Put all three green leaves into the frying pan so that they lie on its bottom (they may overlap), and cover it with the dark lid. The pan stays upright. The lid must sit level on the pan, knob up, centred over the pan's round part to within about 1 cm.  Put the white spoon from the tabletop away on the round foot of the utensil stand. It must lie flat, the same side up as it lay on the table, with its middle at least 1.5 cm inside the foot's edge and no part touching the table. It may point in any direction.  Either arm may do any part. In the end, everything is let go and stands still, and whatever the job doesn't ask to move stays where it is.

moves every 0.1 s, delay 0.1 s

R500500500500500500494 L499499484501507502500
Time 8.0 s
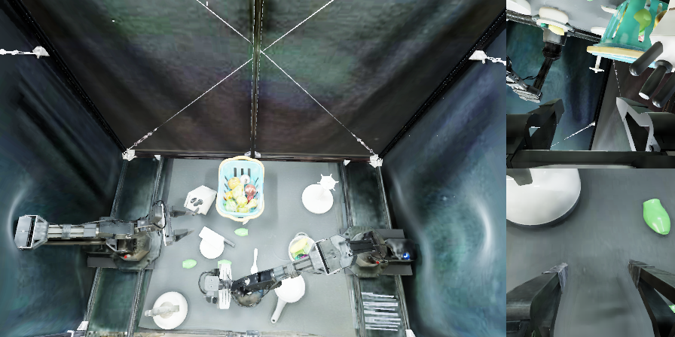C564 R456802267422562500500500600062 L448760320597513522476520595062

R500500500500500500494 L499499469502515504500
R500500500500500500488 L499498473502513503500
R500500500500500500489 L497496475503512504500
R500500500500500500493 L494494474503513504500
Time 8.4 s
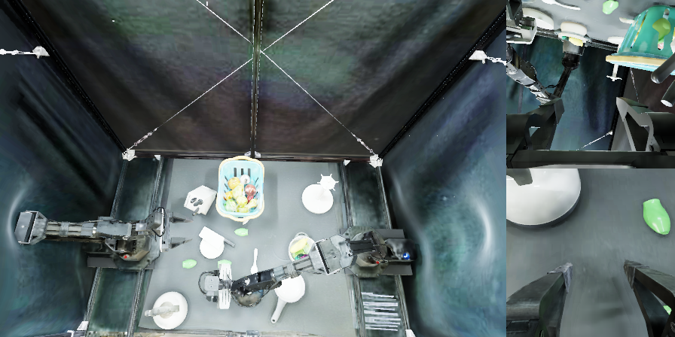C564 R456802267422562500500500600050 L447762312598518509488517598062

L492492473505514504500
L490491476506513504500
L488491484507509504500
L487490489508507503500
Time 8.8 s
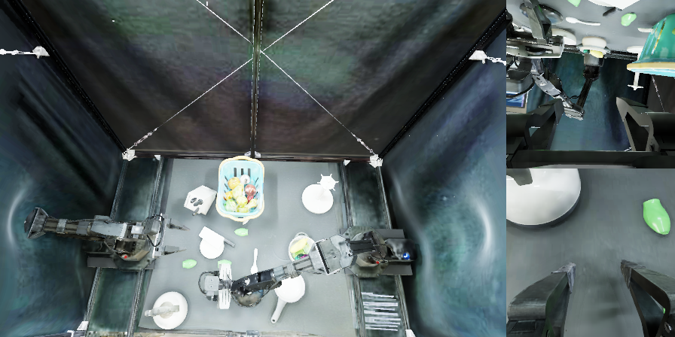C564 R456802267422562500500500600046 L443762303597525495503510599062

L487489496508504502500
L487487502508501501500
L487489495505504507500
L487491486503507513500
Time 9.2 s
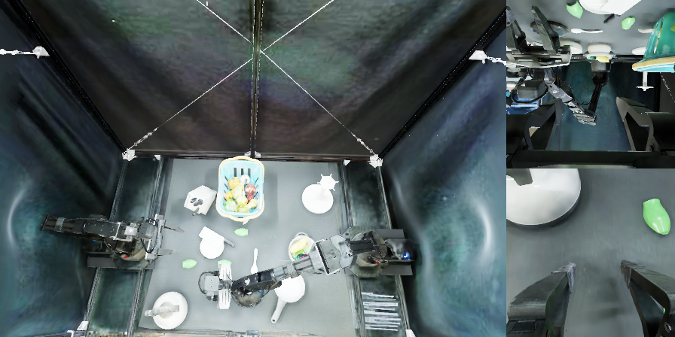C564 R456802267422562500500500600046 L438761301595531491509501600062

L488493480503510516500
L490494480504511517500
L491494482504511517500
L491494483504510518500
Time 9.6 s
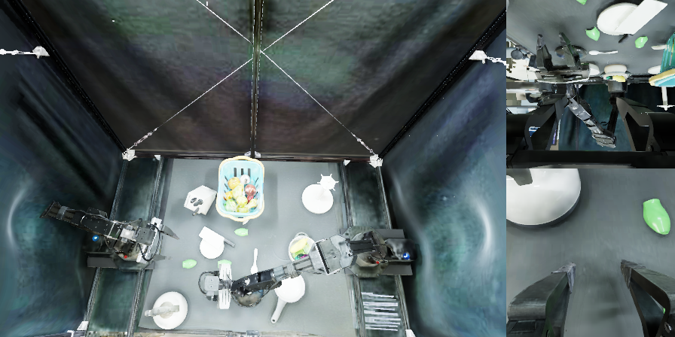C564 R456802267422562500500500600046 L433761295584550481523499597062

L491494483504509518500
L491494481504510518500
L490494480505512517500
L491495482506511517500
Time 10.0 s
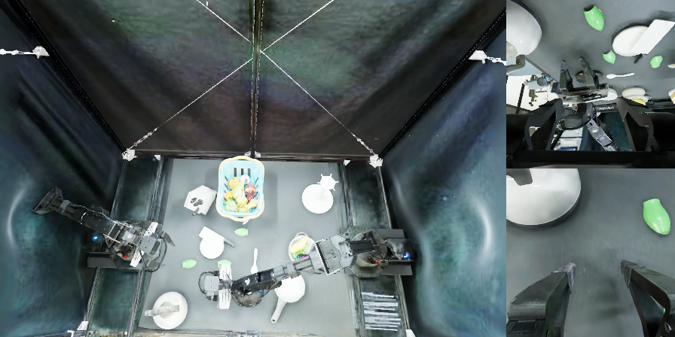C564 R456802267422562500500500600046 L429762289567570475535500594062

L491495482507511517500
L491494481507511517500
L491494481508511516500
L491494482509511515500
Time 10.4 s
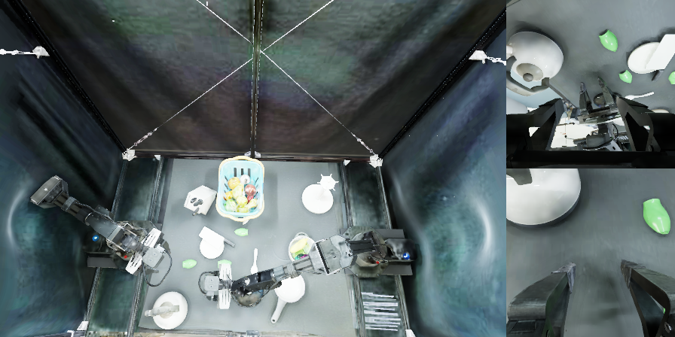C564 R456802267422562500500500600046 L425762283546585475548500588062

L490494480509511515500
L489495479510511515500
R493491506500499500500 L494494485506506509500
R486482512500498499500 L498494492502502503500
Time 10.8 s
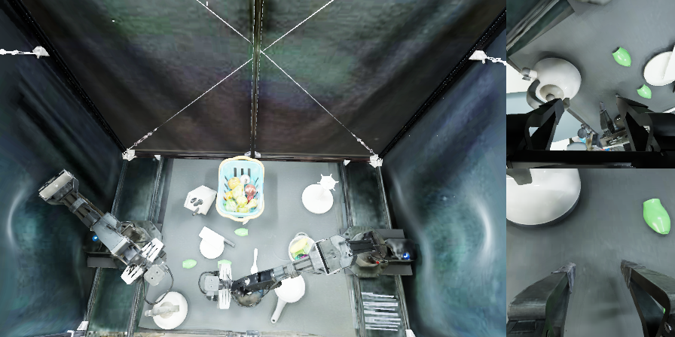C564 R457802266422563500499499600046 L420763277525595481560500580062

R474480522498498500500 L502493497
R467484530496499500500 L503493499
R467489529496499500500 L503494498
R467490528495499500500 L503493498
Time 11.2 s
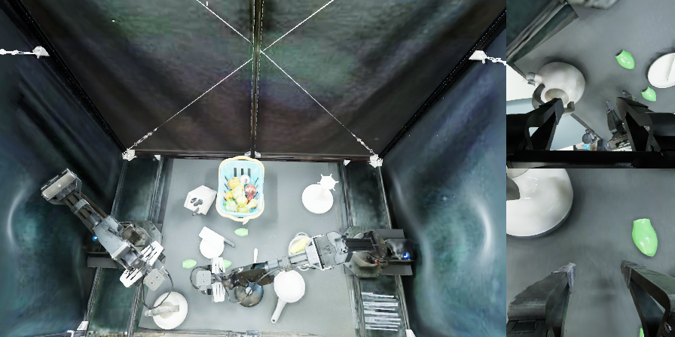C564 R450799273424565496492496600046 L420762276522596483562500579062

R468490524496499500500 L502495499
R470491522496499501500 L501497500
R477490517496500501500
R481492514497500502500
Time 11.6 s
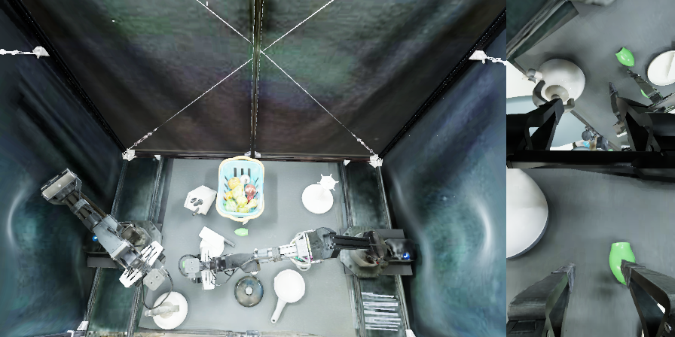C564 R441799281426567493488498599046 L420761275523596482561500579062

R483493511498499502500
R484493511
R485492511
R487491510499500502500
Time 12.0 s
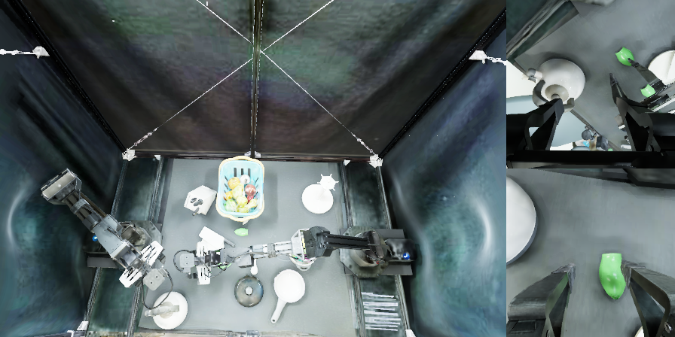C564 R437801284427567490487500599046 L420761275523596482561500579062

R488491509
R489492509
R488491509499500503500
R489490509
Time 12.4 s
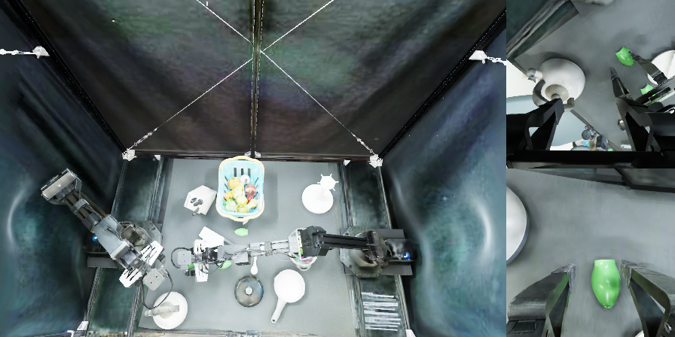C564 R434802286427568490486500599046 L420761275523596482561500579062

R491489507
R493488505
R494488503
R494488504
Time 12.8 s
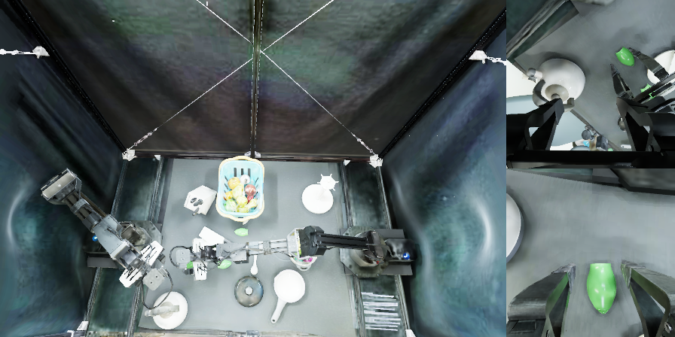C564 R433803287427568489486501599046 L420761275523596482561500579062

R494488504
R496491504
R497494502
R498495501
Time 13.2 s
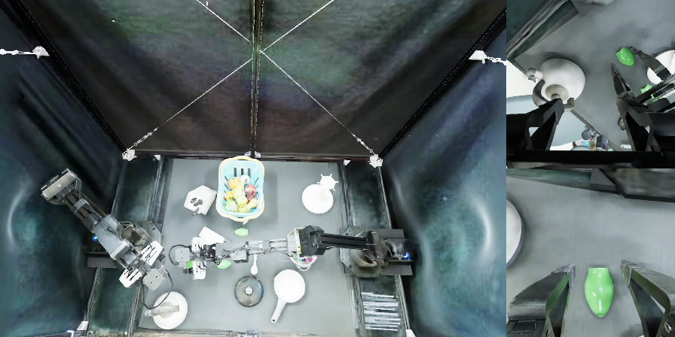C564 R432800288426566489486500599046 L420761275523596482561500579062

R499496500
R500497500
R500497500
R500497500
R500498500
R500498500
R500498500
R500498500
R500498500
hold
R500498500
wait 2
R501507500
R501514501
R501518501
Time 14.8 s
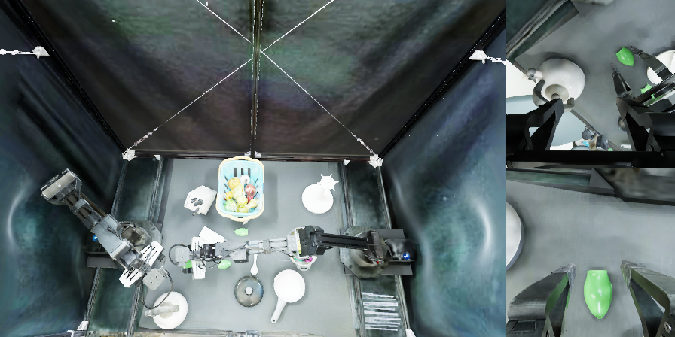C564 R431800288425565489486500599046 L420761275523596482561500579062

R503523501500501498500
R504527500
R504529500
R504529499
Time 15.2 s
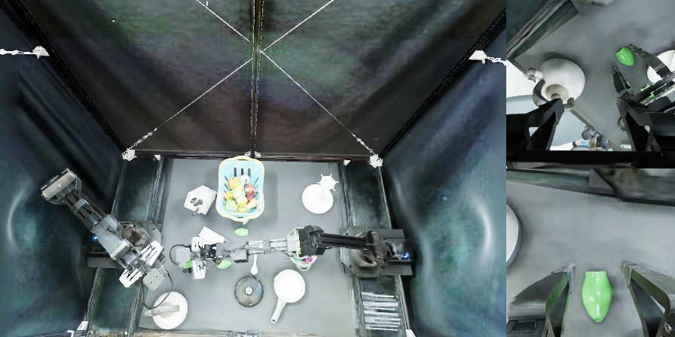C564 R431802288424564490486500599046 L420761275523596482561500579062

R504526499
R504523499
R504520499
R504520499500500497494
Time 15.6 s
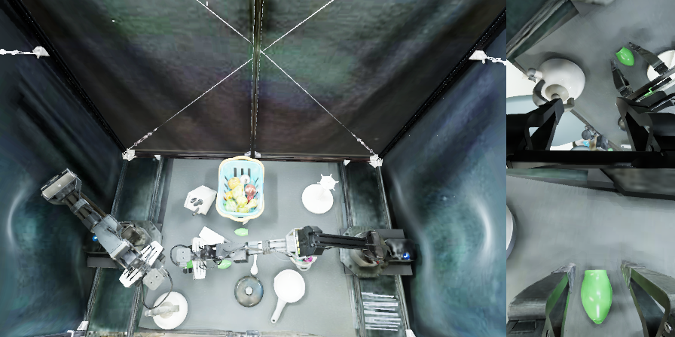C564 R431804288424564490486500599046 L420761275523596482561500579062

R504520499500500497494
R504519499500501497488
R504514498500500498488
R502508499500500499488
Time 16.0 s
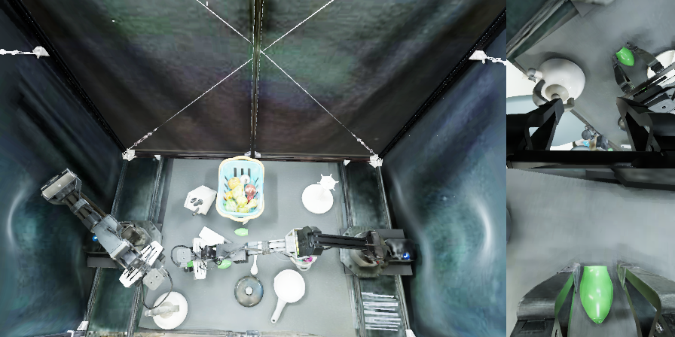C564 R432807288425566490487500599034 L420761275523596482561500579062

R501504499500500500488
R501503499500500499488
R501503499500500499488
R502504500500500499494
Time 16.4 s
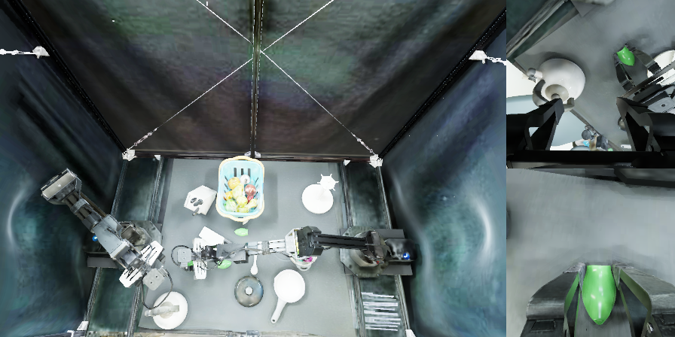C564 R431808288425565490487500599027 L420761275523596482561500579062

R501503500500500499494
R501499500500500499494
R501495500500500499504
R501489500
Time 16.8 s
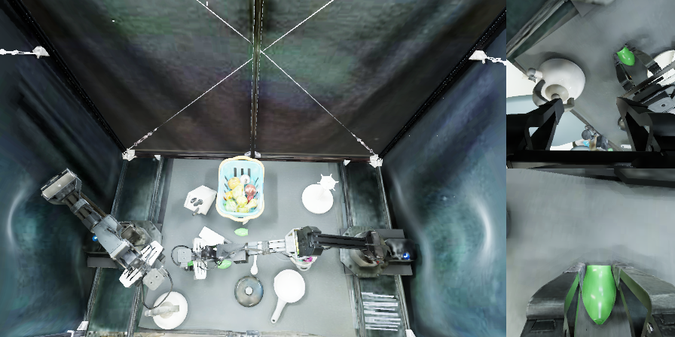C564 R432808288425566490487500599027 L420761275523596482561500579062

R501483500
R500475500
R498466500
R496467500500500503500
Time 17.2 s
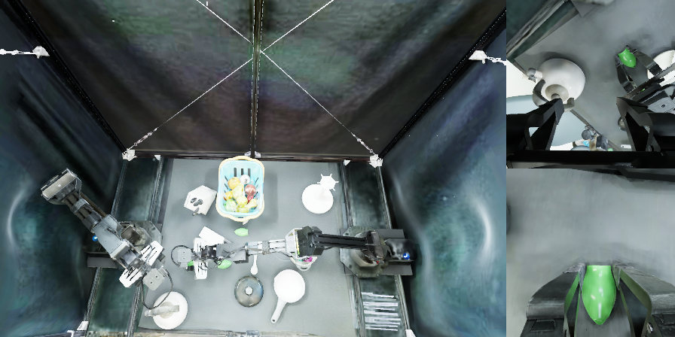C564 R433808288428569490487500599027 L420761275523596482561500579062

R494467498499500505500
R492467498499500506500
R492468499499500506500
R493470498499500506500
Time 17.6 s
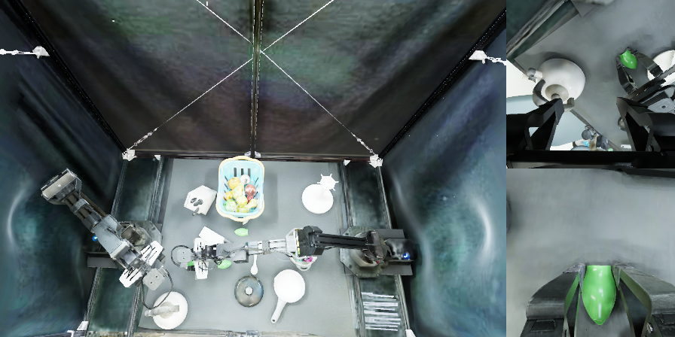C564 R434808288429570490487500599027 L420761275523596482561500579062

R493470499499500506500
R494475499500500505500
R496486499
R498494499
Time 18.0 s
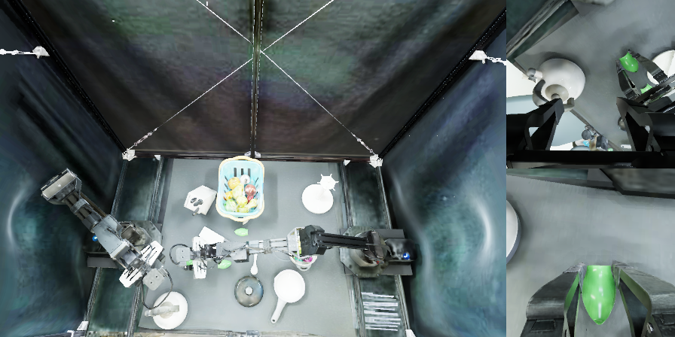C564 R433801288426567490487500599027 L420761275523596482561500579062

R499496500
R499496500
R499498500
hold
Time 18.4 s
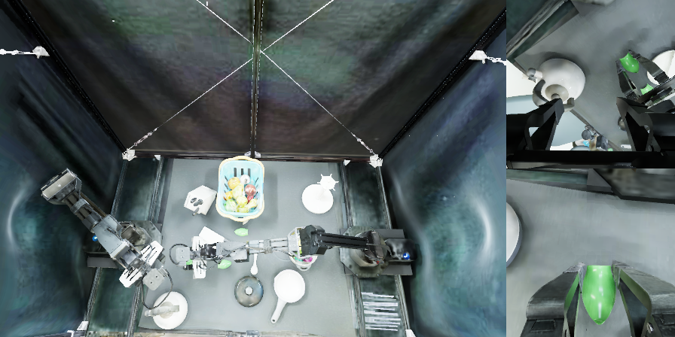C564 R432800288425566490487500599027 L420761275523596482561500579062

hold
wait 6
R515499497500505499500
R530497495500510499500
R531494491501509500500
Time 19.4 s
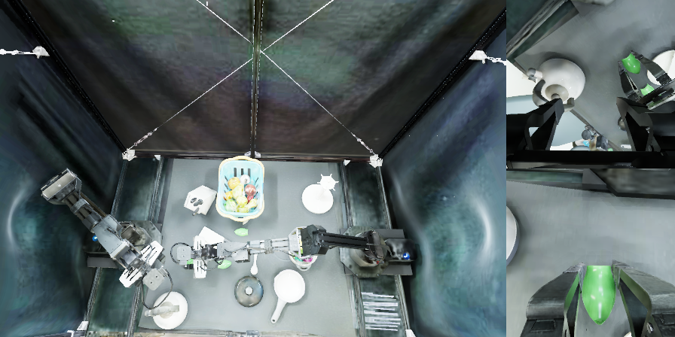C564 R434799289425566494493501600027 L420761275523596482561500579062

R535495488502509500500
R539498491502511499500
R541499493503511499500
R543499492504511499500
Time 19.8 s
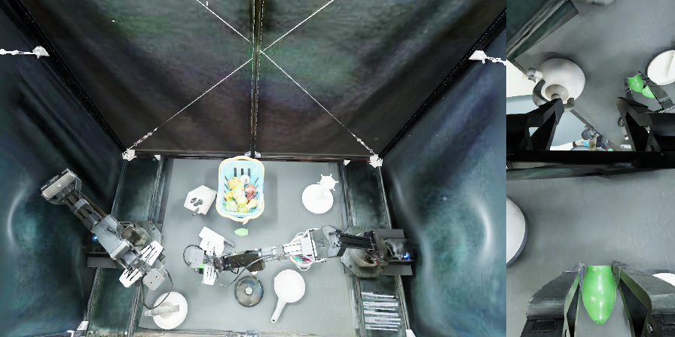C564 R446796286425566505510504599027 L420761275523596482561500579062

R545500493504511498500
R544502493505511498500
R544503495505512498500
R545505495504513497500
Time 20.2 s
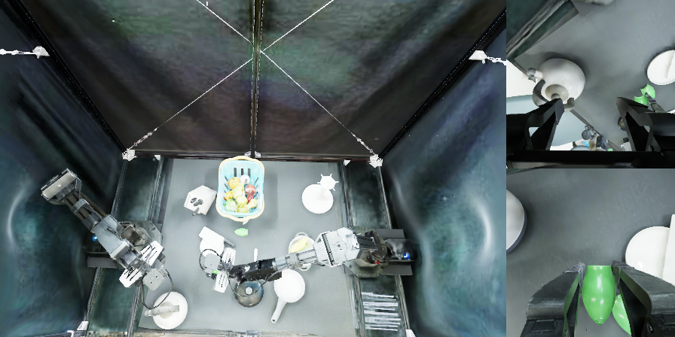C564 R460793283426565518527505596027 L420761275523596482561500579062

R545505496504513497500
R546506496504513497500
R547508496503514497500
R546508497503514497500
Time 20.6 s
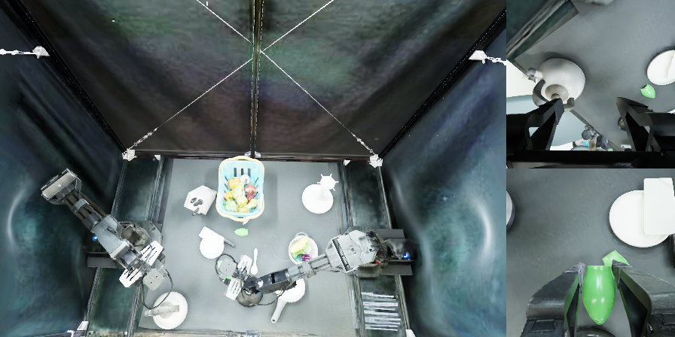C564 R474792281431565531544504590027 L420761275523596482561500579062

R546509498504514496500
R547510497504514496500
R547511497503514496500
R548510497503515497500
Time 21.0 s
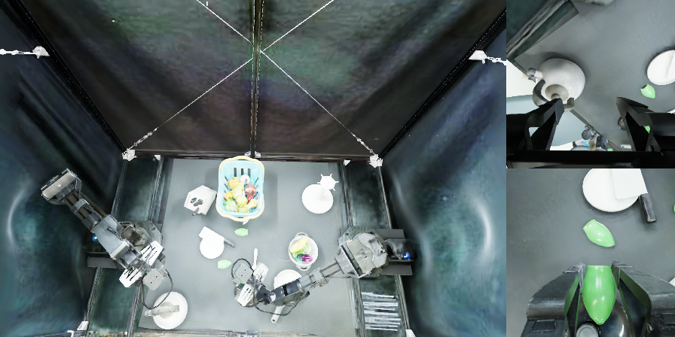C564 R490792278439566544561504579027 L420761275523596482561500579062

R548510499503515497500
R547510499504514496500
R548510499504514496500
R549510499504515496504
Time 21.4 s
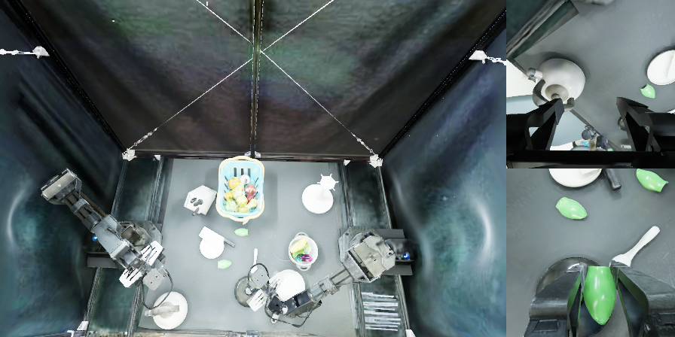C564 R504792275449567554575505566024 L420761275523596482561500579062

R548510499504515496500
R547510499504515496500
R548510500504515496500
R547510500504514496500
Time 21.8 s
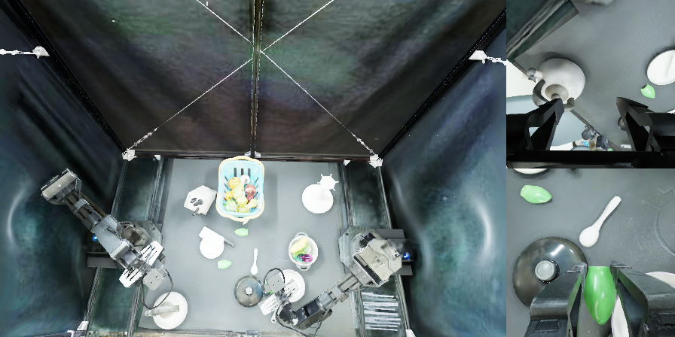C564 R517793273459568561585505552024 L420761275523596482561500579062

R547514501504514496500
R547518501505515496500
R537516503505511496500
R526525505506507495500
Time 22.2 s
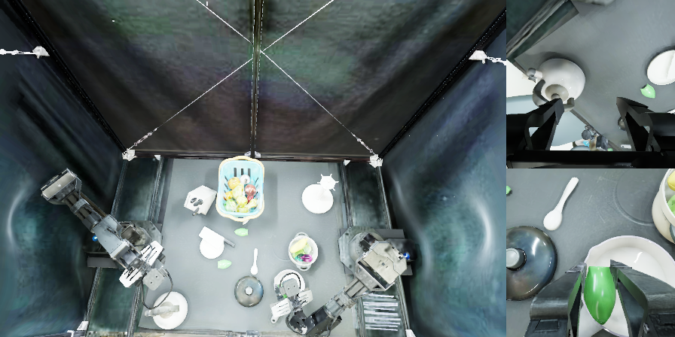C564 R531795270471569566594506535024 L420761275523596482561500579062

R519534508506505495500
R515535510506503495500
R511531509506500495500
R510523509506499495514
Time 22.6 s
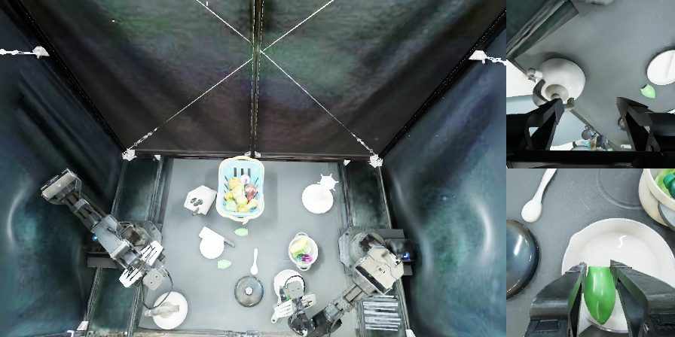C564 R534801269475569568595505530024 L420761275523596482561500579062

R510516509506499496512
R509512510506499496507
R509512510506499496500
R509512510506500496500
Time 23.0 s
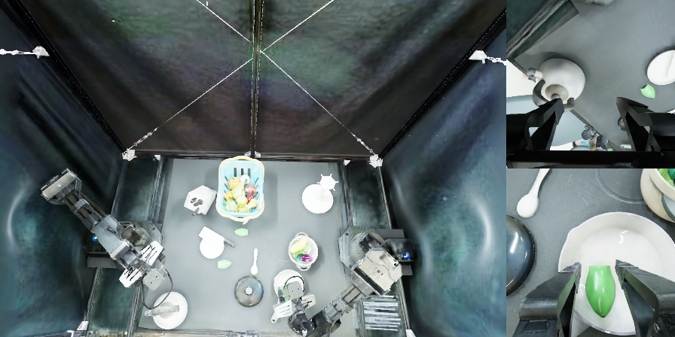C564 R534803269475569567595505530035 L420761275523596482561500579062

R509511510506500496500
R507504508505500497500
R504496505503499498500
R502486502
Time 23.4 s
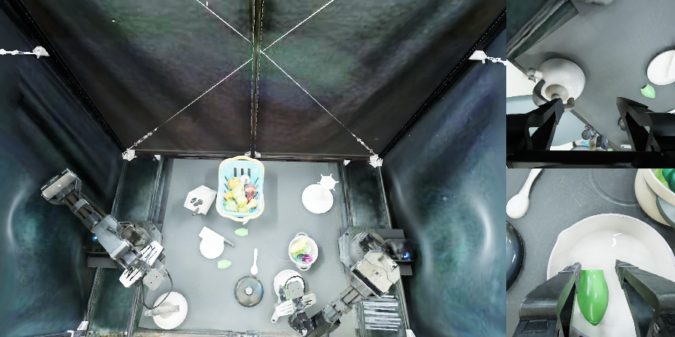C564 R536805271477567570595501530035 L420761275523596482561500579062

R501477502
R501466500
R500460499
R499471498
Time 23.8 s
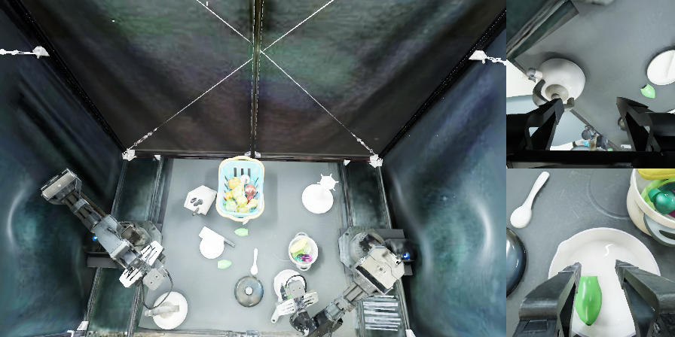C564 R537798272477566572595499531035 L420761275523596482561500579062

R498484497
R498493497
R498494497
R497494496
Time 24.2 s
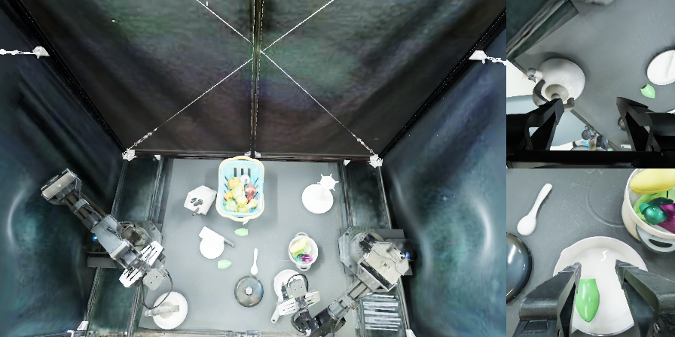C564 R537794273477566572595499531035 L420761275523596482561500579062

R497495496
R498496497
R499498499
hold
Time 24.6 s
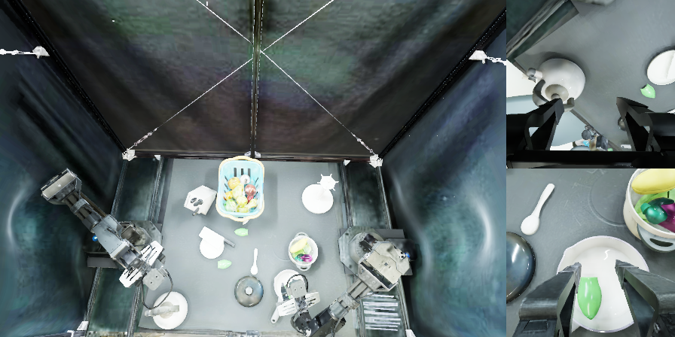C564 R536793272477566571595500531035 L420761275523596482561500579062

hold
hold
hold
R490502511500503500527
R481504522501506500527
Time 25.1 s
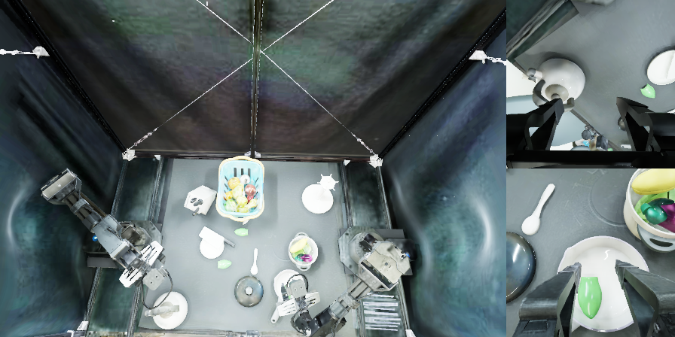C564 R536792272477567571595500531040 L420761275523596482561500579062

R480504524501507500515
R479507529502508500500
R476509531502508499500
R474509533502508499500
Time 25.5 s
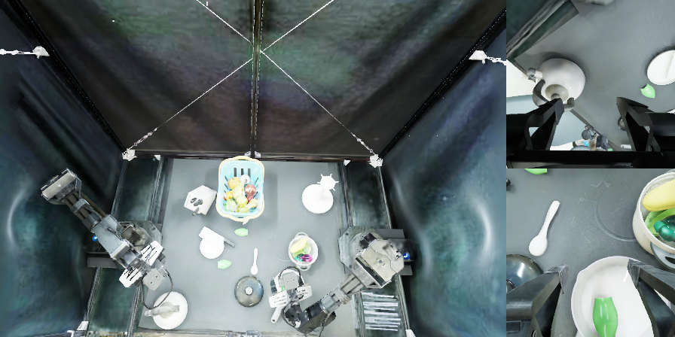C564 R528792280482566573597501523061 L420761275523596482561500579062

R473508536502509499500
R473508535502509499500
R474508534502509499500
R474506535503510499500
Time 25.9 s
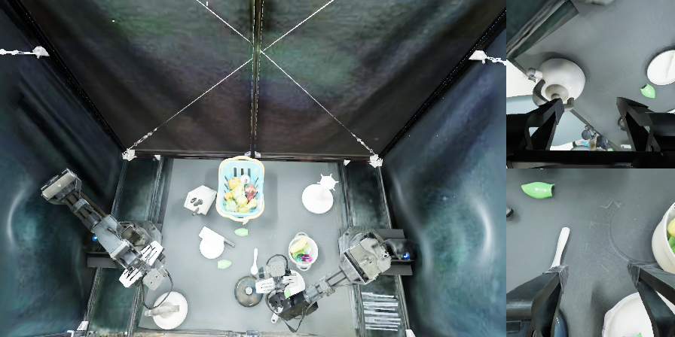C564 R520793289488566575599501515061 L420761275523596482561500579062

R474505536503510499500
R475505535502510499500
R474507536502510500500
R474508536502510499500
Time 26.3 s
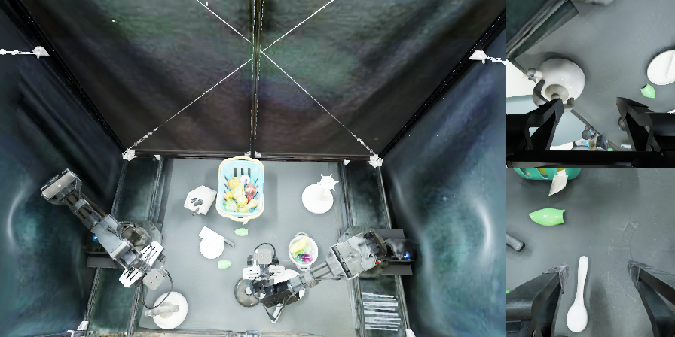C564 R509794301497564577600501503061 L420761275523596482561500579062

R475508536502509499500
R475510535502509499500
R476511534502509500500
R478512532502509499500
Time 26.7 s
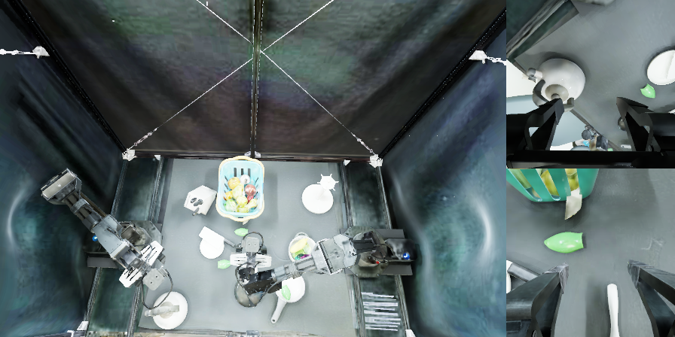C564 R501796310504563577600501494061 L420761275523596482561500579062

R485510525501507499500
R489511520501506499500
R491513516501504499500
R492513515501504500500
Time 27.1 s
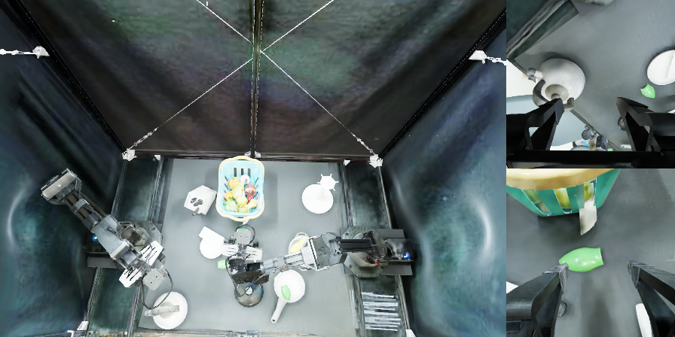C564 R495799317510562577599500487061 L420761275523596482561500579062

R494511515501504500500
R495509513501503500500
R496509512
R496509512501503499500
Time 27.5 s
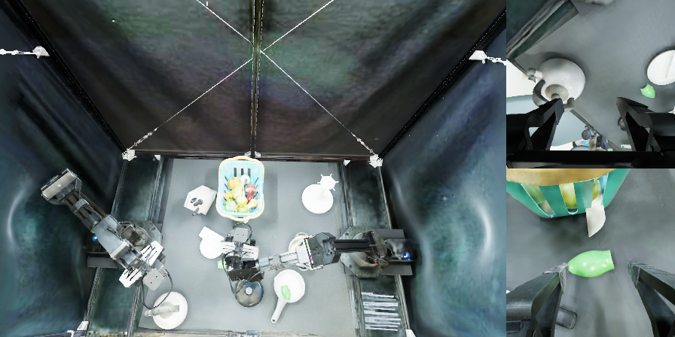C564 R492802320512562577599500484061 L420761275523596482561500579062

R496508512501503499500
R497508512501503499500
R497506510
R499504509
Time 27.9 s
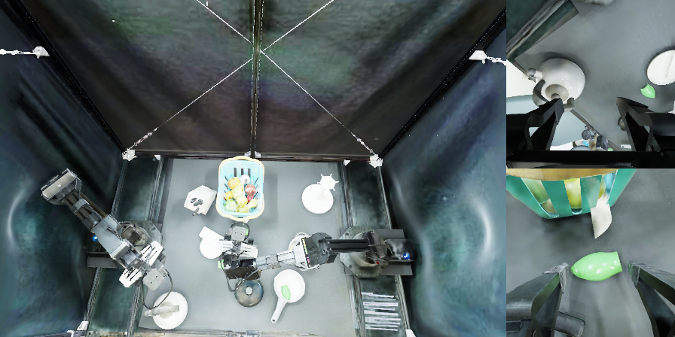C564 R491804321514562577598500482061 L420761275523596482561500579062

R500503508
R500502507
R501502507
R501503507
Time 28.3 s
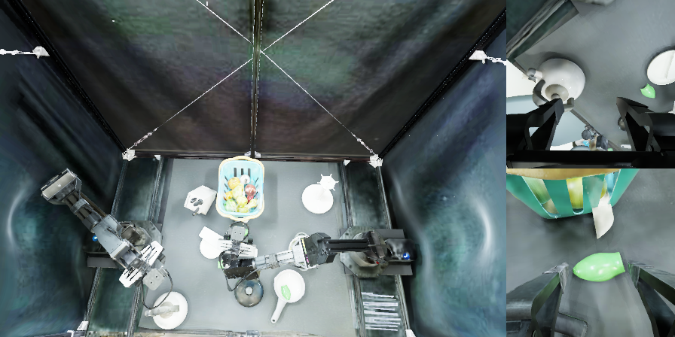C564 R490804322514562577598500482061 L420761275523596482561500579062

R501502506
R501502503
hold
hold
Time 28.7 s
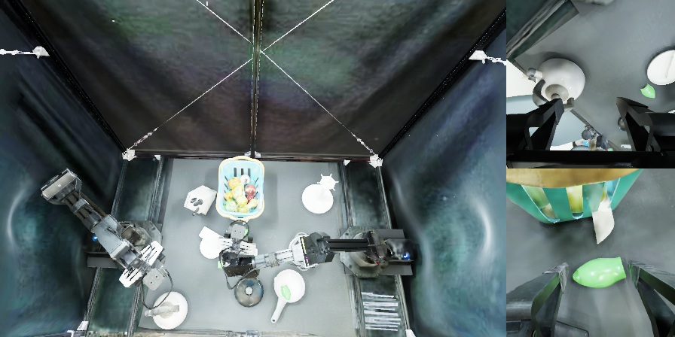C564 R491805323515561578598500481061 L420761275523596482561500579062

hold
R501503500
R501505500500501500500
R501507500
R501508500
R500507500
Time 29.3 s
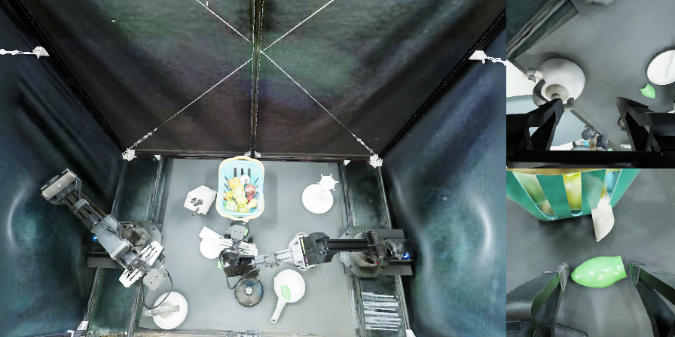C564 R491807323516561578598499481061 L420761275523596482561500579062

R500506500
R499505500
R500506500
R500507499
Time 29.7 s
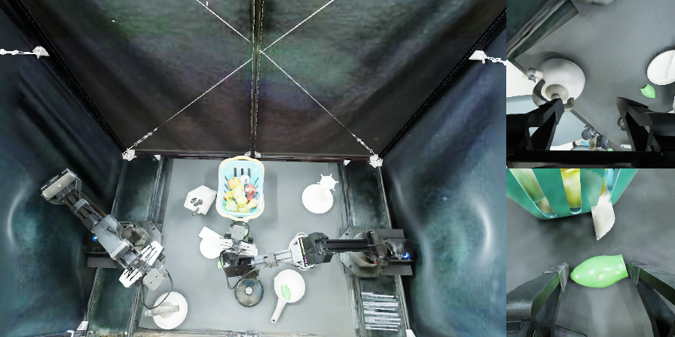C564 R491808324516561578598500480061 L420761275523596482561500579062

R501507499
R501507499499501500495
R501506499499501500495
R501506499499501499494
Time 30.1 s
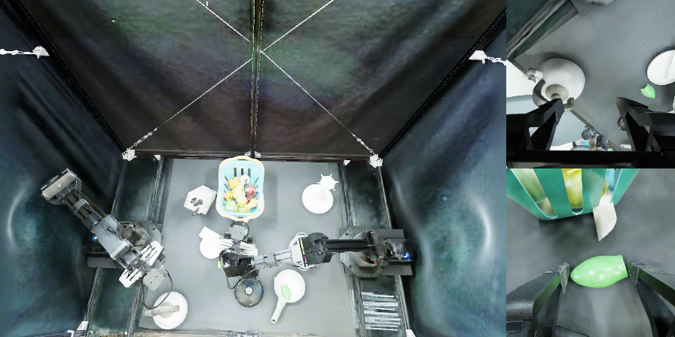C564 R490808324515560578598501480058 L420761275523596482561500579062

R502507499499501499494
R503506499499500499495
R503507499499500499495
R502502499499500499507
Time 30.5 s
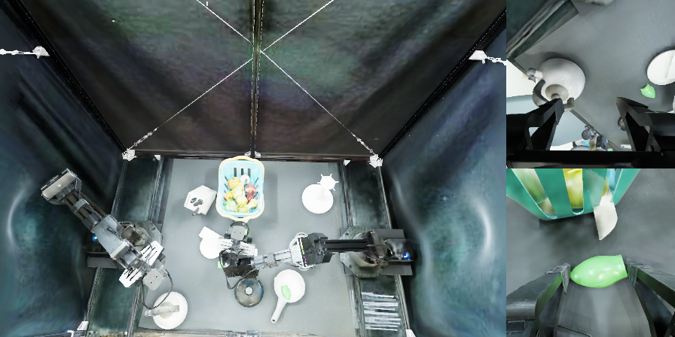C564 R490808324516560578598501480057 L420761275523596482561500579062

R502498499
R503493499
R503487499
R502478499
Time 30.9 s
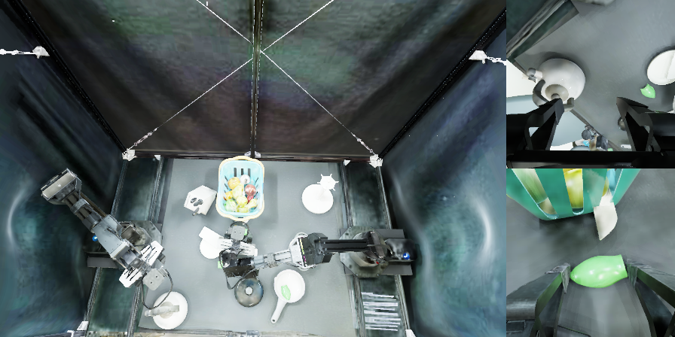C564 R490808324516560578598500480057 L420761275523596482561500579062

R502471499
R500473500
R499480500
R499486500
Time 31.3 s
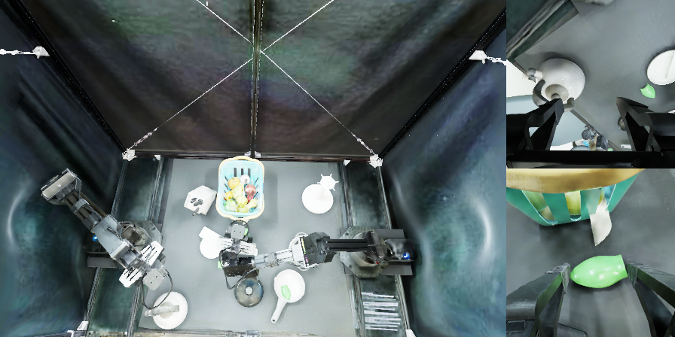C564 R491804323517560578598498480057 L420761275523596482561500579062

R498486500
R498486500
R499490500
R499494500
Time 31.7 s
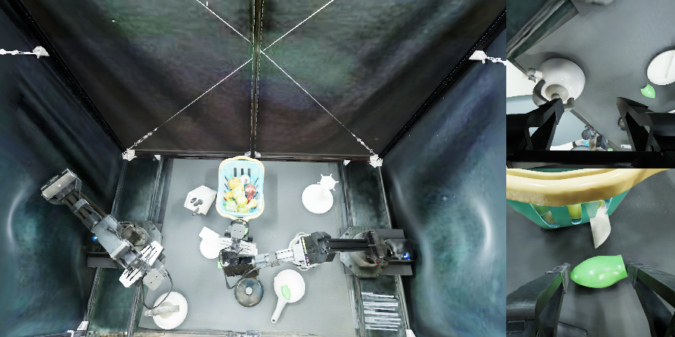C564 R491802323517561578598499480057 L420761275523596482561500579062

R499497500
hold
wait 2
R509493491496501501500
R519486481493502502500
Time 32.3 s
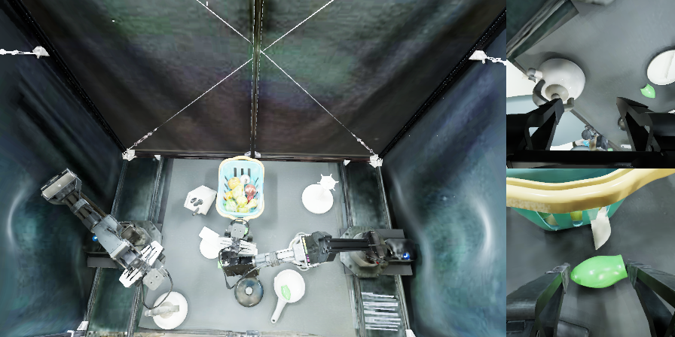C564 R491800323516561577598500479057 L420761275523596482561500579062

R519485479492502502500
R521487474492502502500
R524490470490502502500
R527488467489502503500
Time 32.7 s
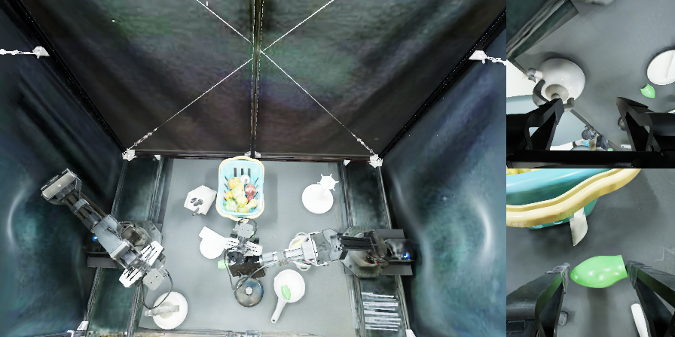C564 R498794318518569570597500476057 L420761275523596482561500579062

R518493476492501502500
R520496476492502501500
R525497473491503502500
R529495468490503502500
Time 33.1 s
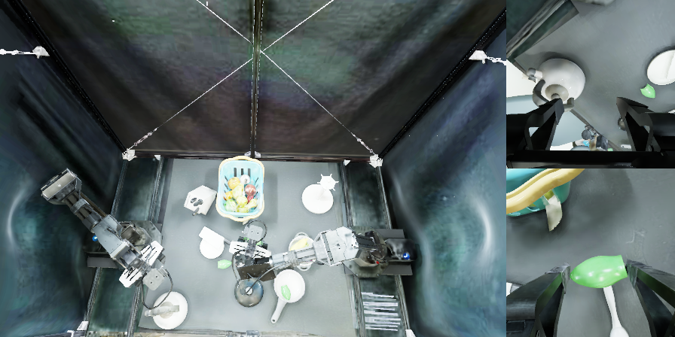C564 R506790310517577562596500473057 L420761275523596482561500579062

R520498475493501501500
R521503474493501501500
R525505472491502502500
R530505467489503502500
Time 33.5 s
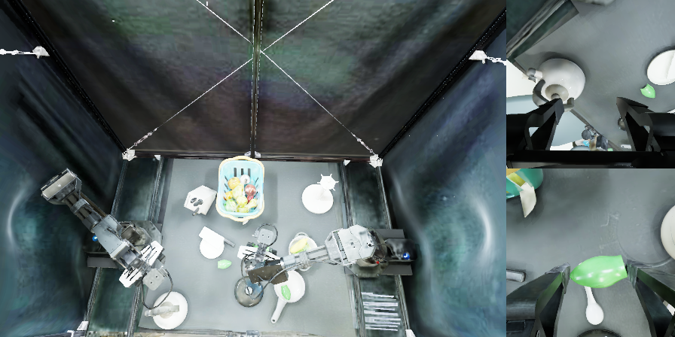C564 R513787302516583554595501470057 L420761275523596482561500579062

R521506475493501501500
R522508475493501501500
R527512472491502501500
R531511467490503502500
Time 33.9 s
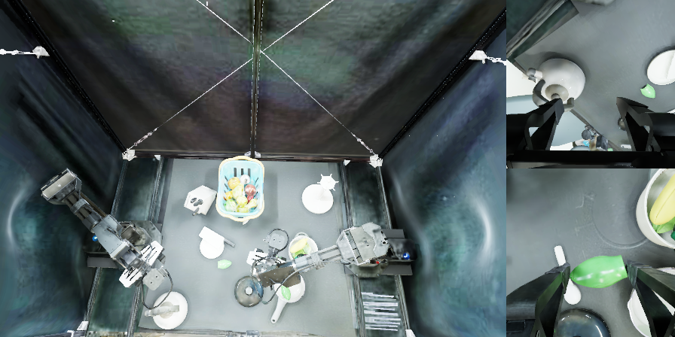C564 R521787294514589544595501468057 L420761275523596482561500579062

R522511475493502501500
R522513475493502501500
R526517473491502501500
R529517470491502501500
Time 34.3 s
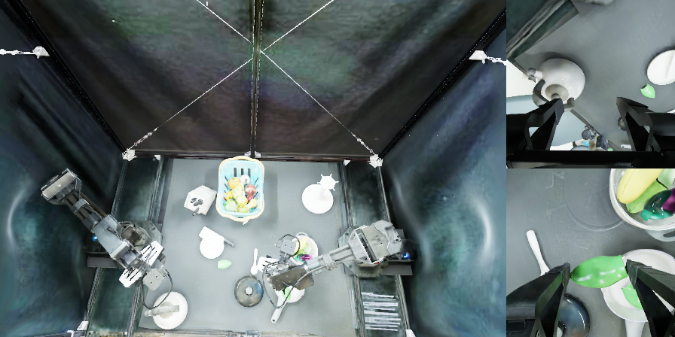C564 R529789285512593535593502464057 L420761275523596482561500579062

R529522469490502501500
R530527470490503502500
R522523479493502501500
R515526486496501499500
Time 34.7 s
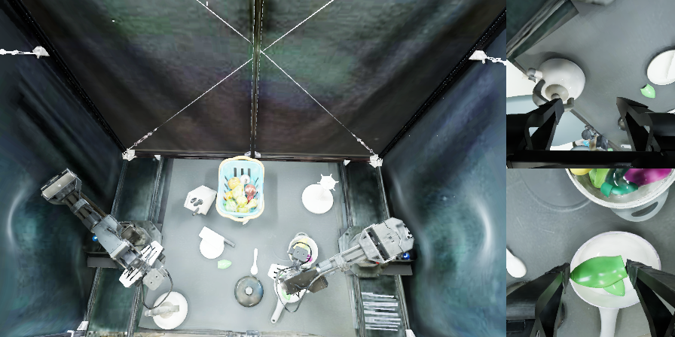C564 R538794275507597522592502462057 L420761275523596482561500579062

R511530491497501498500
R509531494498501498500
R509531496500501497500
R508524497501501496514
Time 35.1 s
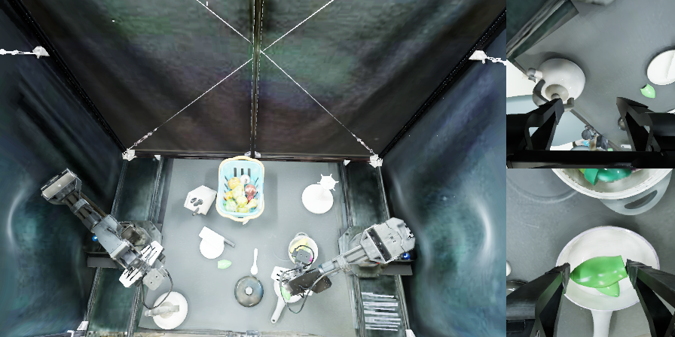C564 R539799274505598518592503461057 L420761275523596482561500579062

R508518497501500495505
R508514498501500496500
R508514498501500496500
R508513498501500496500
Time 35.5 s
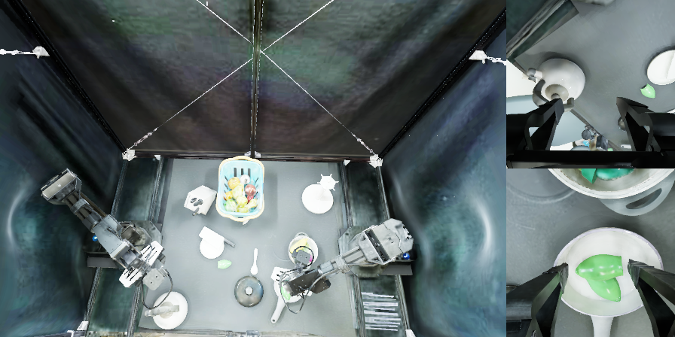C564 R539801274505598518592503460061 L420761275523596482561500579062

R508513498501500496500
R506506498501500497500
R503499499
R502489500
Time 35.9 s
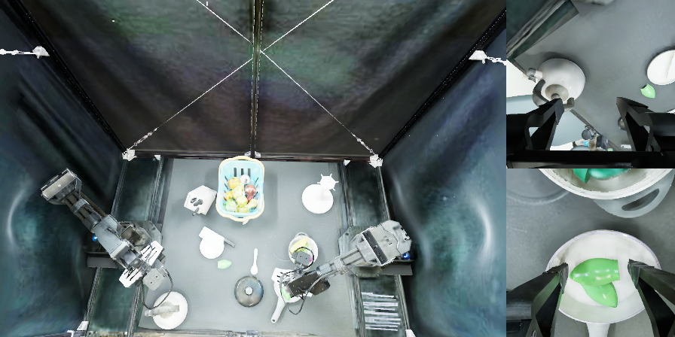C564 R540803273508598519592500461061 L420761275523596482561500579062

R500480499
R497469498
R496463497
R496473498
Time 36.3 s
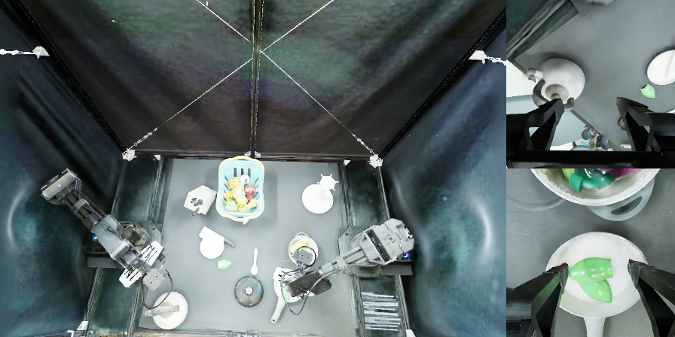C564 R542796274510597521591499460061 L420761275523596482561500579062

R496484497
R496492497
R496493497
R495494497
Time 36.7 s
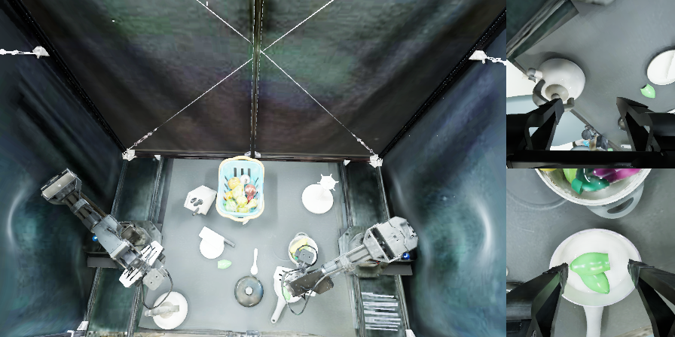C564 R542794274510597520591499460061 L420761275523596482561500579062

R495494497
R497496498
R498497499
hold
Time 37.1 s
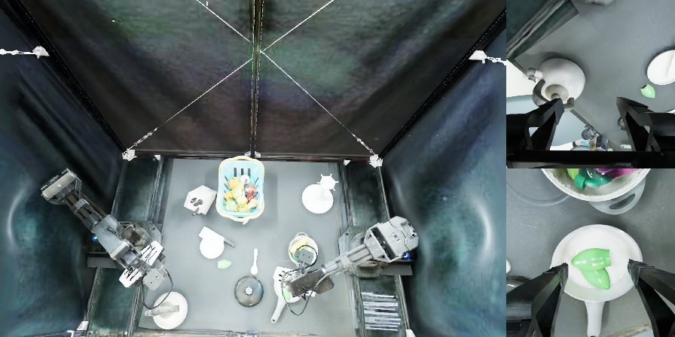C564 R541792273509598520592500460061 L420761275523596482561500579062

hold
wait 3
R486502504499497500500
R471504507499494500500
R473506508499496500500
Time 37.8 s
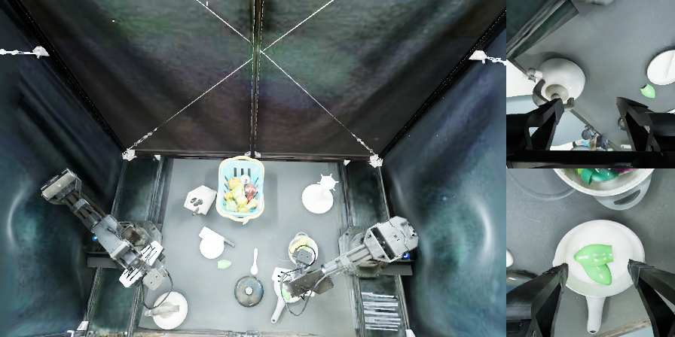C564 R538792273507598519593500464061 L420761275523596482561500579062

R471508511499496500500
R465508511499494500500
R462508513499493500500
R461507514499493500500
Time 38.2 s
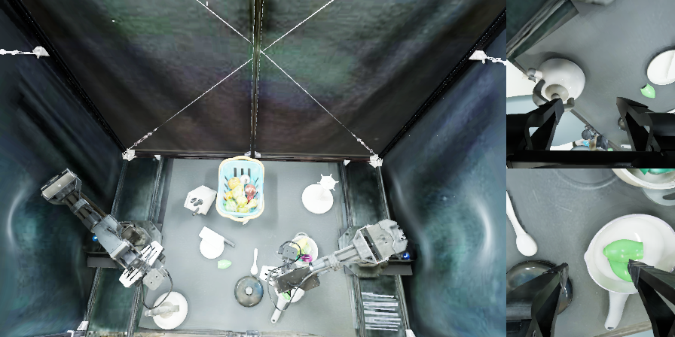C564 R527793275505598517596500472061 L420761275523596482561500579062

R459507514499493500500
R461507513499493500500
R461506513499493500500
R460505514498493500500
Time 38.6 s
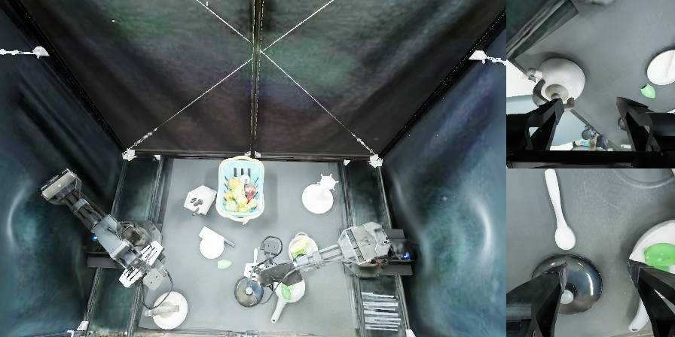C564 R513794278503599516598500483061 L420761275523596482561500579062

R461504513498493500500
R461506514498493500500
R460507513498493500500
R462507513498493500500
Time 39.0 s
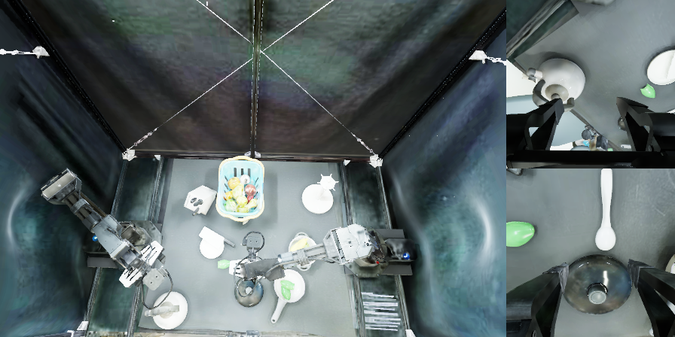C564 R499795281501599514600500494061 L420761275523596482561500579062

R461508514498493500500
R462509513498494500500
R466510513498495500500
R476508510499496500500
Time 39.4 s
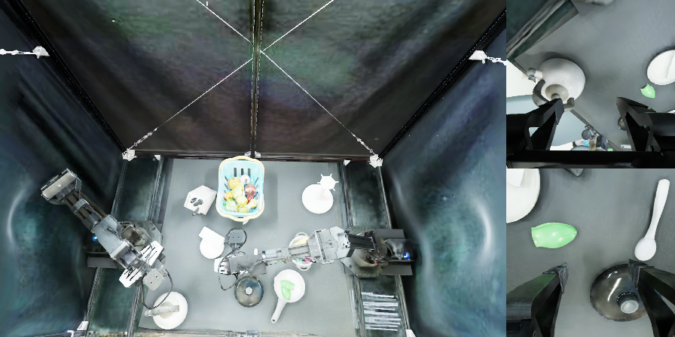C564 R486798284500599511600499504061 L420761275523596482561500579062

R480508509499497501500
R483509508
R486510508499498501500
R488509508
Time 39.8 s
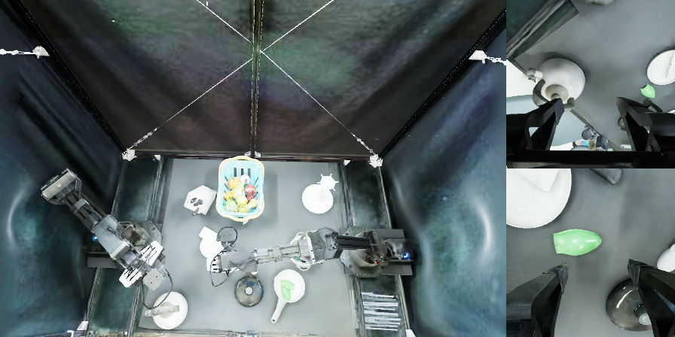C564 R480801286499599510600500509061 L420761275523596482561500579062

R489507507500499501500
R491506507
R491505507499499500500
R491505508
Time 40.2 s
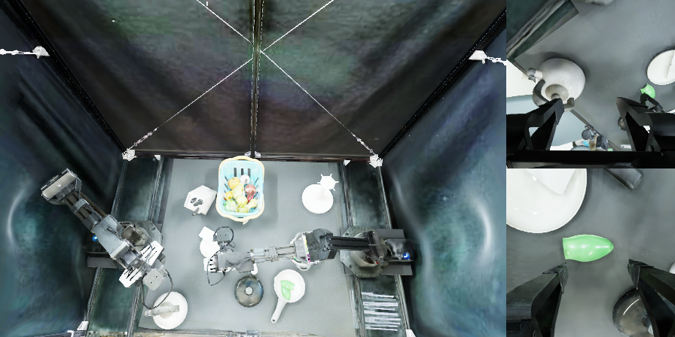C564 R477803286499600510599500512061 L420761275523596482561500579062

R491505508
R493503507
R496501506
R497499505
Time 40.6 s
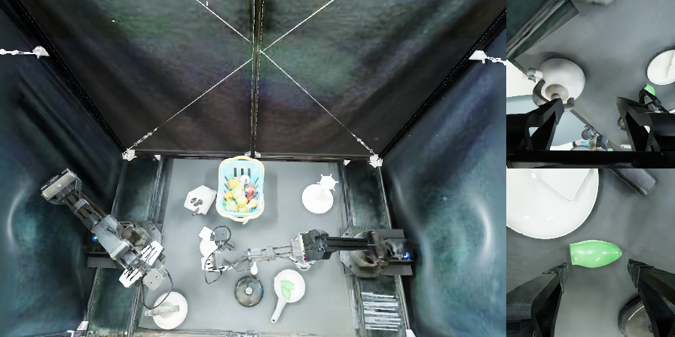C564 R475805287500600509599499513061 L420761275523596482561500579062

R498499505
R498499505
R498500505
R499500505
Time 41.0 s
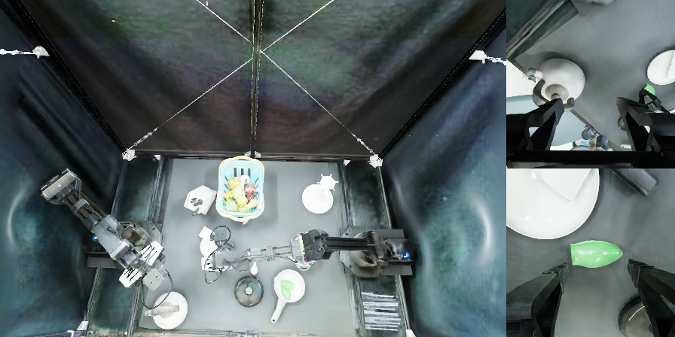C564 R475805287500600509599499513061 L420761275523596482561500579062

R498499504
hold
hold
hold
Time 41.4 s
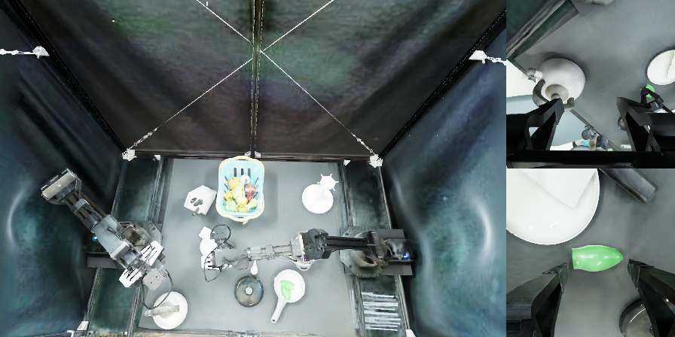C564 R474805288499600509599500512061 L420761275523596482561500579062

hold
R501501500500501501500
R503503501500504500500
R504505501500504500500
R503505501
R502504500
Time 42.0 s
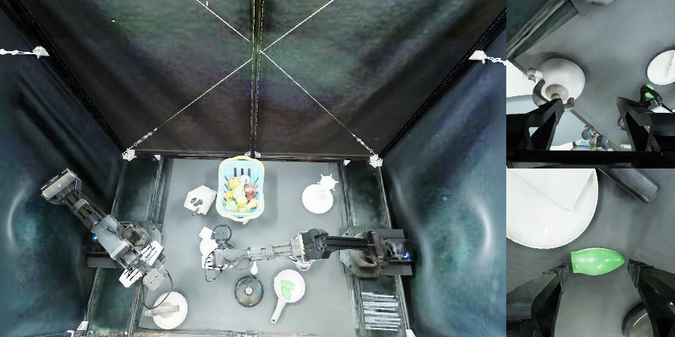C564 R475807288499600509600500510061 L420761275523596482561500579062

R502503500
R503504501
R503504501
R503503501
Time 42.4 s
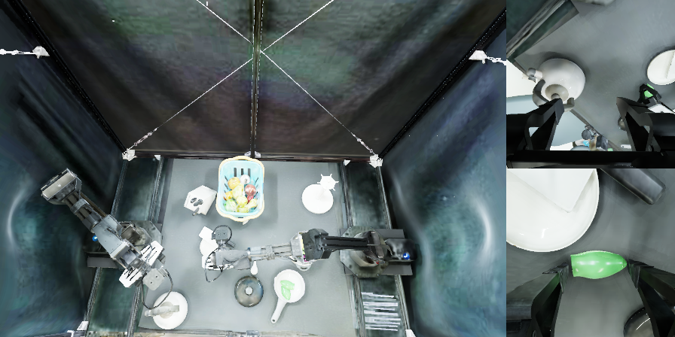C564 R474809288498600509600501509061 L420761275523596482561500579062

R503503501
R503504501500501499495
R503504501500501499495
R503504501500501499494
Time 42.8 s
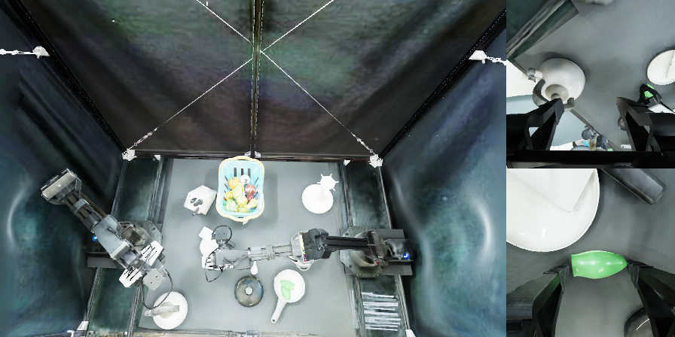C564 R474809288498600509600501509059 L420761275523596482561500579062

R504504501501501498494
R504504501501501498494
R504504501501501498494
R504504500500500499495
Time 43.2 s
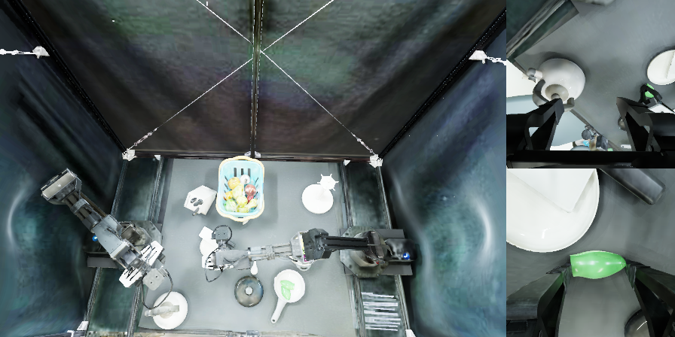C564 R474809288498600509600501509055 L420761275523596482561500579062

R503504500500500499495
R502499500500500499507
R503495500
R502490500
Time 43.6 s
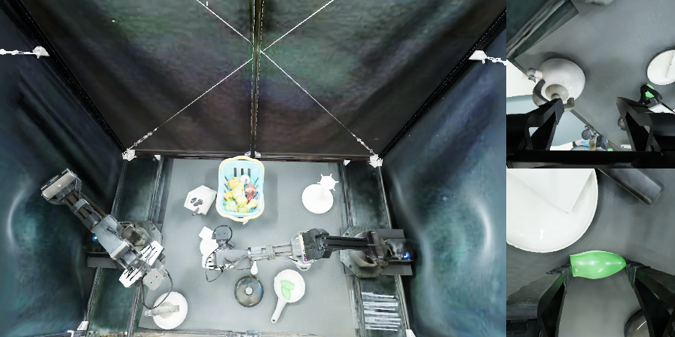C564 R475809289498600509600501509054 L420761275523596482561500579062

R501484500
R499476500
R496468499
R494470499500500503500
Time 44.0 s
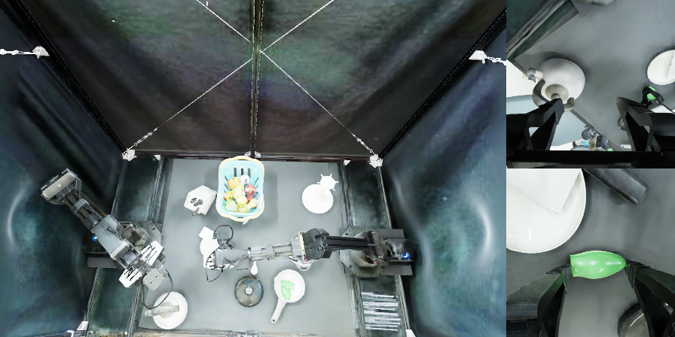C564 R477807289502600510600497508054 L420761275523596482561500579062

R494476499500499504500
R493481499500499504500
R493482499499499504500
R494483499499499504500
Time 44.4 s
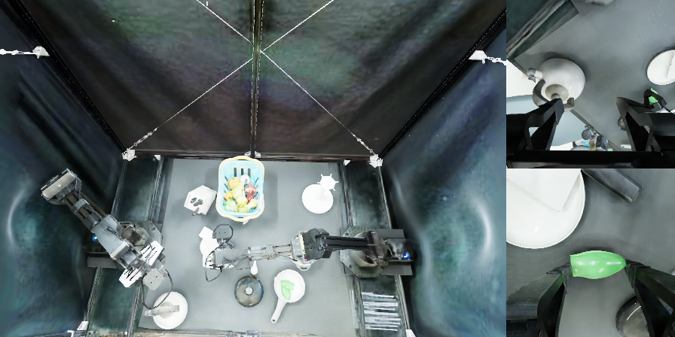C564 R477804289503599510600497508054 L420761275523596482561500579062

R494483499499499504500
R495486499500500503500
R496490499
R499495500
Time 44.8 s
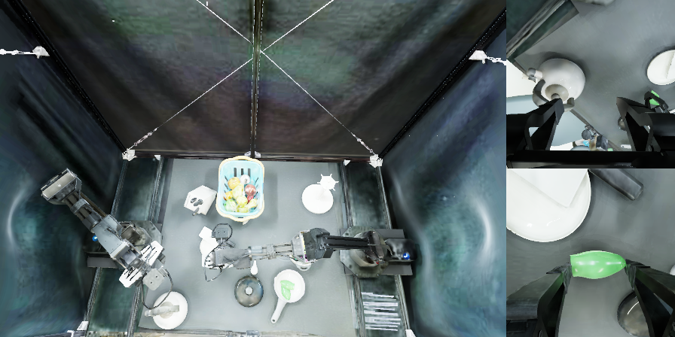C564 R475801289500600509600499508054 L420761275523596482561500579062

R499497500
hold
hold
hold
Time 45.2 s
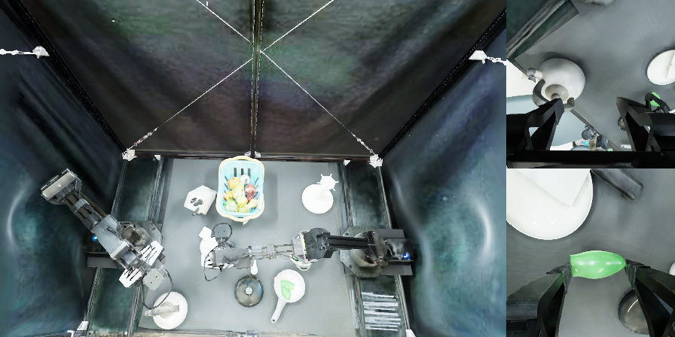C564 R475800289499600509600500508054 L420761275523596482561500579062

hold
R514497495500504500500
R529494492500508500500
R528494491500507500500
R531496488500507499500
R538498487500509498500
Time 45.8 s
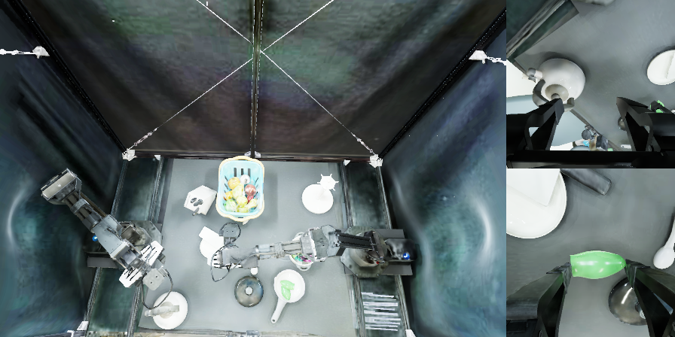C564 R483797288499600509600501498054 L420761275523596482561500579062

R541497486500510499500
R543499485500511499500
R544501485500511498500
R544503486500511498500
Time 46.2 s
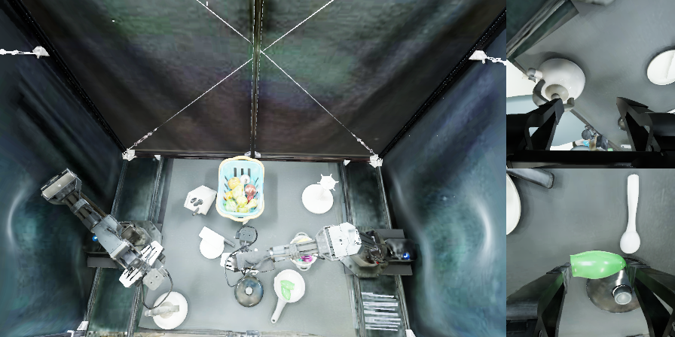C564 R495793284500600509599502485054 L420761275523596482561500579062

R545506486500511497500
R546508487500511497500
R546509487500511497500
R546509487500511497500
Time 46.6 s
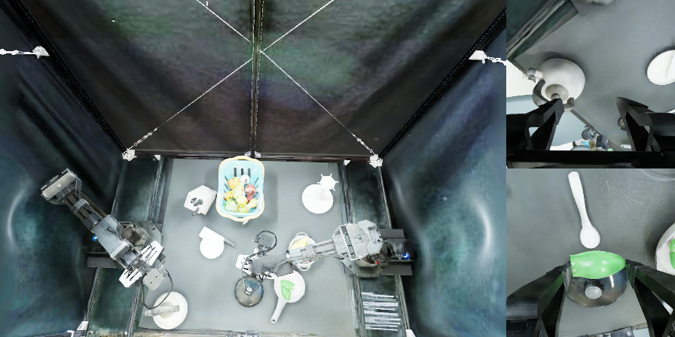C564 R508792281501600509595502470054 L420761275523596482561500579062

R546511487500511497500
R546511488500511497500
R547512487500511496500
R548513487500511496500
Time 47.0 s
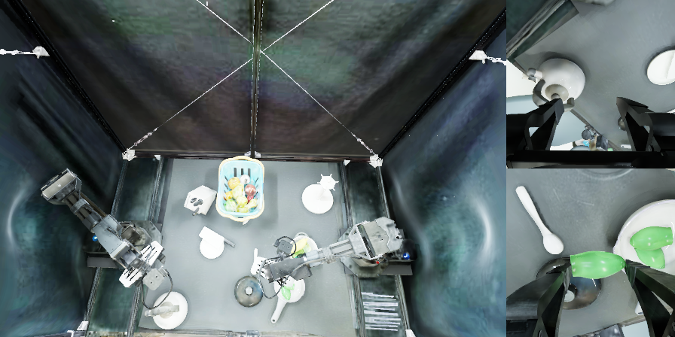C564 R522792277501600508590502456054 L420761275523596482561500579062

R543513489501510496500
R542518490501509496500
R543523491501510496500
R533530493501508496500
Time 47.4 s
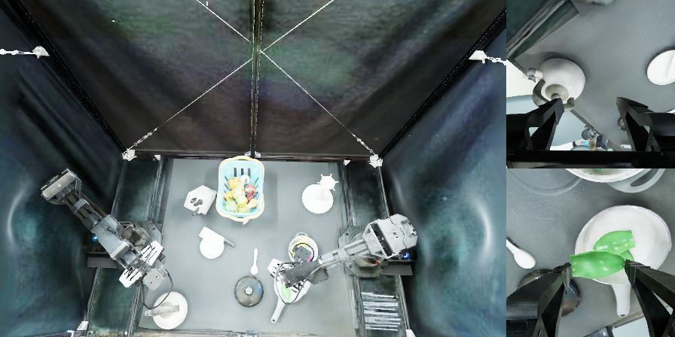C564 R534793273502600507583502444054 L420761275523596482561500579062

R523535496501504495500
R515534499501502495500
R513533501502501494500
R513526501502500494514
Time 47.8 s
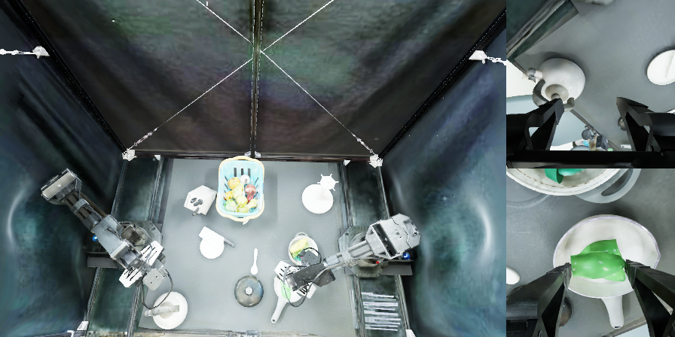C564 R538799271501600505579503439054 L420761275523596482561500579062

R513521501502500494506
R512518501502500494500
R512517502502500494500
R513517501502500494500
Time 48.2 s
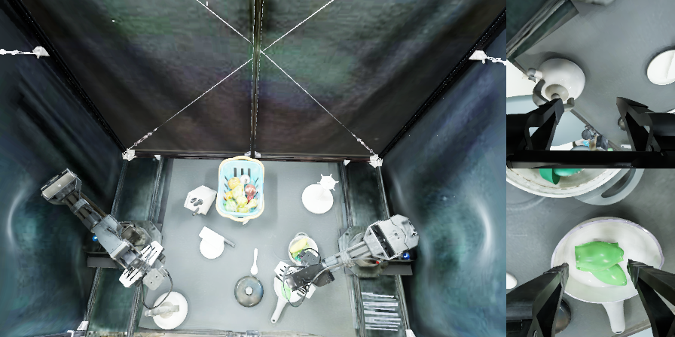C564 R538800271501600505579503439060 L420761275523596482561500579062

R513517501502500494500
R509508501502500495500
R505499500
R503489501
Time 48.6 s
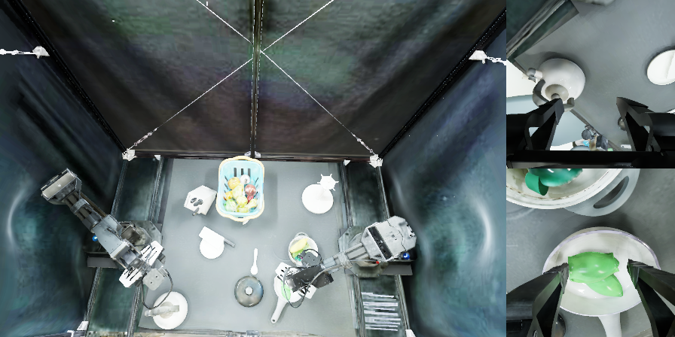C564 R541803272505600507579500439060 L420761275523596482561500579062

R500480500
R497468498
R496463498
R496472498
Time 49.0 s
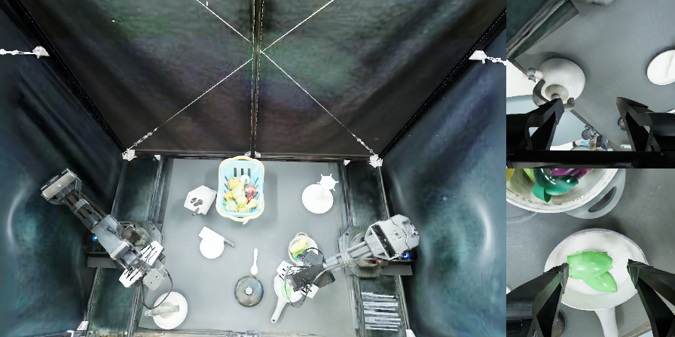C564 R543797272508599508579499439060 L420761275523596482561500579062

R497485498
R496493498
R496494498
R496494498
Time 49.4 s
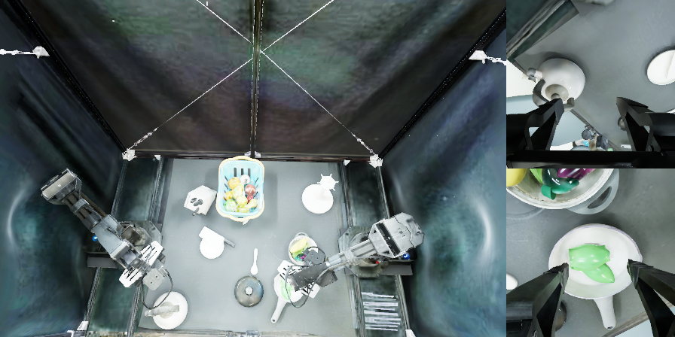C564 R543793272508599508579499439060 L420761275523596482561500579062

R496494498
R497496498
R498498499
hold
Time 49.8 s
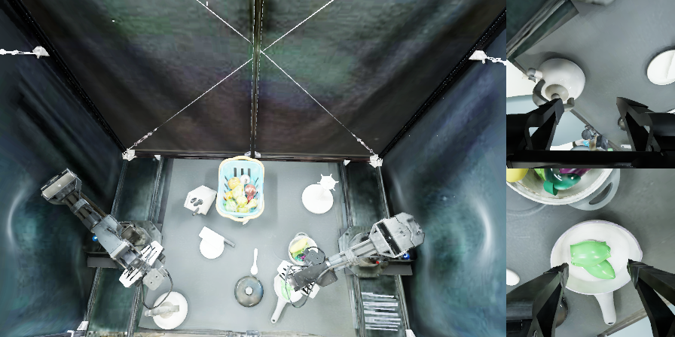C564 R542792272507599508579499439060 L420761275523596482561500579062

hold
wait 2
R486501498500499500494
R471501495500498500494
R469504495501498499488
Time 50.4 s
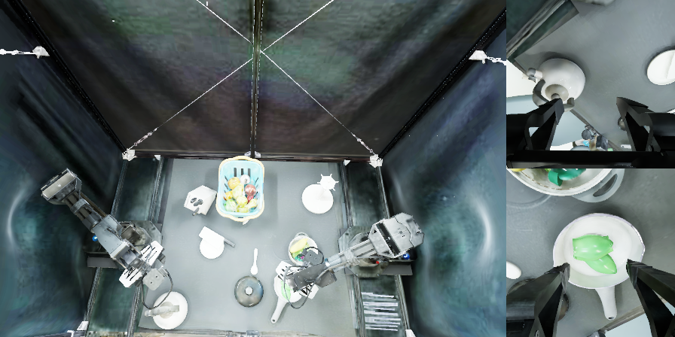C564 R537791270505600507581500441055 L420761275523596482561500579062

R466506497502498498491
R462507498502498498495
R459506498502498498500
R471505500
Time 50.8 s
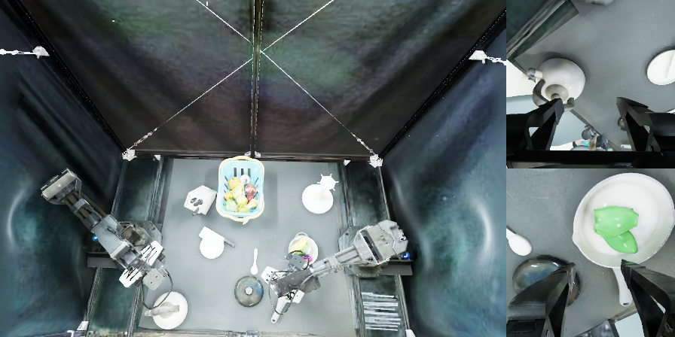C564 R527792267506599509583500444046 L420761275523596482561500579062

R470506500501499499500
R465506499501498499500
R463506499
R470505501502499499500
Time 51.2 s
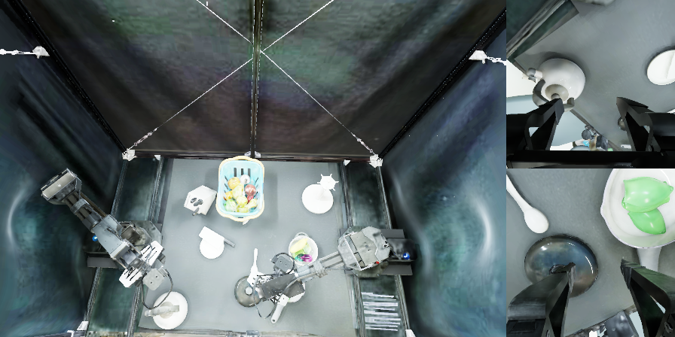C564 R515793265507599509585499447046 L420761275523596482561500579062

R475507502
R479508502
R482509502501500499500
R485507503
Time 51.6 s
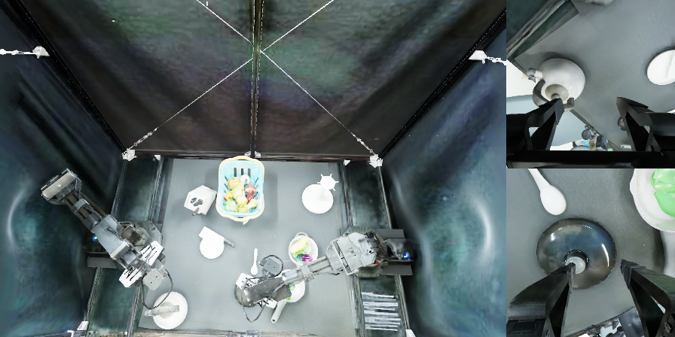C564 R507795263507599511586499449046 L420761275523596482561500579062

R487506504
R489505505
R489505505501500500500
R490505505
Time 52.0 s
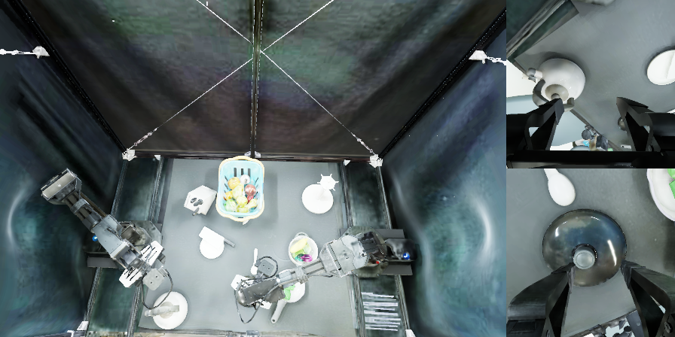C564 R503797262508599511586499450046 L420761275523596482561500579062

R490504504
R491504505
R494502505
R496501506
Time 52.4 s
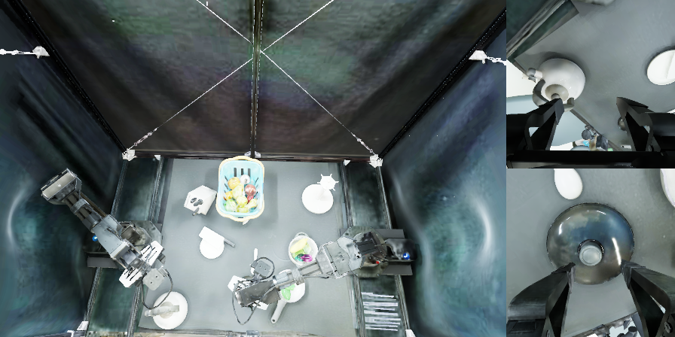C564 R501798262507599512587499450046 L420761275523596482561500579062

R497501506
R497501506
R498501506
R498501505
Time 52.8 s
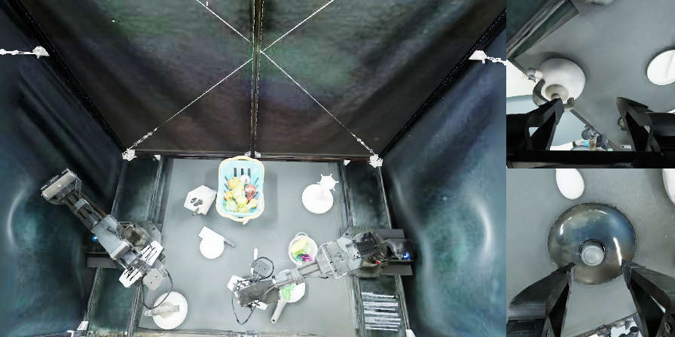C564 R500798263507599512587500450046 L420761275523596482561500579062

R499500503
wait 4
R500507499
R500512499
R500516499
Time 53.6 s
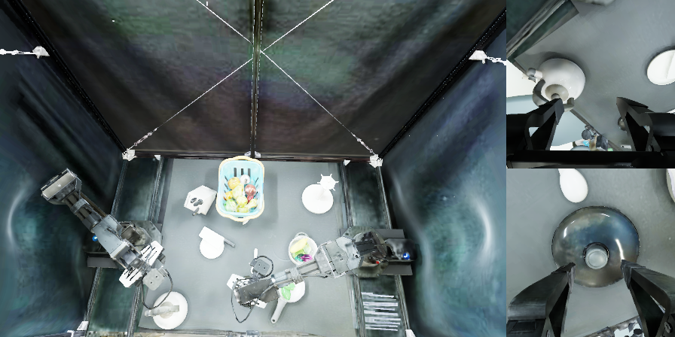C564 R500799263507599512586500449046 L420761275523596482561500579062

R502516500
R503515500
R504512501
R504509501
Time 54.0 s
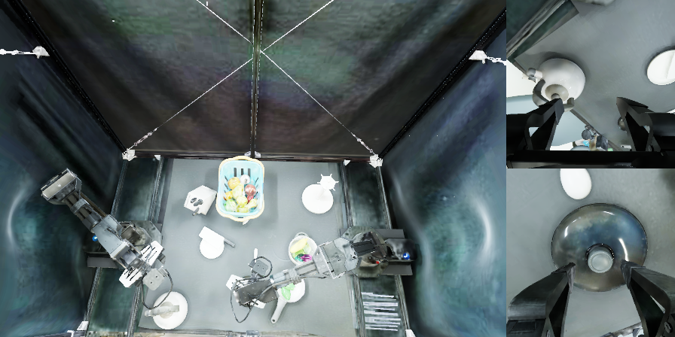C564 R499802263506599512586500450046 L420761275523596482561500579062

R504507501
R504506501500500498494
R505505500500500498494
R504504500500500499488
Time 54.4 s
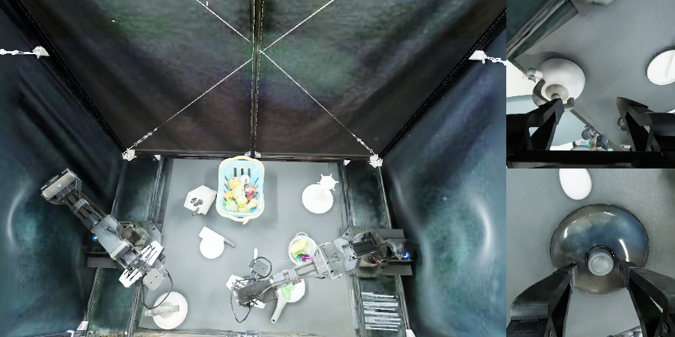C564 R499803263507599512587500450042 L420761275523596482561500579062

R503503500500500499488
R502502500500500499488
R501500500500500500488
R501500500500500500488
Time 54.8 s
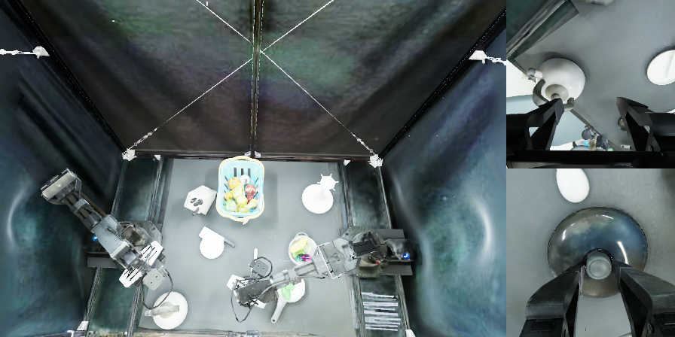C564 R500804263507599512587500450027 L420761275523596482561500579062

R501501500500500500488
R501501500500500500494
R501500500500500500494
R501496500500500500494
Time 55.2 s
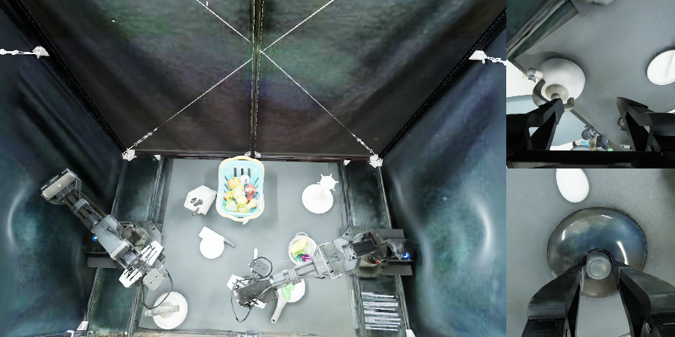C564 R500804263507599512587500450026 L420761275523596482561500579062

R501492500500500500504
R501487500
R499481500
R498473499
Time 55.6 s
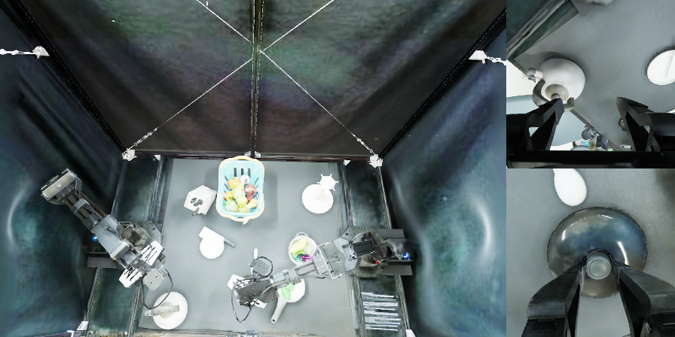C564 R501804264510599513586498450026 L420761275523596482561500579062

R495465498
R493468497499500504500
R493477497499500504500
R493484498499499504500
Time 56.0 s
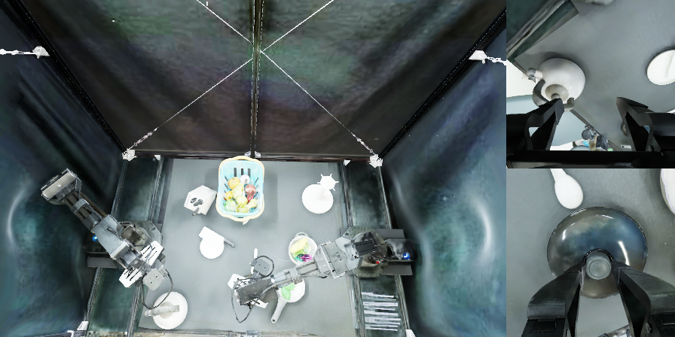C564 R502799264511598513586497449026 L420761275523596482561500579062

R493485497499499504500
R493485497499500504500
R493485497499500504500
R495488498499500503500
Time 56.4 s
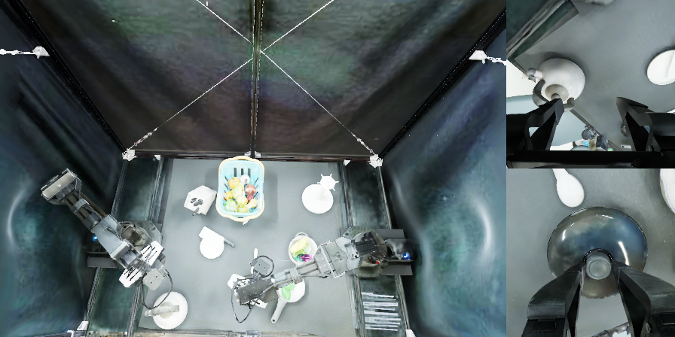C564 R501798264510599513586498449026 L420761275523596482561500579062

R497492499
R499497499
hold
hold
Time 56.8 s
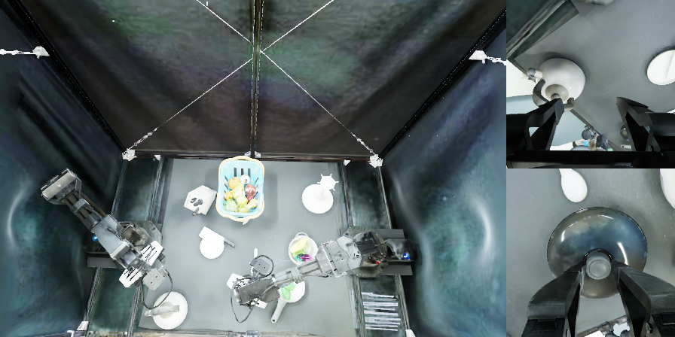C564 R500795263508599512586499449026 L420761275523596482561500579062

hold
R513493501
R527487503
R528490502
R533495502
R539498503
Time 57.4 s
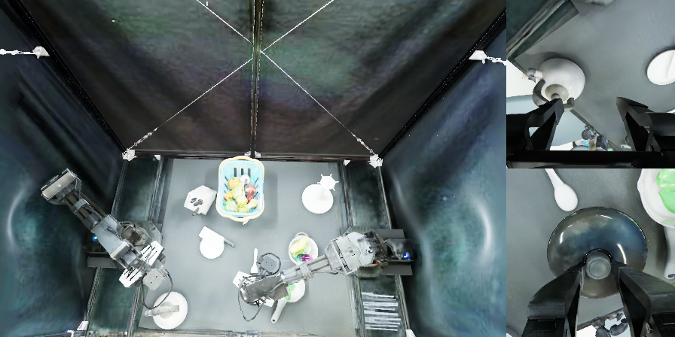C564 R506790265506599512586501449026 L420761275523596482561500579062

R543497503
R544501503
R546505504
R546507504
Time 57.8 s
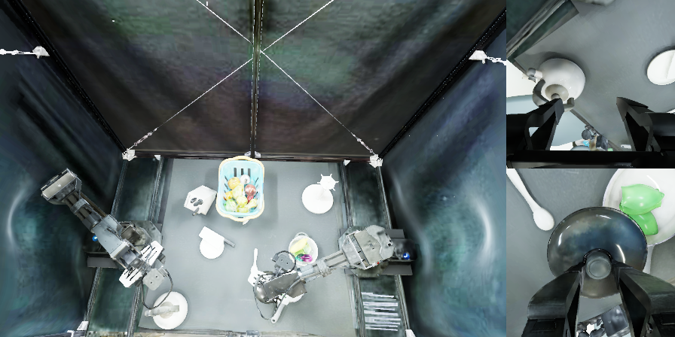C564 R521787267506599512586501449026 L420761275523596482561500579062

R546506504
R546505504500499497500
R536506504501500497500
R526513503501500497500
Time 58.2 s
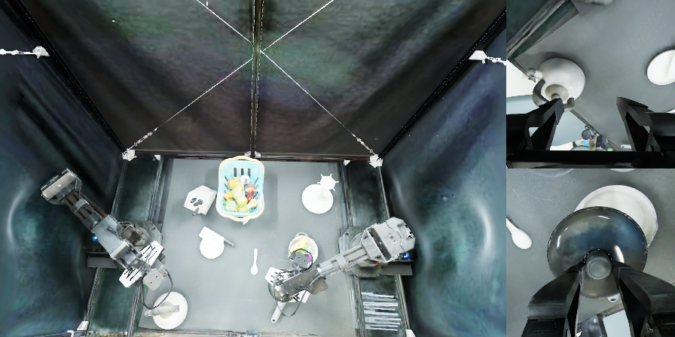C564 R533785268505599511586502450026 L420761275523596482561500579062

R521521502501500497500
R515524501501500497500
R511524501501500496500
R508521500501500496500
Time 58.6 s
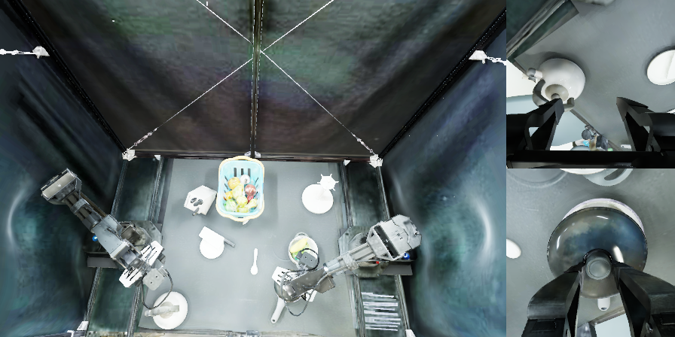C564 R537788268504599511586502450026 L420761275523596482561500579062

R507522501502500496500
R508522502502500496500
R508522501502500495500
R509520502502500495500
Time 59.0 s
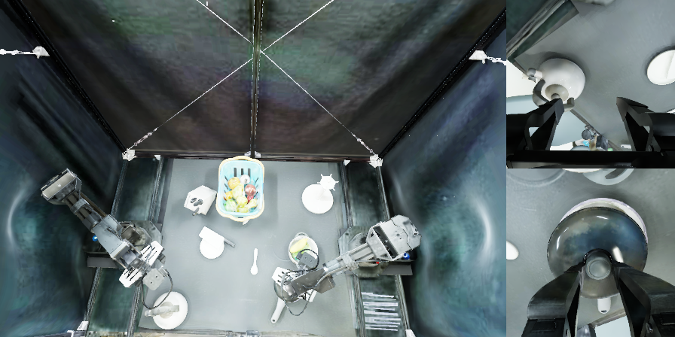C564 R537790268503599510586502450026 L420761275523596482561500579062

R509520502502500495500
R508519502502500495500
R508519502502500495500
R509517502502501495514
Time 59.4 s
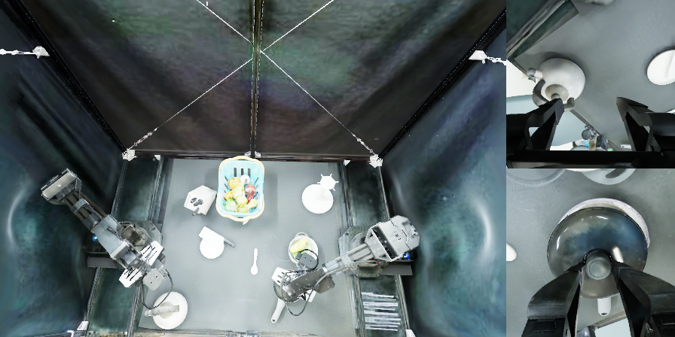C564 R537792268503599510586502450026 L420761275523596482561500579062

R509516502502501495514
R509516502502501495509
R508516502502500495500
R506511501502500497500
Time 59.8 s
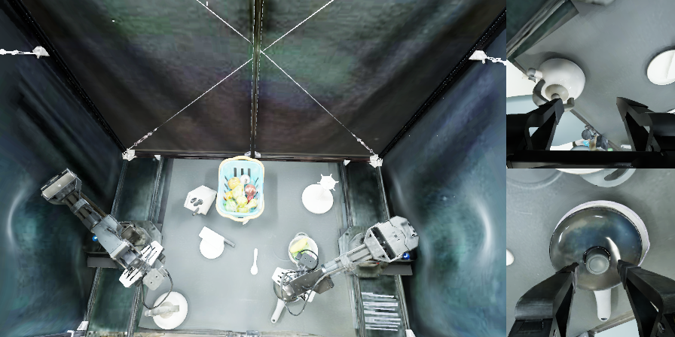C564 R538793268505599511586501449039 L420761275523596482561500579062

R504506500
R503503500
R501499501
R500496501
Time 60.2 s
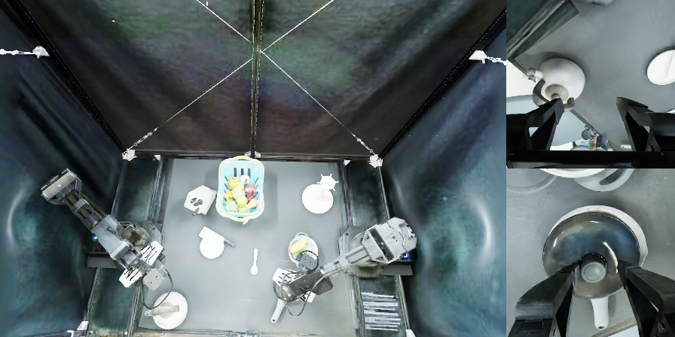C564 R539795268507599512586500449039 L420761275523596482561500579062

R500491500
R499486500
R497477499
R495469498
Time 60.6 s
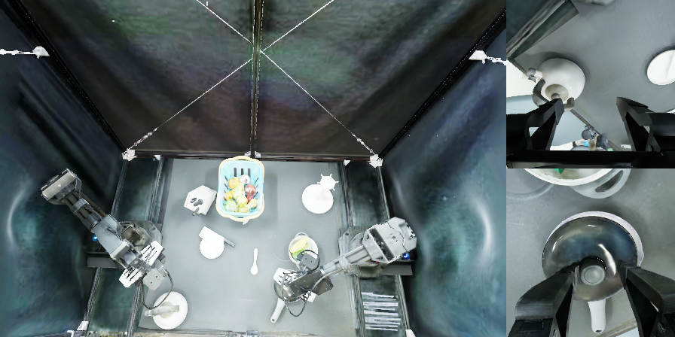C564 R541794269510599513586499449039 L420761275523596482561500579062

R495475498
R495484498
R494490497
R494491497
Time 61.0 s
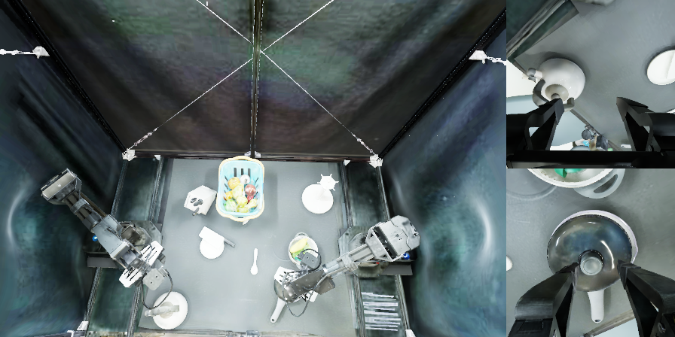C564 R541790269510599514586499449039 L420761275523596482561500579062

R495491498
R495492498
R496493498
R498496499
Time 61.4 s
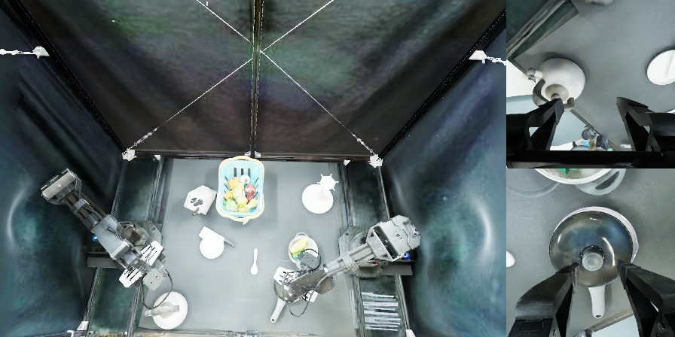C564 R540788269508599513586500449039 L420761275523596482561500579062

R499498500
hold
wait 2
R487499506505498496509
R474499512511497493509
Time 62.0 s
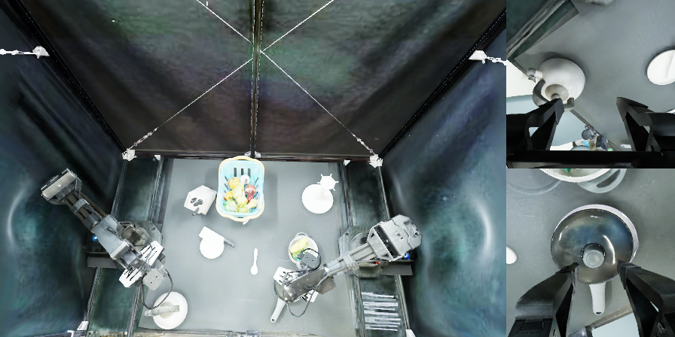C564 R539787269508599513587500450041 L420761275523596482561500579062

R466501518516496490505
R463503521519496490500
R463503523520496490500
R463503522520495490500
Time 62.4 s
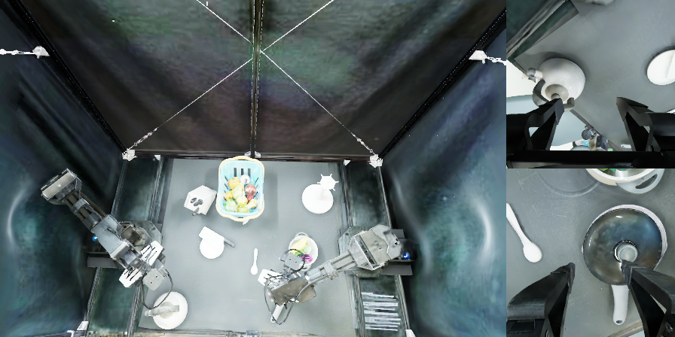C564 R527786273515594531590500456047 L420761275523596482561500579062

R464508522520495490500
R465514521520496491500
R470520519519496492500
R476521517518497493500
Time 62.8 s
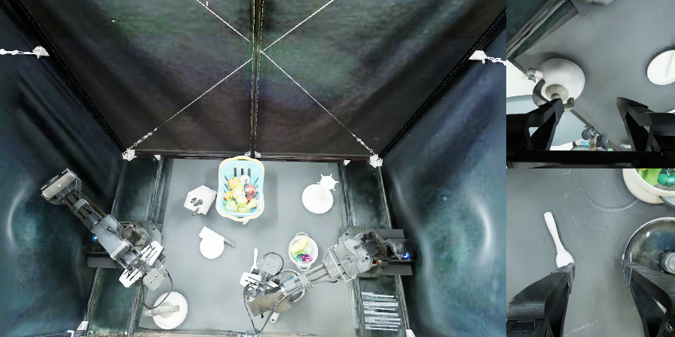C564 R515789279522582553593499462047 L420761275523596482561500579062

R482518514514498495500
R487516510511498496500
R491515508509498497500
R494514506507499498500
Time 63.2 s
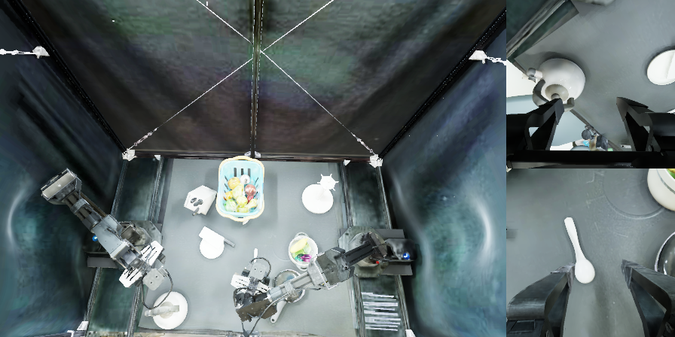C564 R509796283525571566594499465047 L420761275523596482561500579062

R495511504506499498500
R496509502505499499500
R496508502504499499500
R496508502504499499500
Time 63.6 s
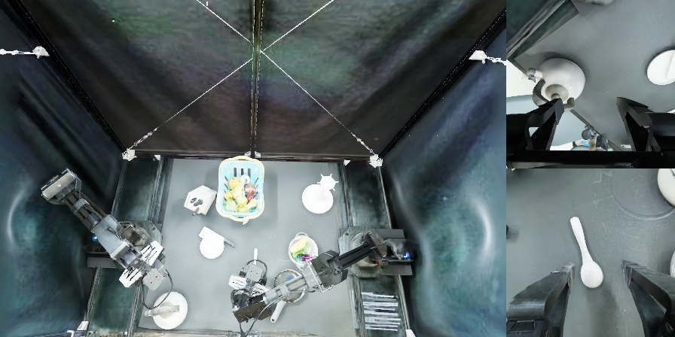C564 R507800284526567570594499466047 L420761275523596482561500579062

R497508502504499499500
R497506501504498499500
R499504501503499499500
hold
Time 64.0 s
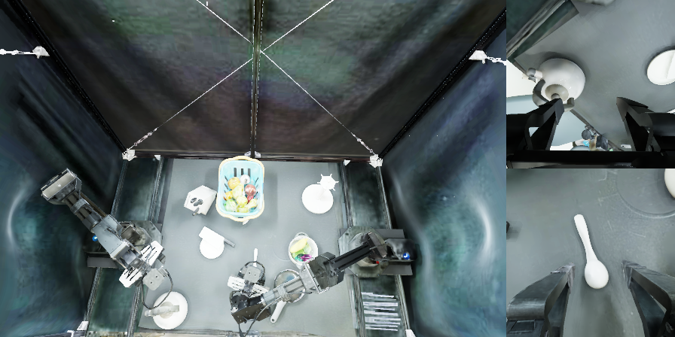C564 R506802285526564573594499467047 L420761275523596482561500579062

hold
hold
hold
hold
hold
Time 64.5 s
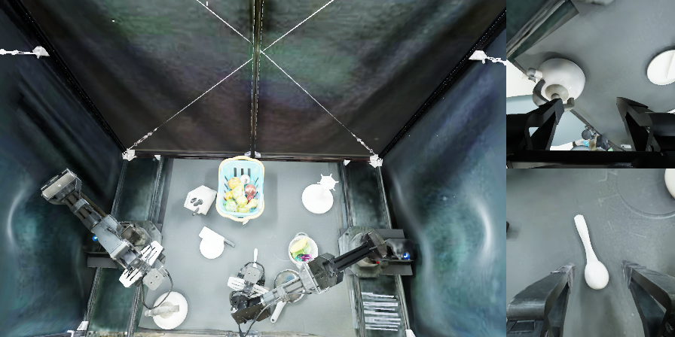C564 R506803285526563573594499467047 L420761275523596482561500579062

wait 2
R500507500
R500515501
R500517502
R500516502
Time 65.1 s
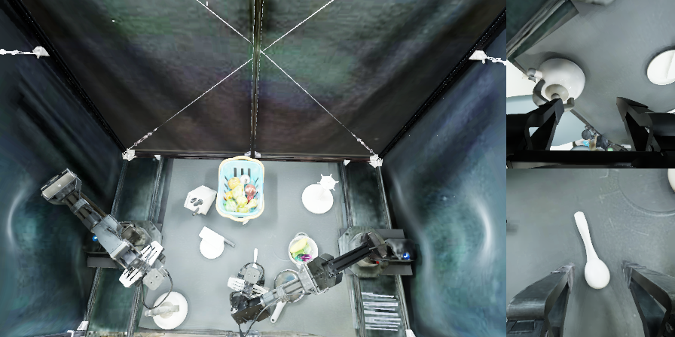C564 R506805285525563574595499468047 L420761275523596482561500579062

R501513501
R502511501
R502507502
R502507502
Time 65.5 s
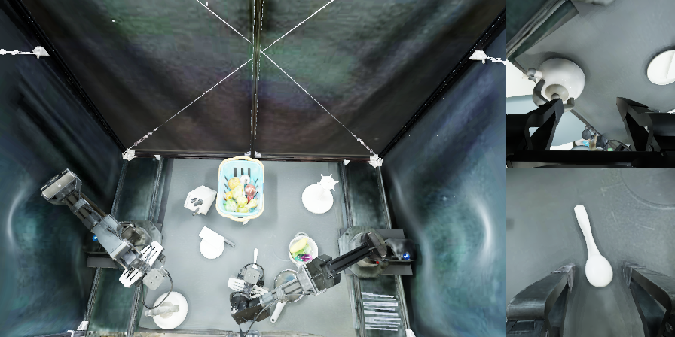C564 R505808285525563574595500468047 L420761275523596482561500579062

R502507502500501499494
R502507502500501499494
R502507501499501499488
R503507501499501499488
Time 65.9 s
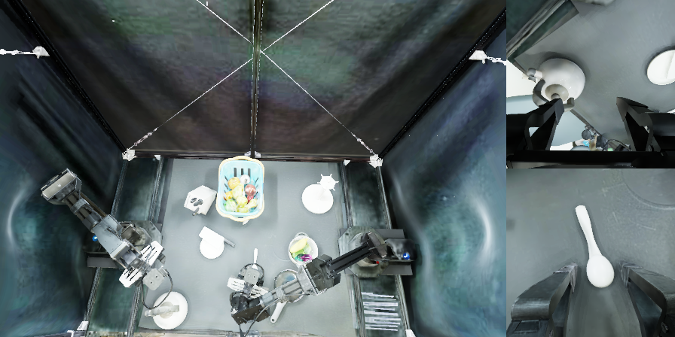C564 R505808285524562574595501468039 L420761275523596482561500579062

R503507501499501499488
R504507501499501498488
R504506501499501498488
R504506501499501498488
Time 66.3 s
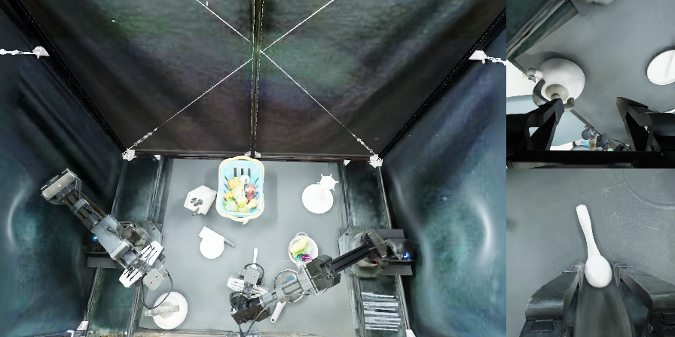C564 R505808285524562575595502468028 L420761275523596482561500579062

R504507501499501498494
R504507501499501498494
R504502501499501498494
R504498501499501498504
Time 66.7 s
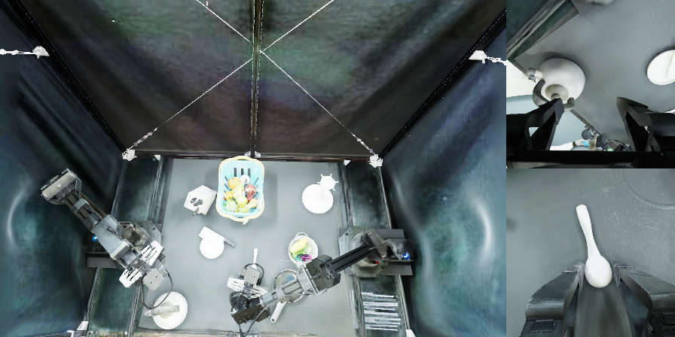C564 R505808285524562575595502468028 L420761275523596482561500579062

R504492501
R503487500
R502479501
R500470502
R499472502
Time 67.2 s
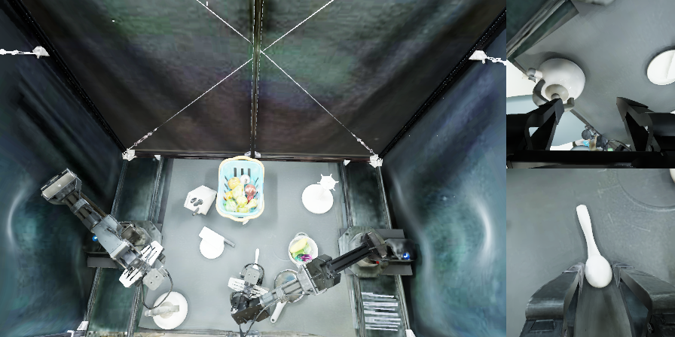C564 R506807285527562574594498467028 L420761275523596482561500579062

R498478502
R497484502
R497486502
R497486502
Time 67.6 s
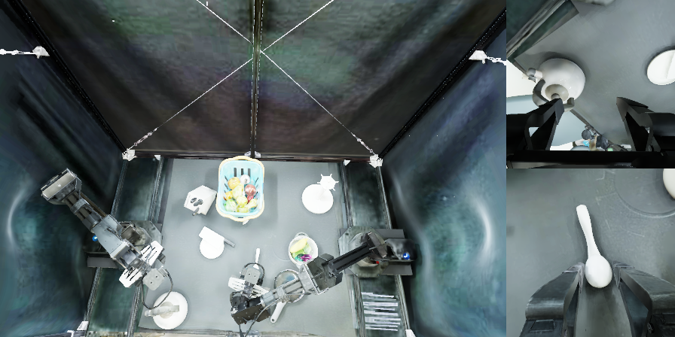C564 R507804285527562574594498467028 L420761275523596482561500579062

R497489502
R499493501
R499497501
hold
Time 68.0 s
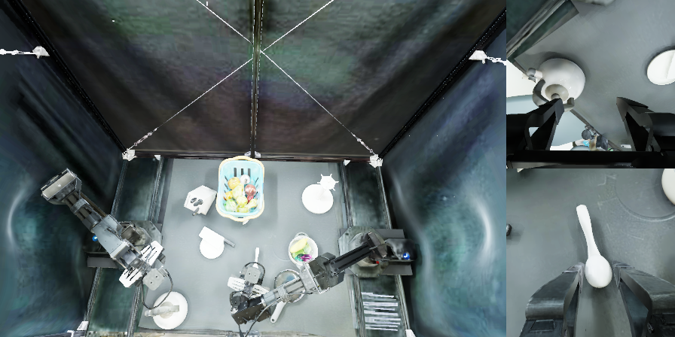C564 R506801285526563574594500467028 L420761275523596482561500579062

hold
hold
R509489512
R519479523
R527470535
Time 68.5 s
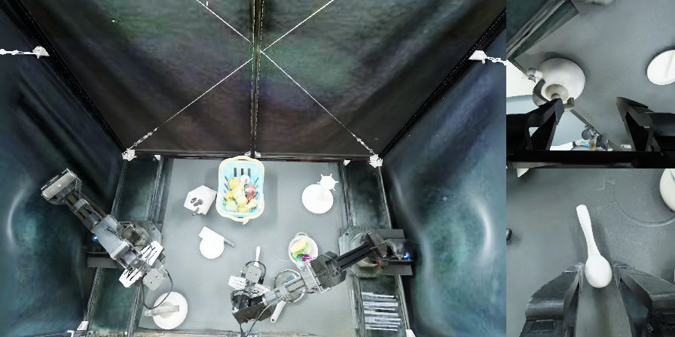C564 R508798287525563574595499468028 L420761275523596482561500579062

R532469541
R531475539
R529481534
R526485530
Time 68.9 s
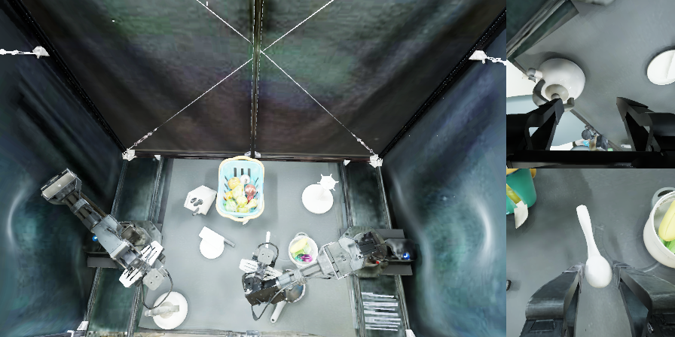C564 R517787300525563573595500467028 L420761275523596482561500579062

R517492519
R518495520500501498500
R523496525501502498500
R526493531501502498500
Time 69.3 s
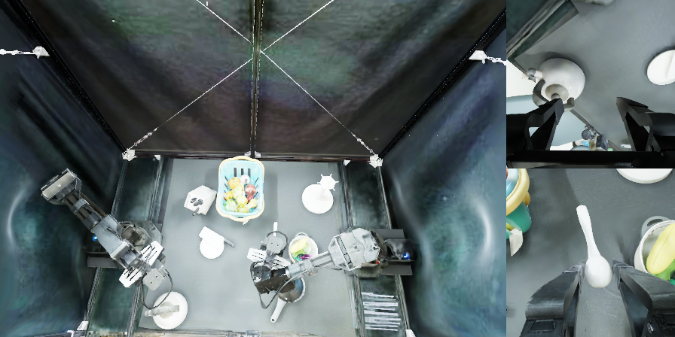C564 R524782308525563573594501466028 L420761275523596482561500579062

R518497522
R519501522502504498500
R523504525502506497500
R528503531502509497500
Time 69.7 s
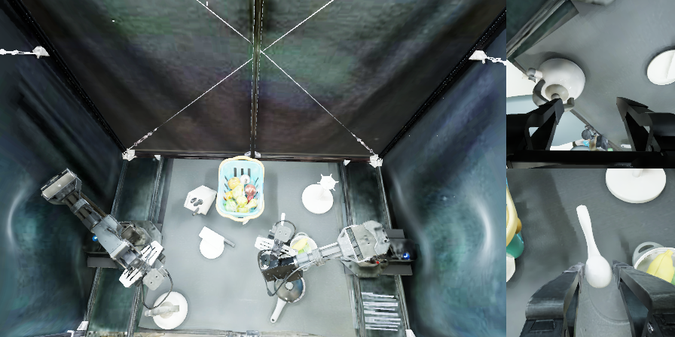C564 R531779316528563573593501463028 L420761275523596482561500579062

R519504523502507498500
R520507522502507498500
R523510525503507498500
R528511531503509497500
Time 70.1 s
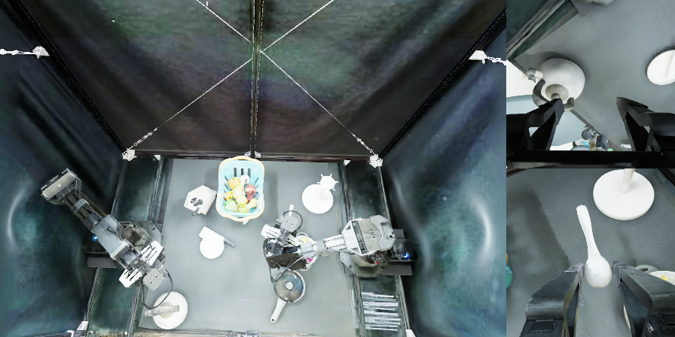C564 R539778326536561571589501454028 L420761275523596482561500579062

R520510522502507497500
R520512522502506497500
R523515524502507497500
R527517529502509497500
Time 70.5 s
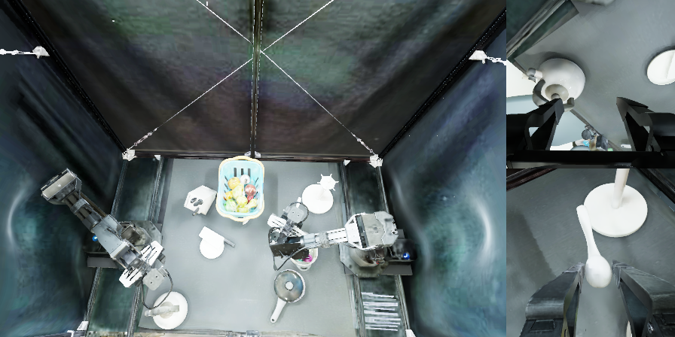C564 R545780334541559569585501448028 L420761275523596482561500579062

R520514521502507497500
R519517520502507497500
R521521522502507497500
R527525528502509496500
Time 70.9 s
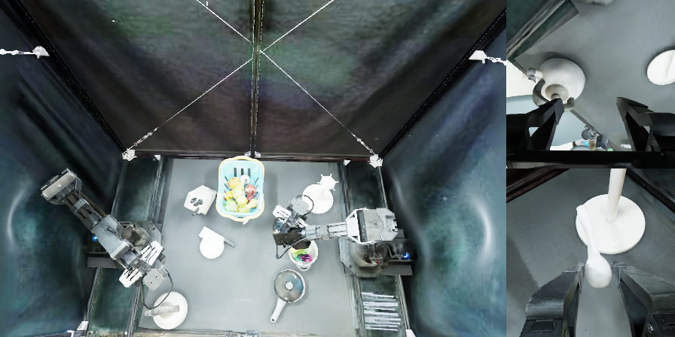C564 R552783342548558566580502441028 L420761275523596482561500579062

R521522520501507495500
R520524518501506495500
R522528520501507495500
R522527519501507495500
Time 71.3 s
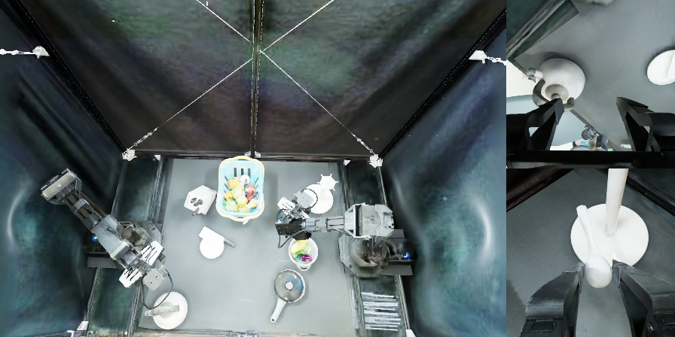C564 R558788350553556563575503434028 L420761275523596482561500579062

R519528515500506495500
R514530509500504495500
R510528505499502495500
R509524502499501495500
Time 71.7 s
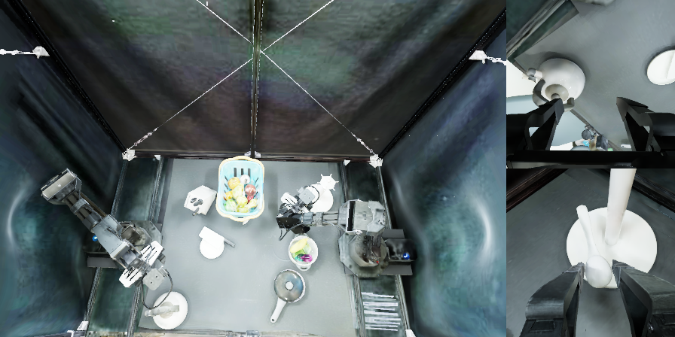C564 R562795356558555560571503429028 L420761275523596482561500579062

R507521499499501496500
R507519499500501496500
R507518499500501496500
R507517499499500496500
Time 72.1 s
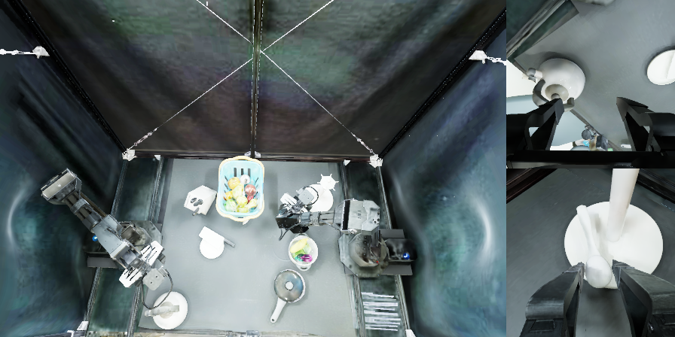C564 R562799357558555560570503429028 L420761275523596482561500579062

R507515498499500496500
R507514498499501496500
R508513498499501496500
R507512498499501496500
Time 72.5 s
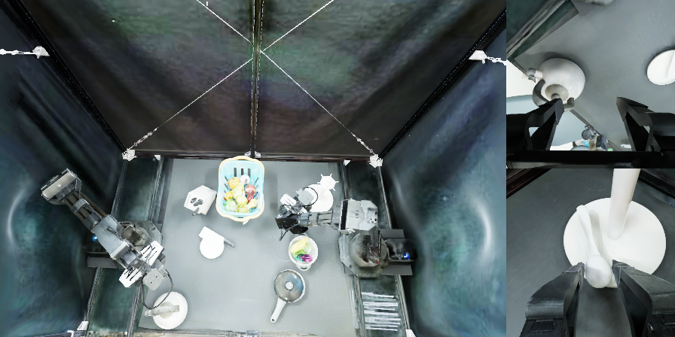C564 R562800357558555560571503429028 L420761275523596482561500579062

R507512498499501496514
R508511498500501496510
R507510498500501496505
R508510498499501496500
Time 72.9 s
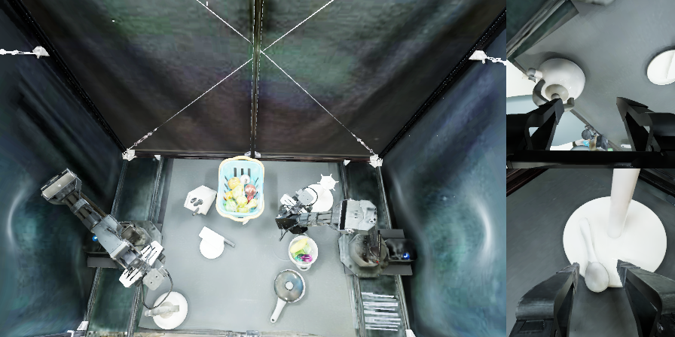C564 R562801357558555560571503429038 L420761275523596482561500579062

R507510498499501496500
R506507498499501497500
R504502499
R503497500
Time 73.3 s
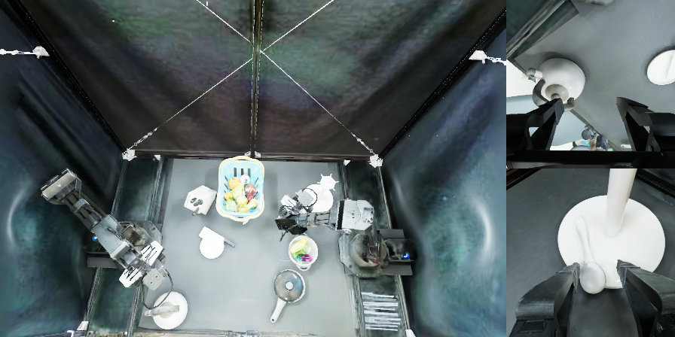C564 R564803356560553560570500429038 L420761275523596482561500579062

R502491500
R501487500
R497477498500500501508
R495470496500500501508
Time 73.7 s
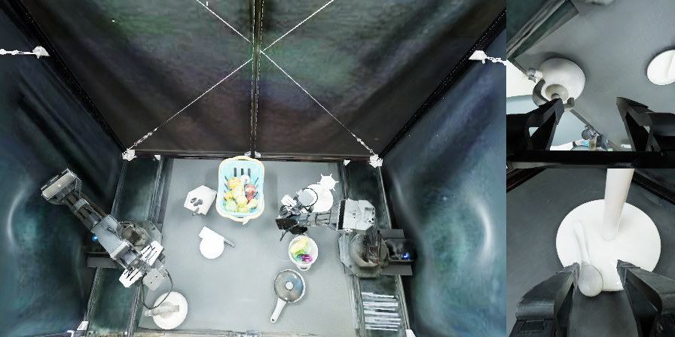C564 R564801356561553559570499428039 L420761275523596482561500579062

R488463490500500501513
R480459486501499502509
R475458480501498502513
R473458478500498502509
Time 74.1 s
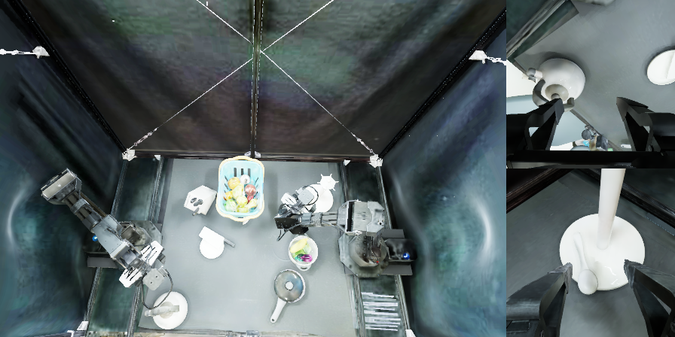C564 R562790353562552559569498428055 L420761275523596482561500579062

R480471485500499503505
R488484493500499503500
R493492498
R494494499
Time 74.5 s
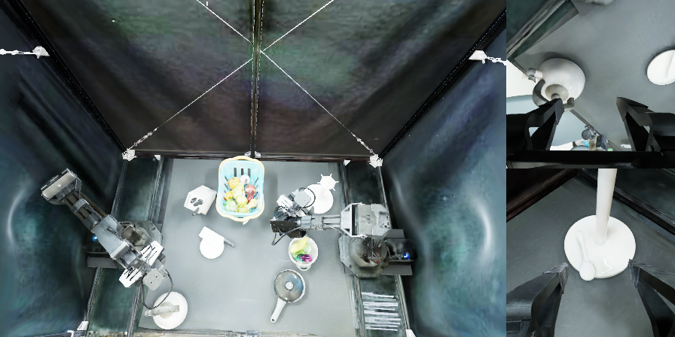C564 R558782349562552559569499428061 L420761275523596482561500579062

R494494499
R493494499
R495496498
R497497499
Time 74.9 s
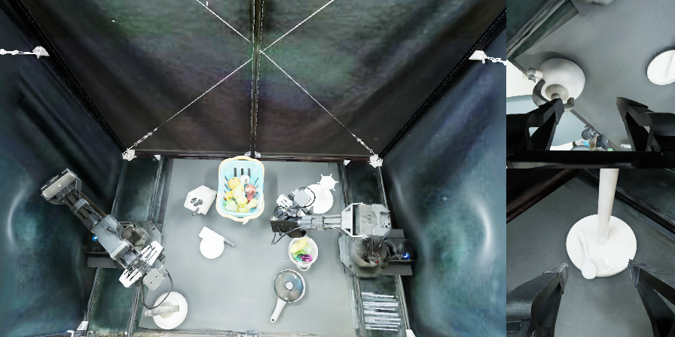C564 R557781349561552559570499428061 L420761275523596482561500579062

R498499499
hold
hold
hold
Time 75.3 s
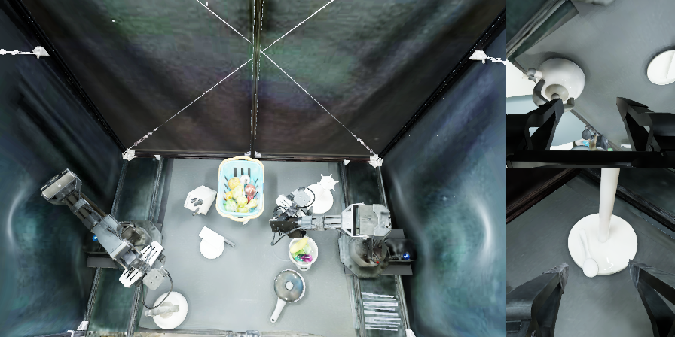C564 R556781348560553560570500429061 L420761275523596482561500579062

hold
hold
hold
hold
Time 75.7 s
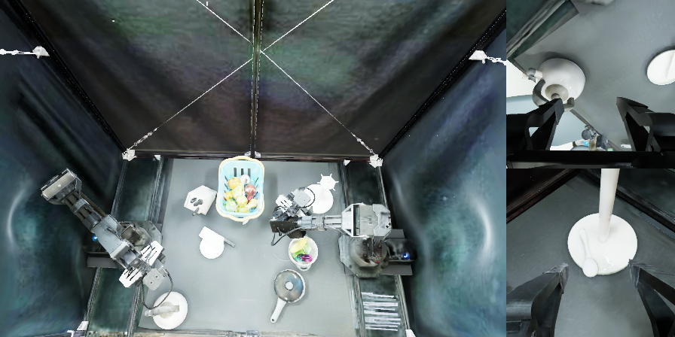C564 R556781348560553560570500429061 L420761275523596482561500579062

hold
hold
hold
hold
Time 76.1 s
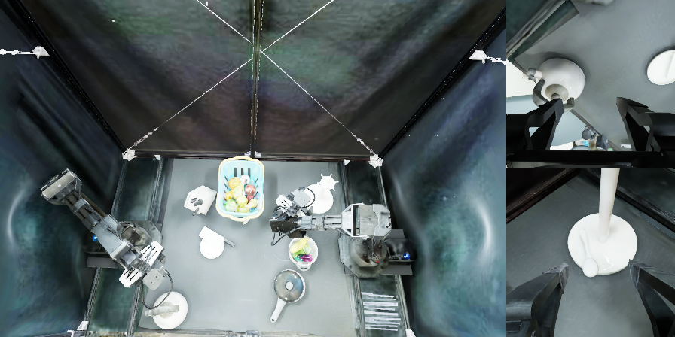C564 R556781348560553560570500429061 L420761275523596482561500579062

hold
hold
hold
hold
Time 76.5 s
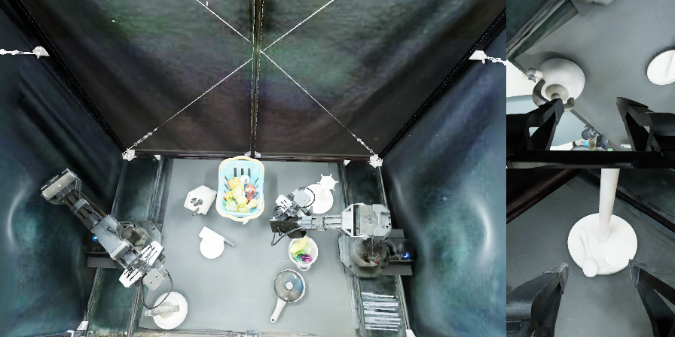C564 R556781348560553560570500429061 L420761275523596482561500579062

done
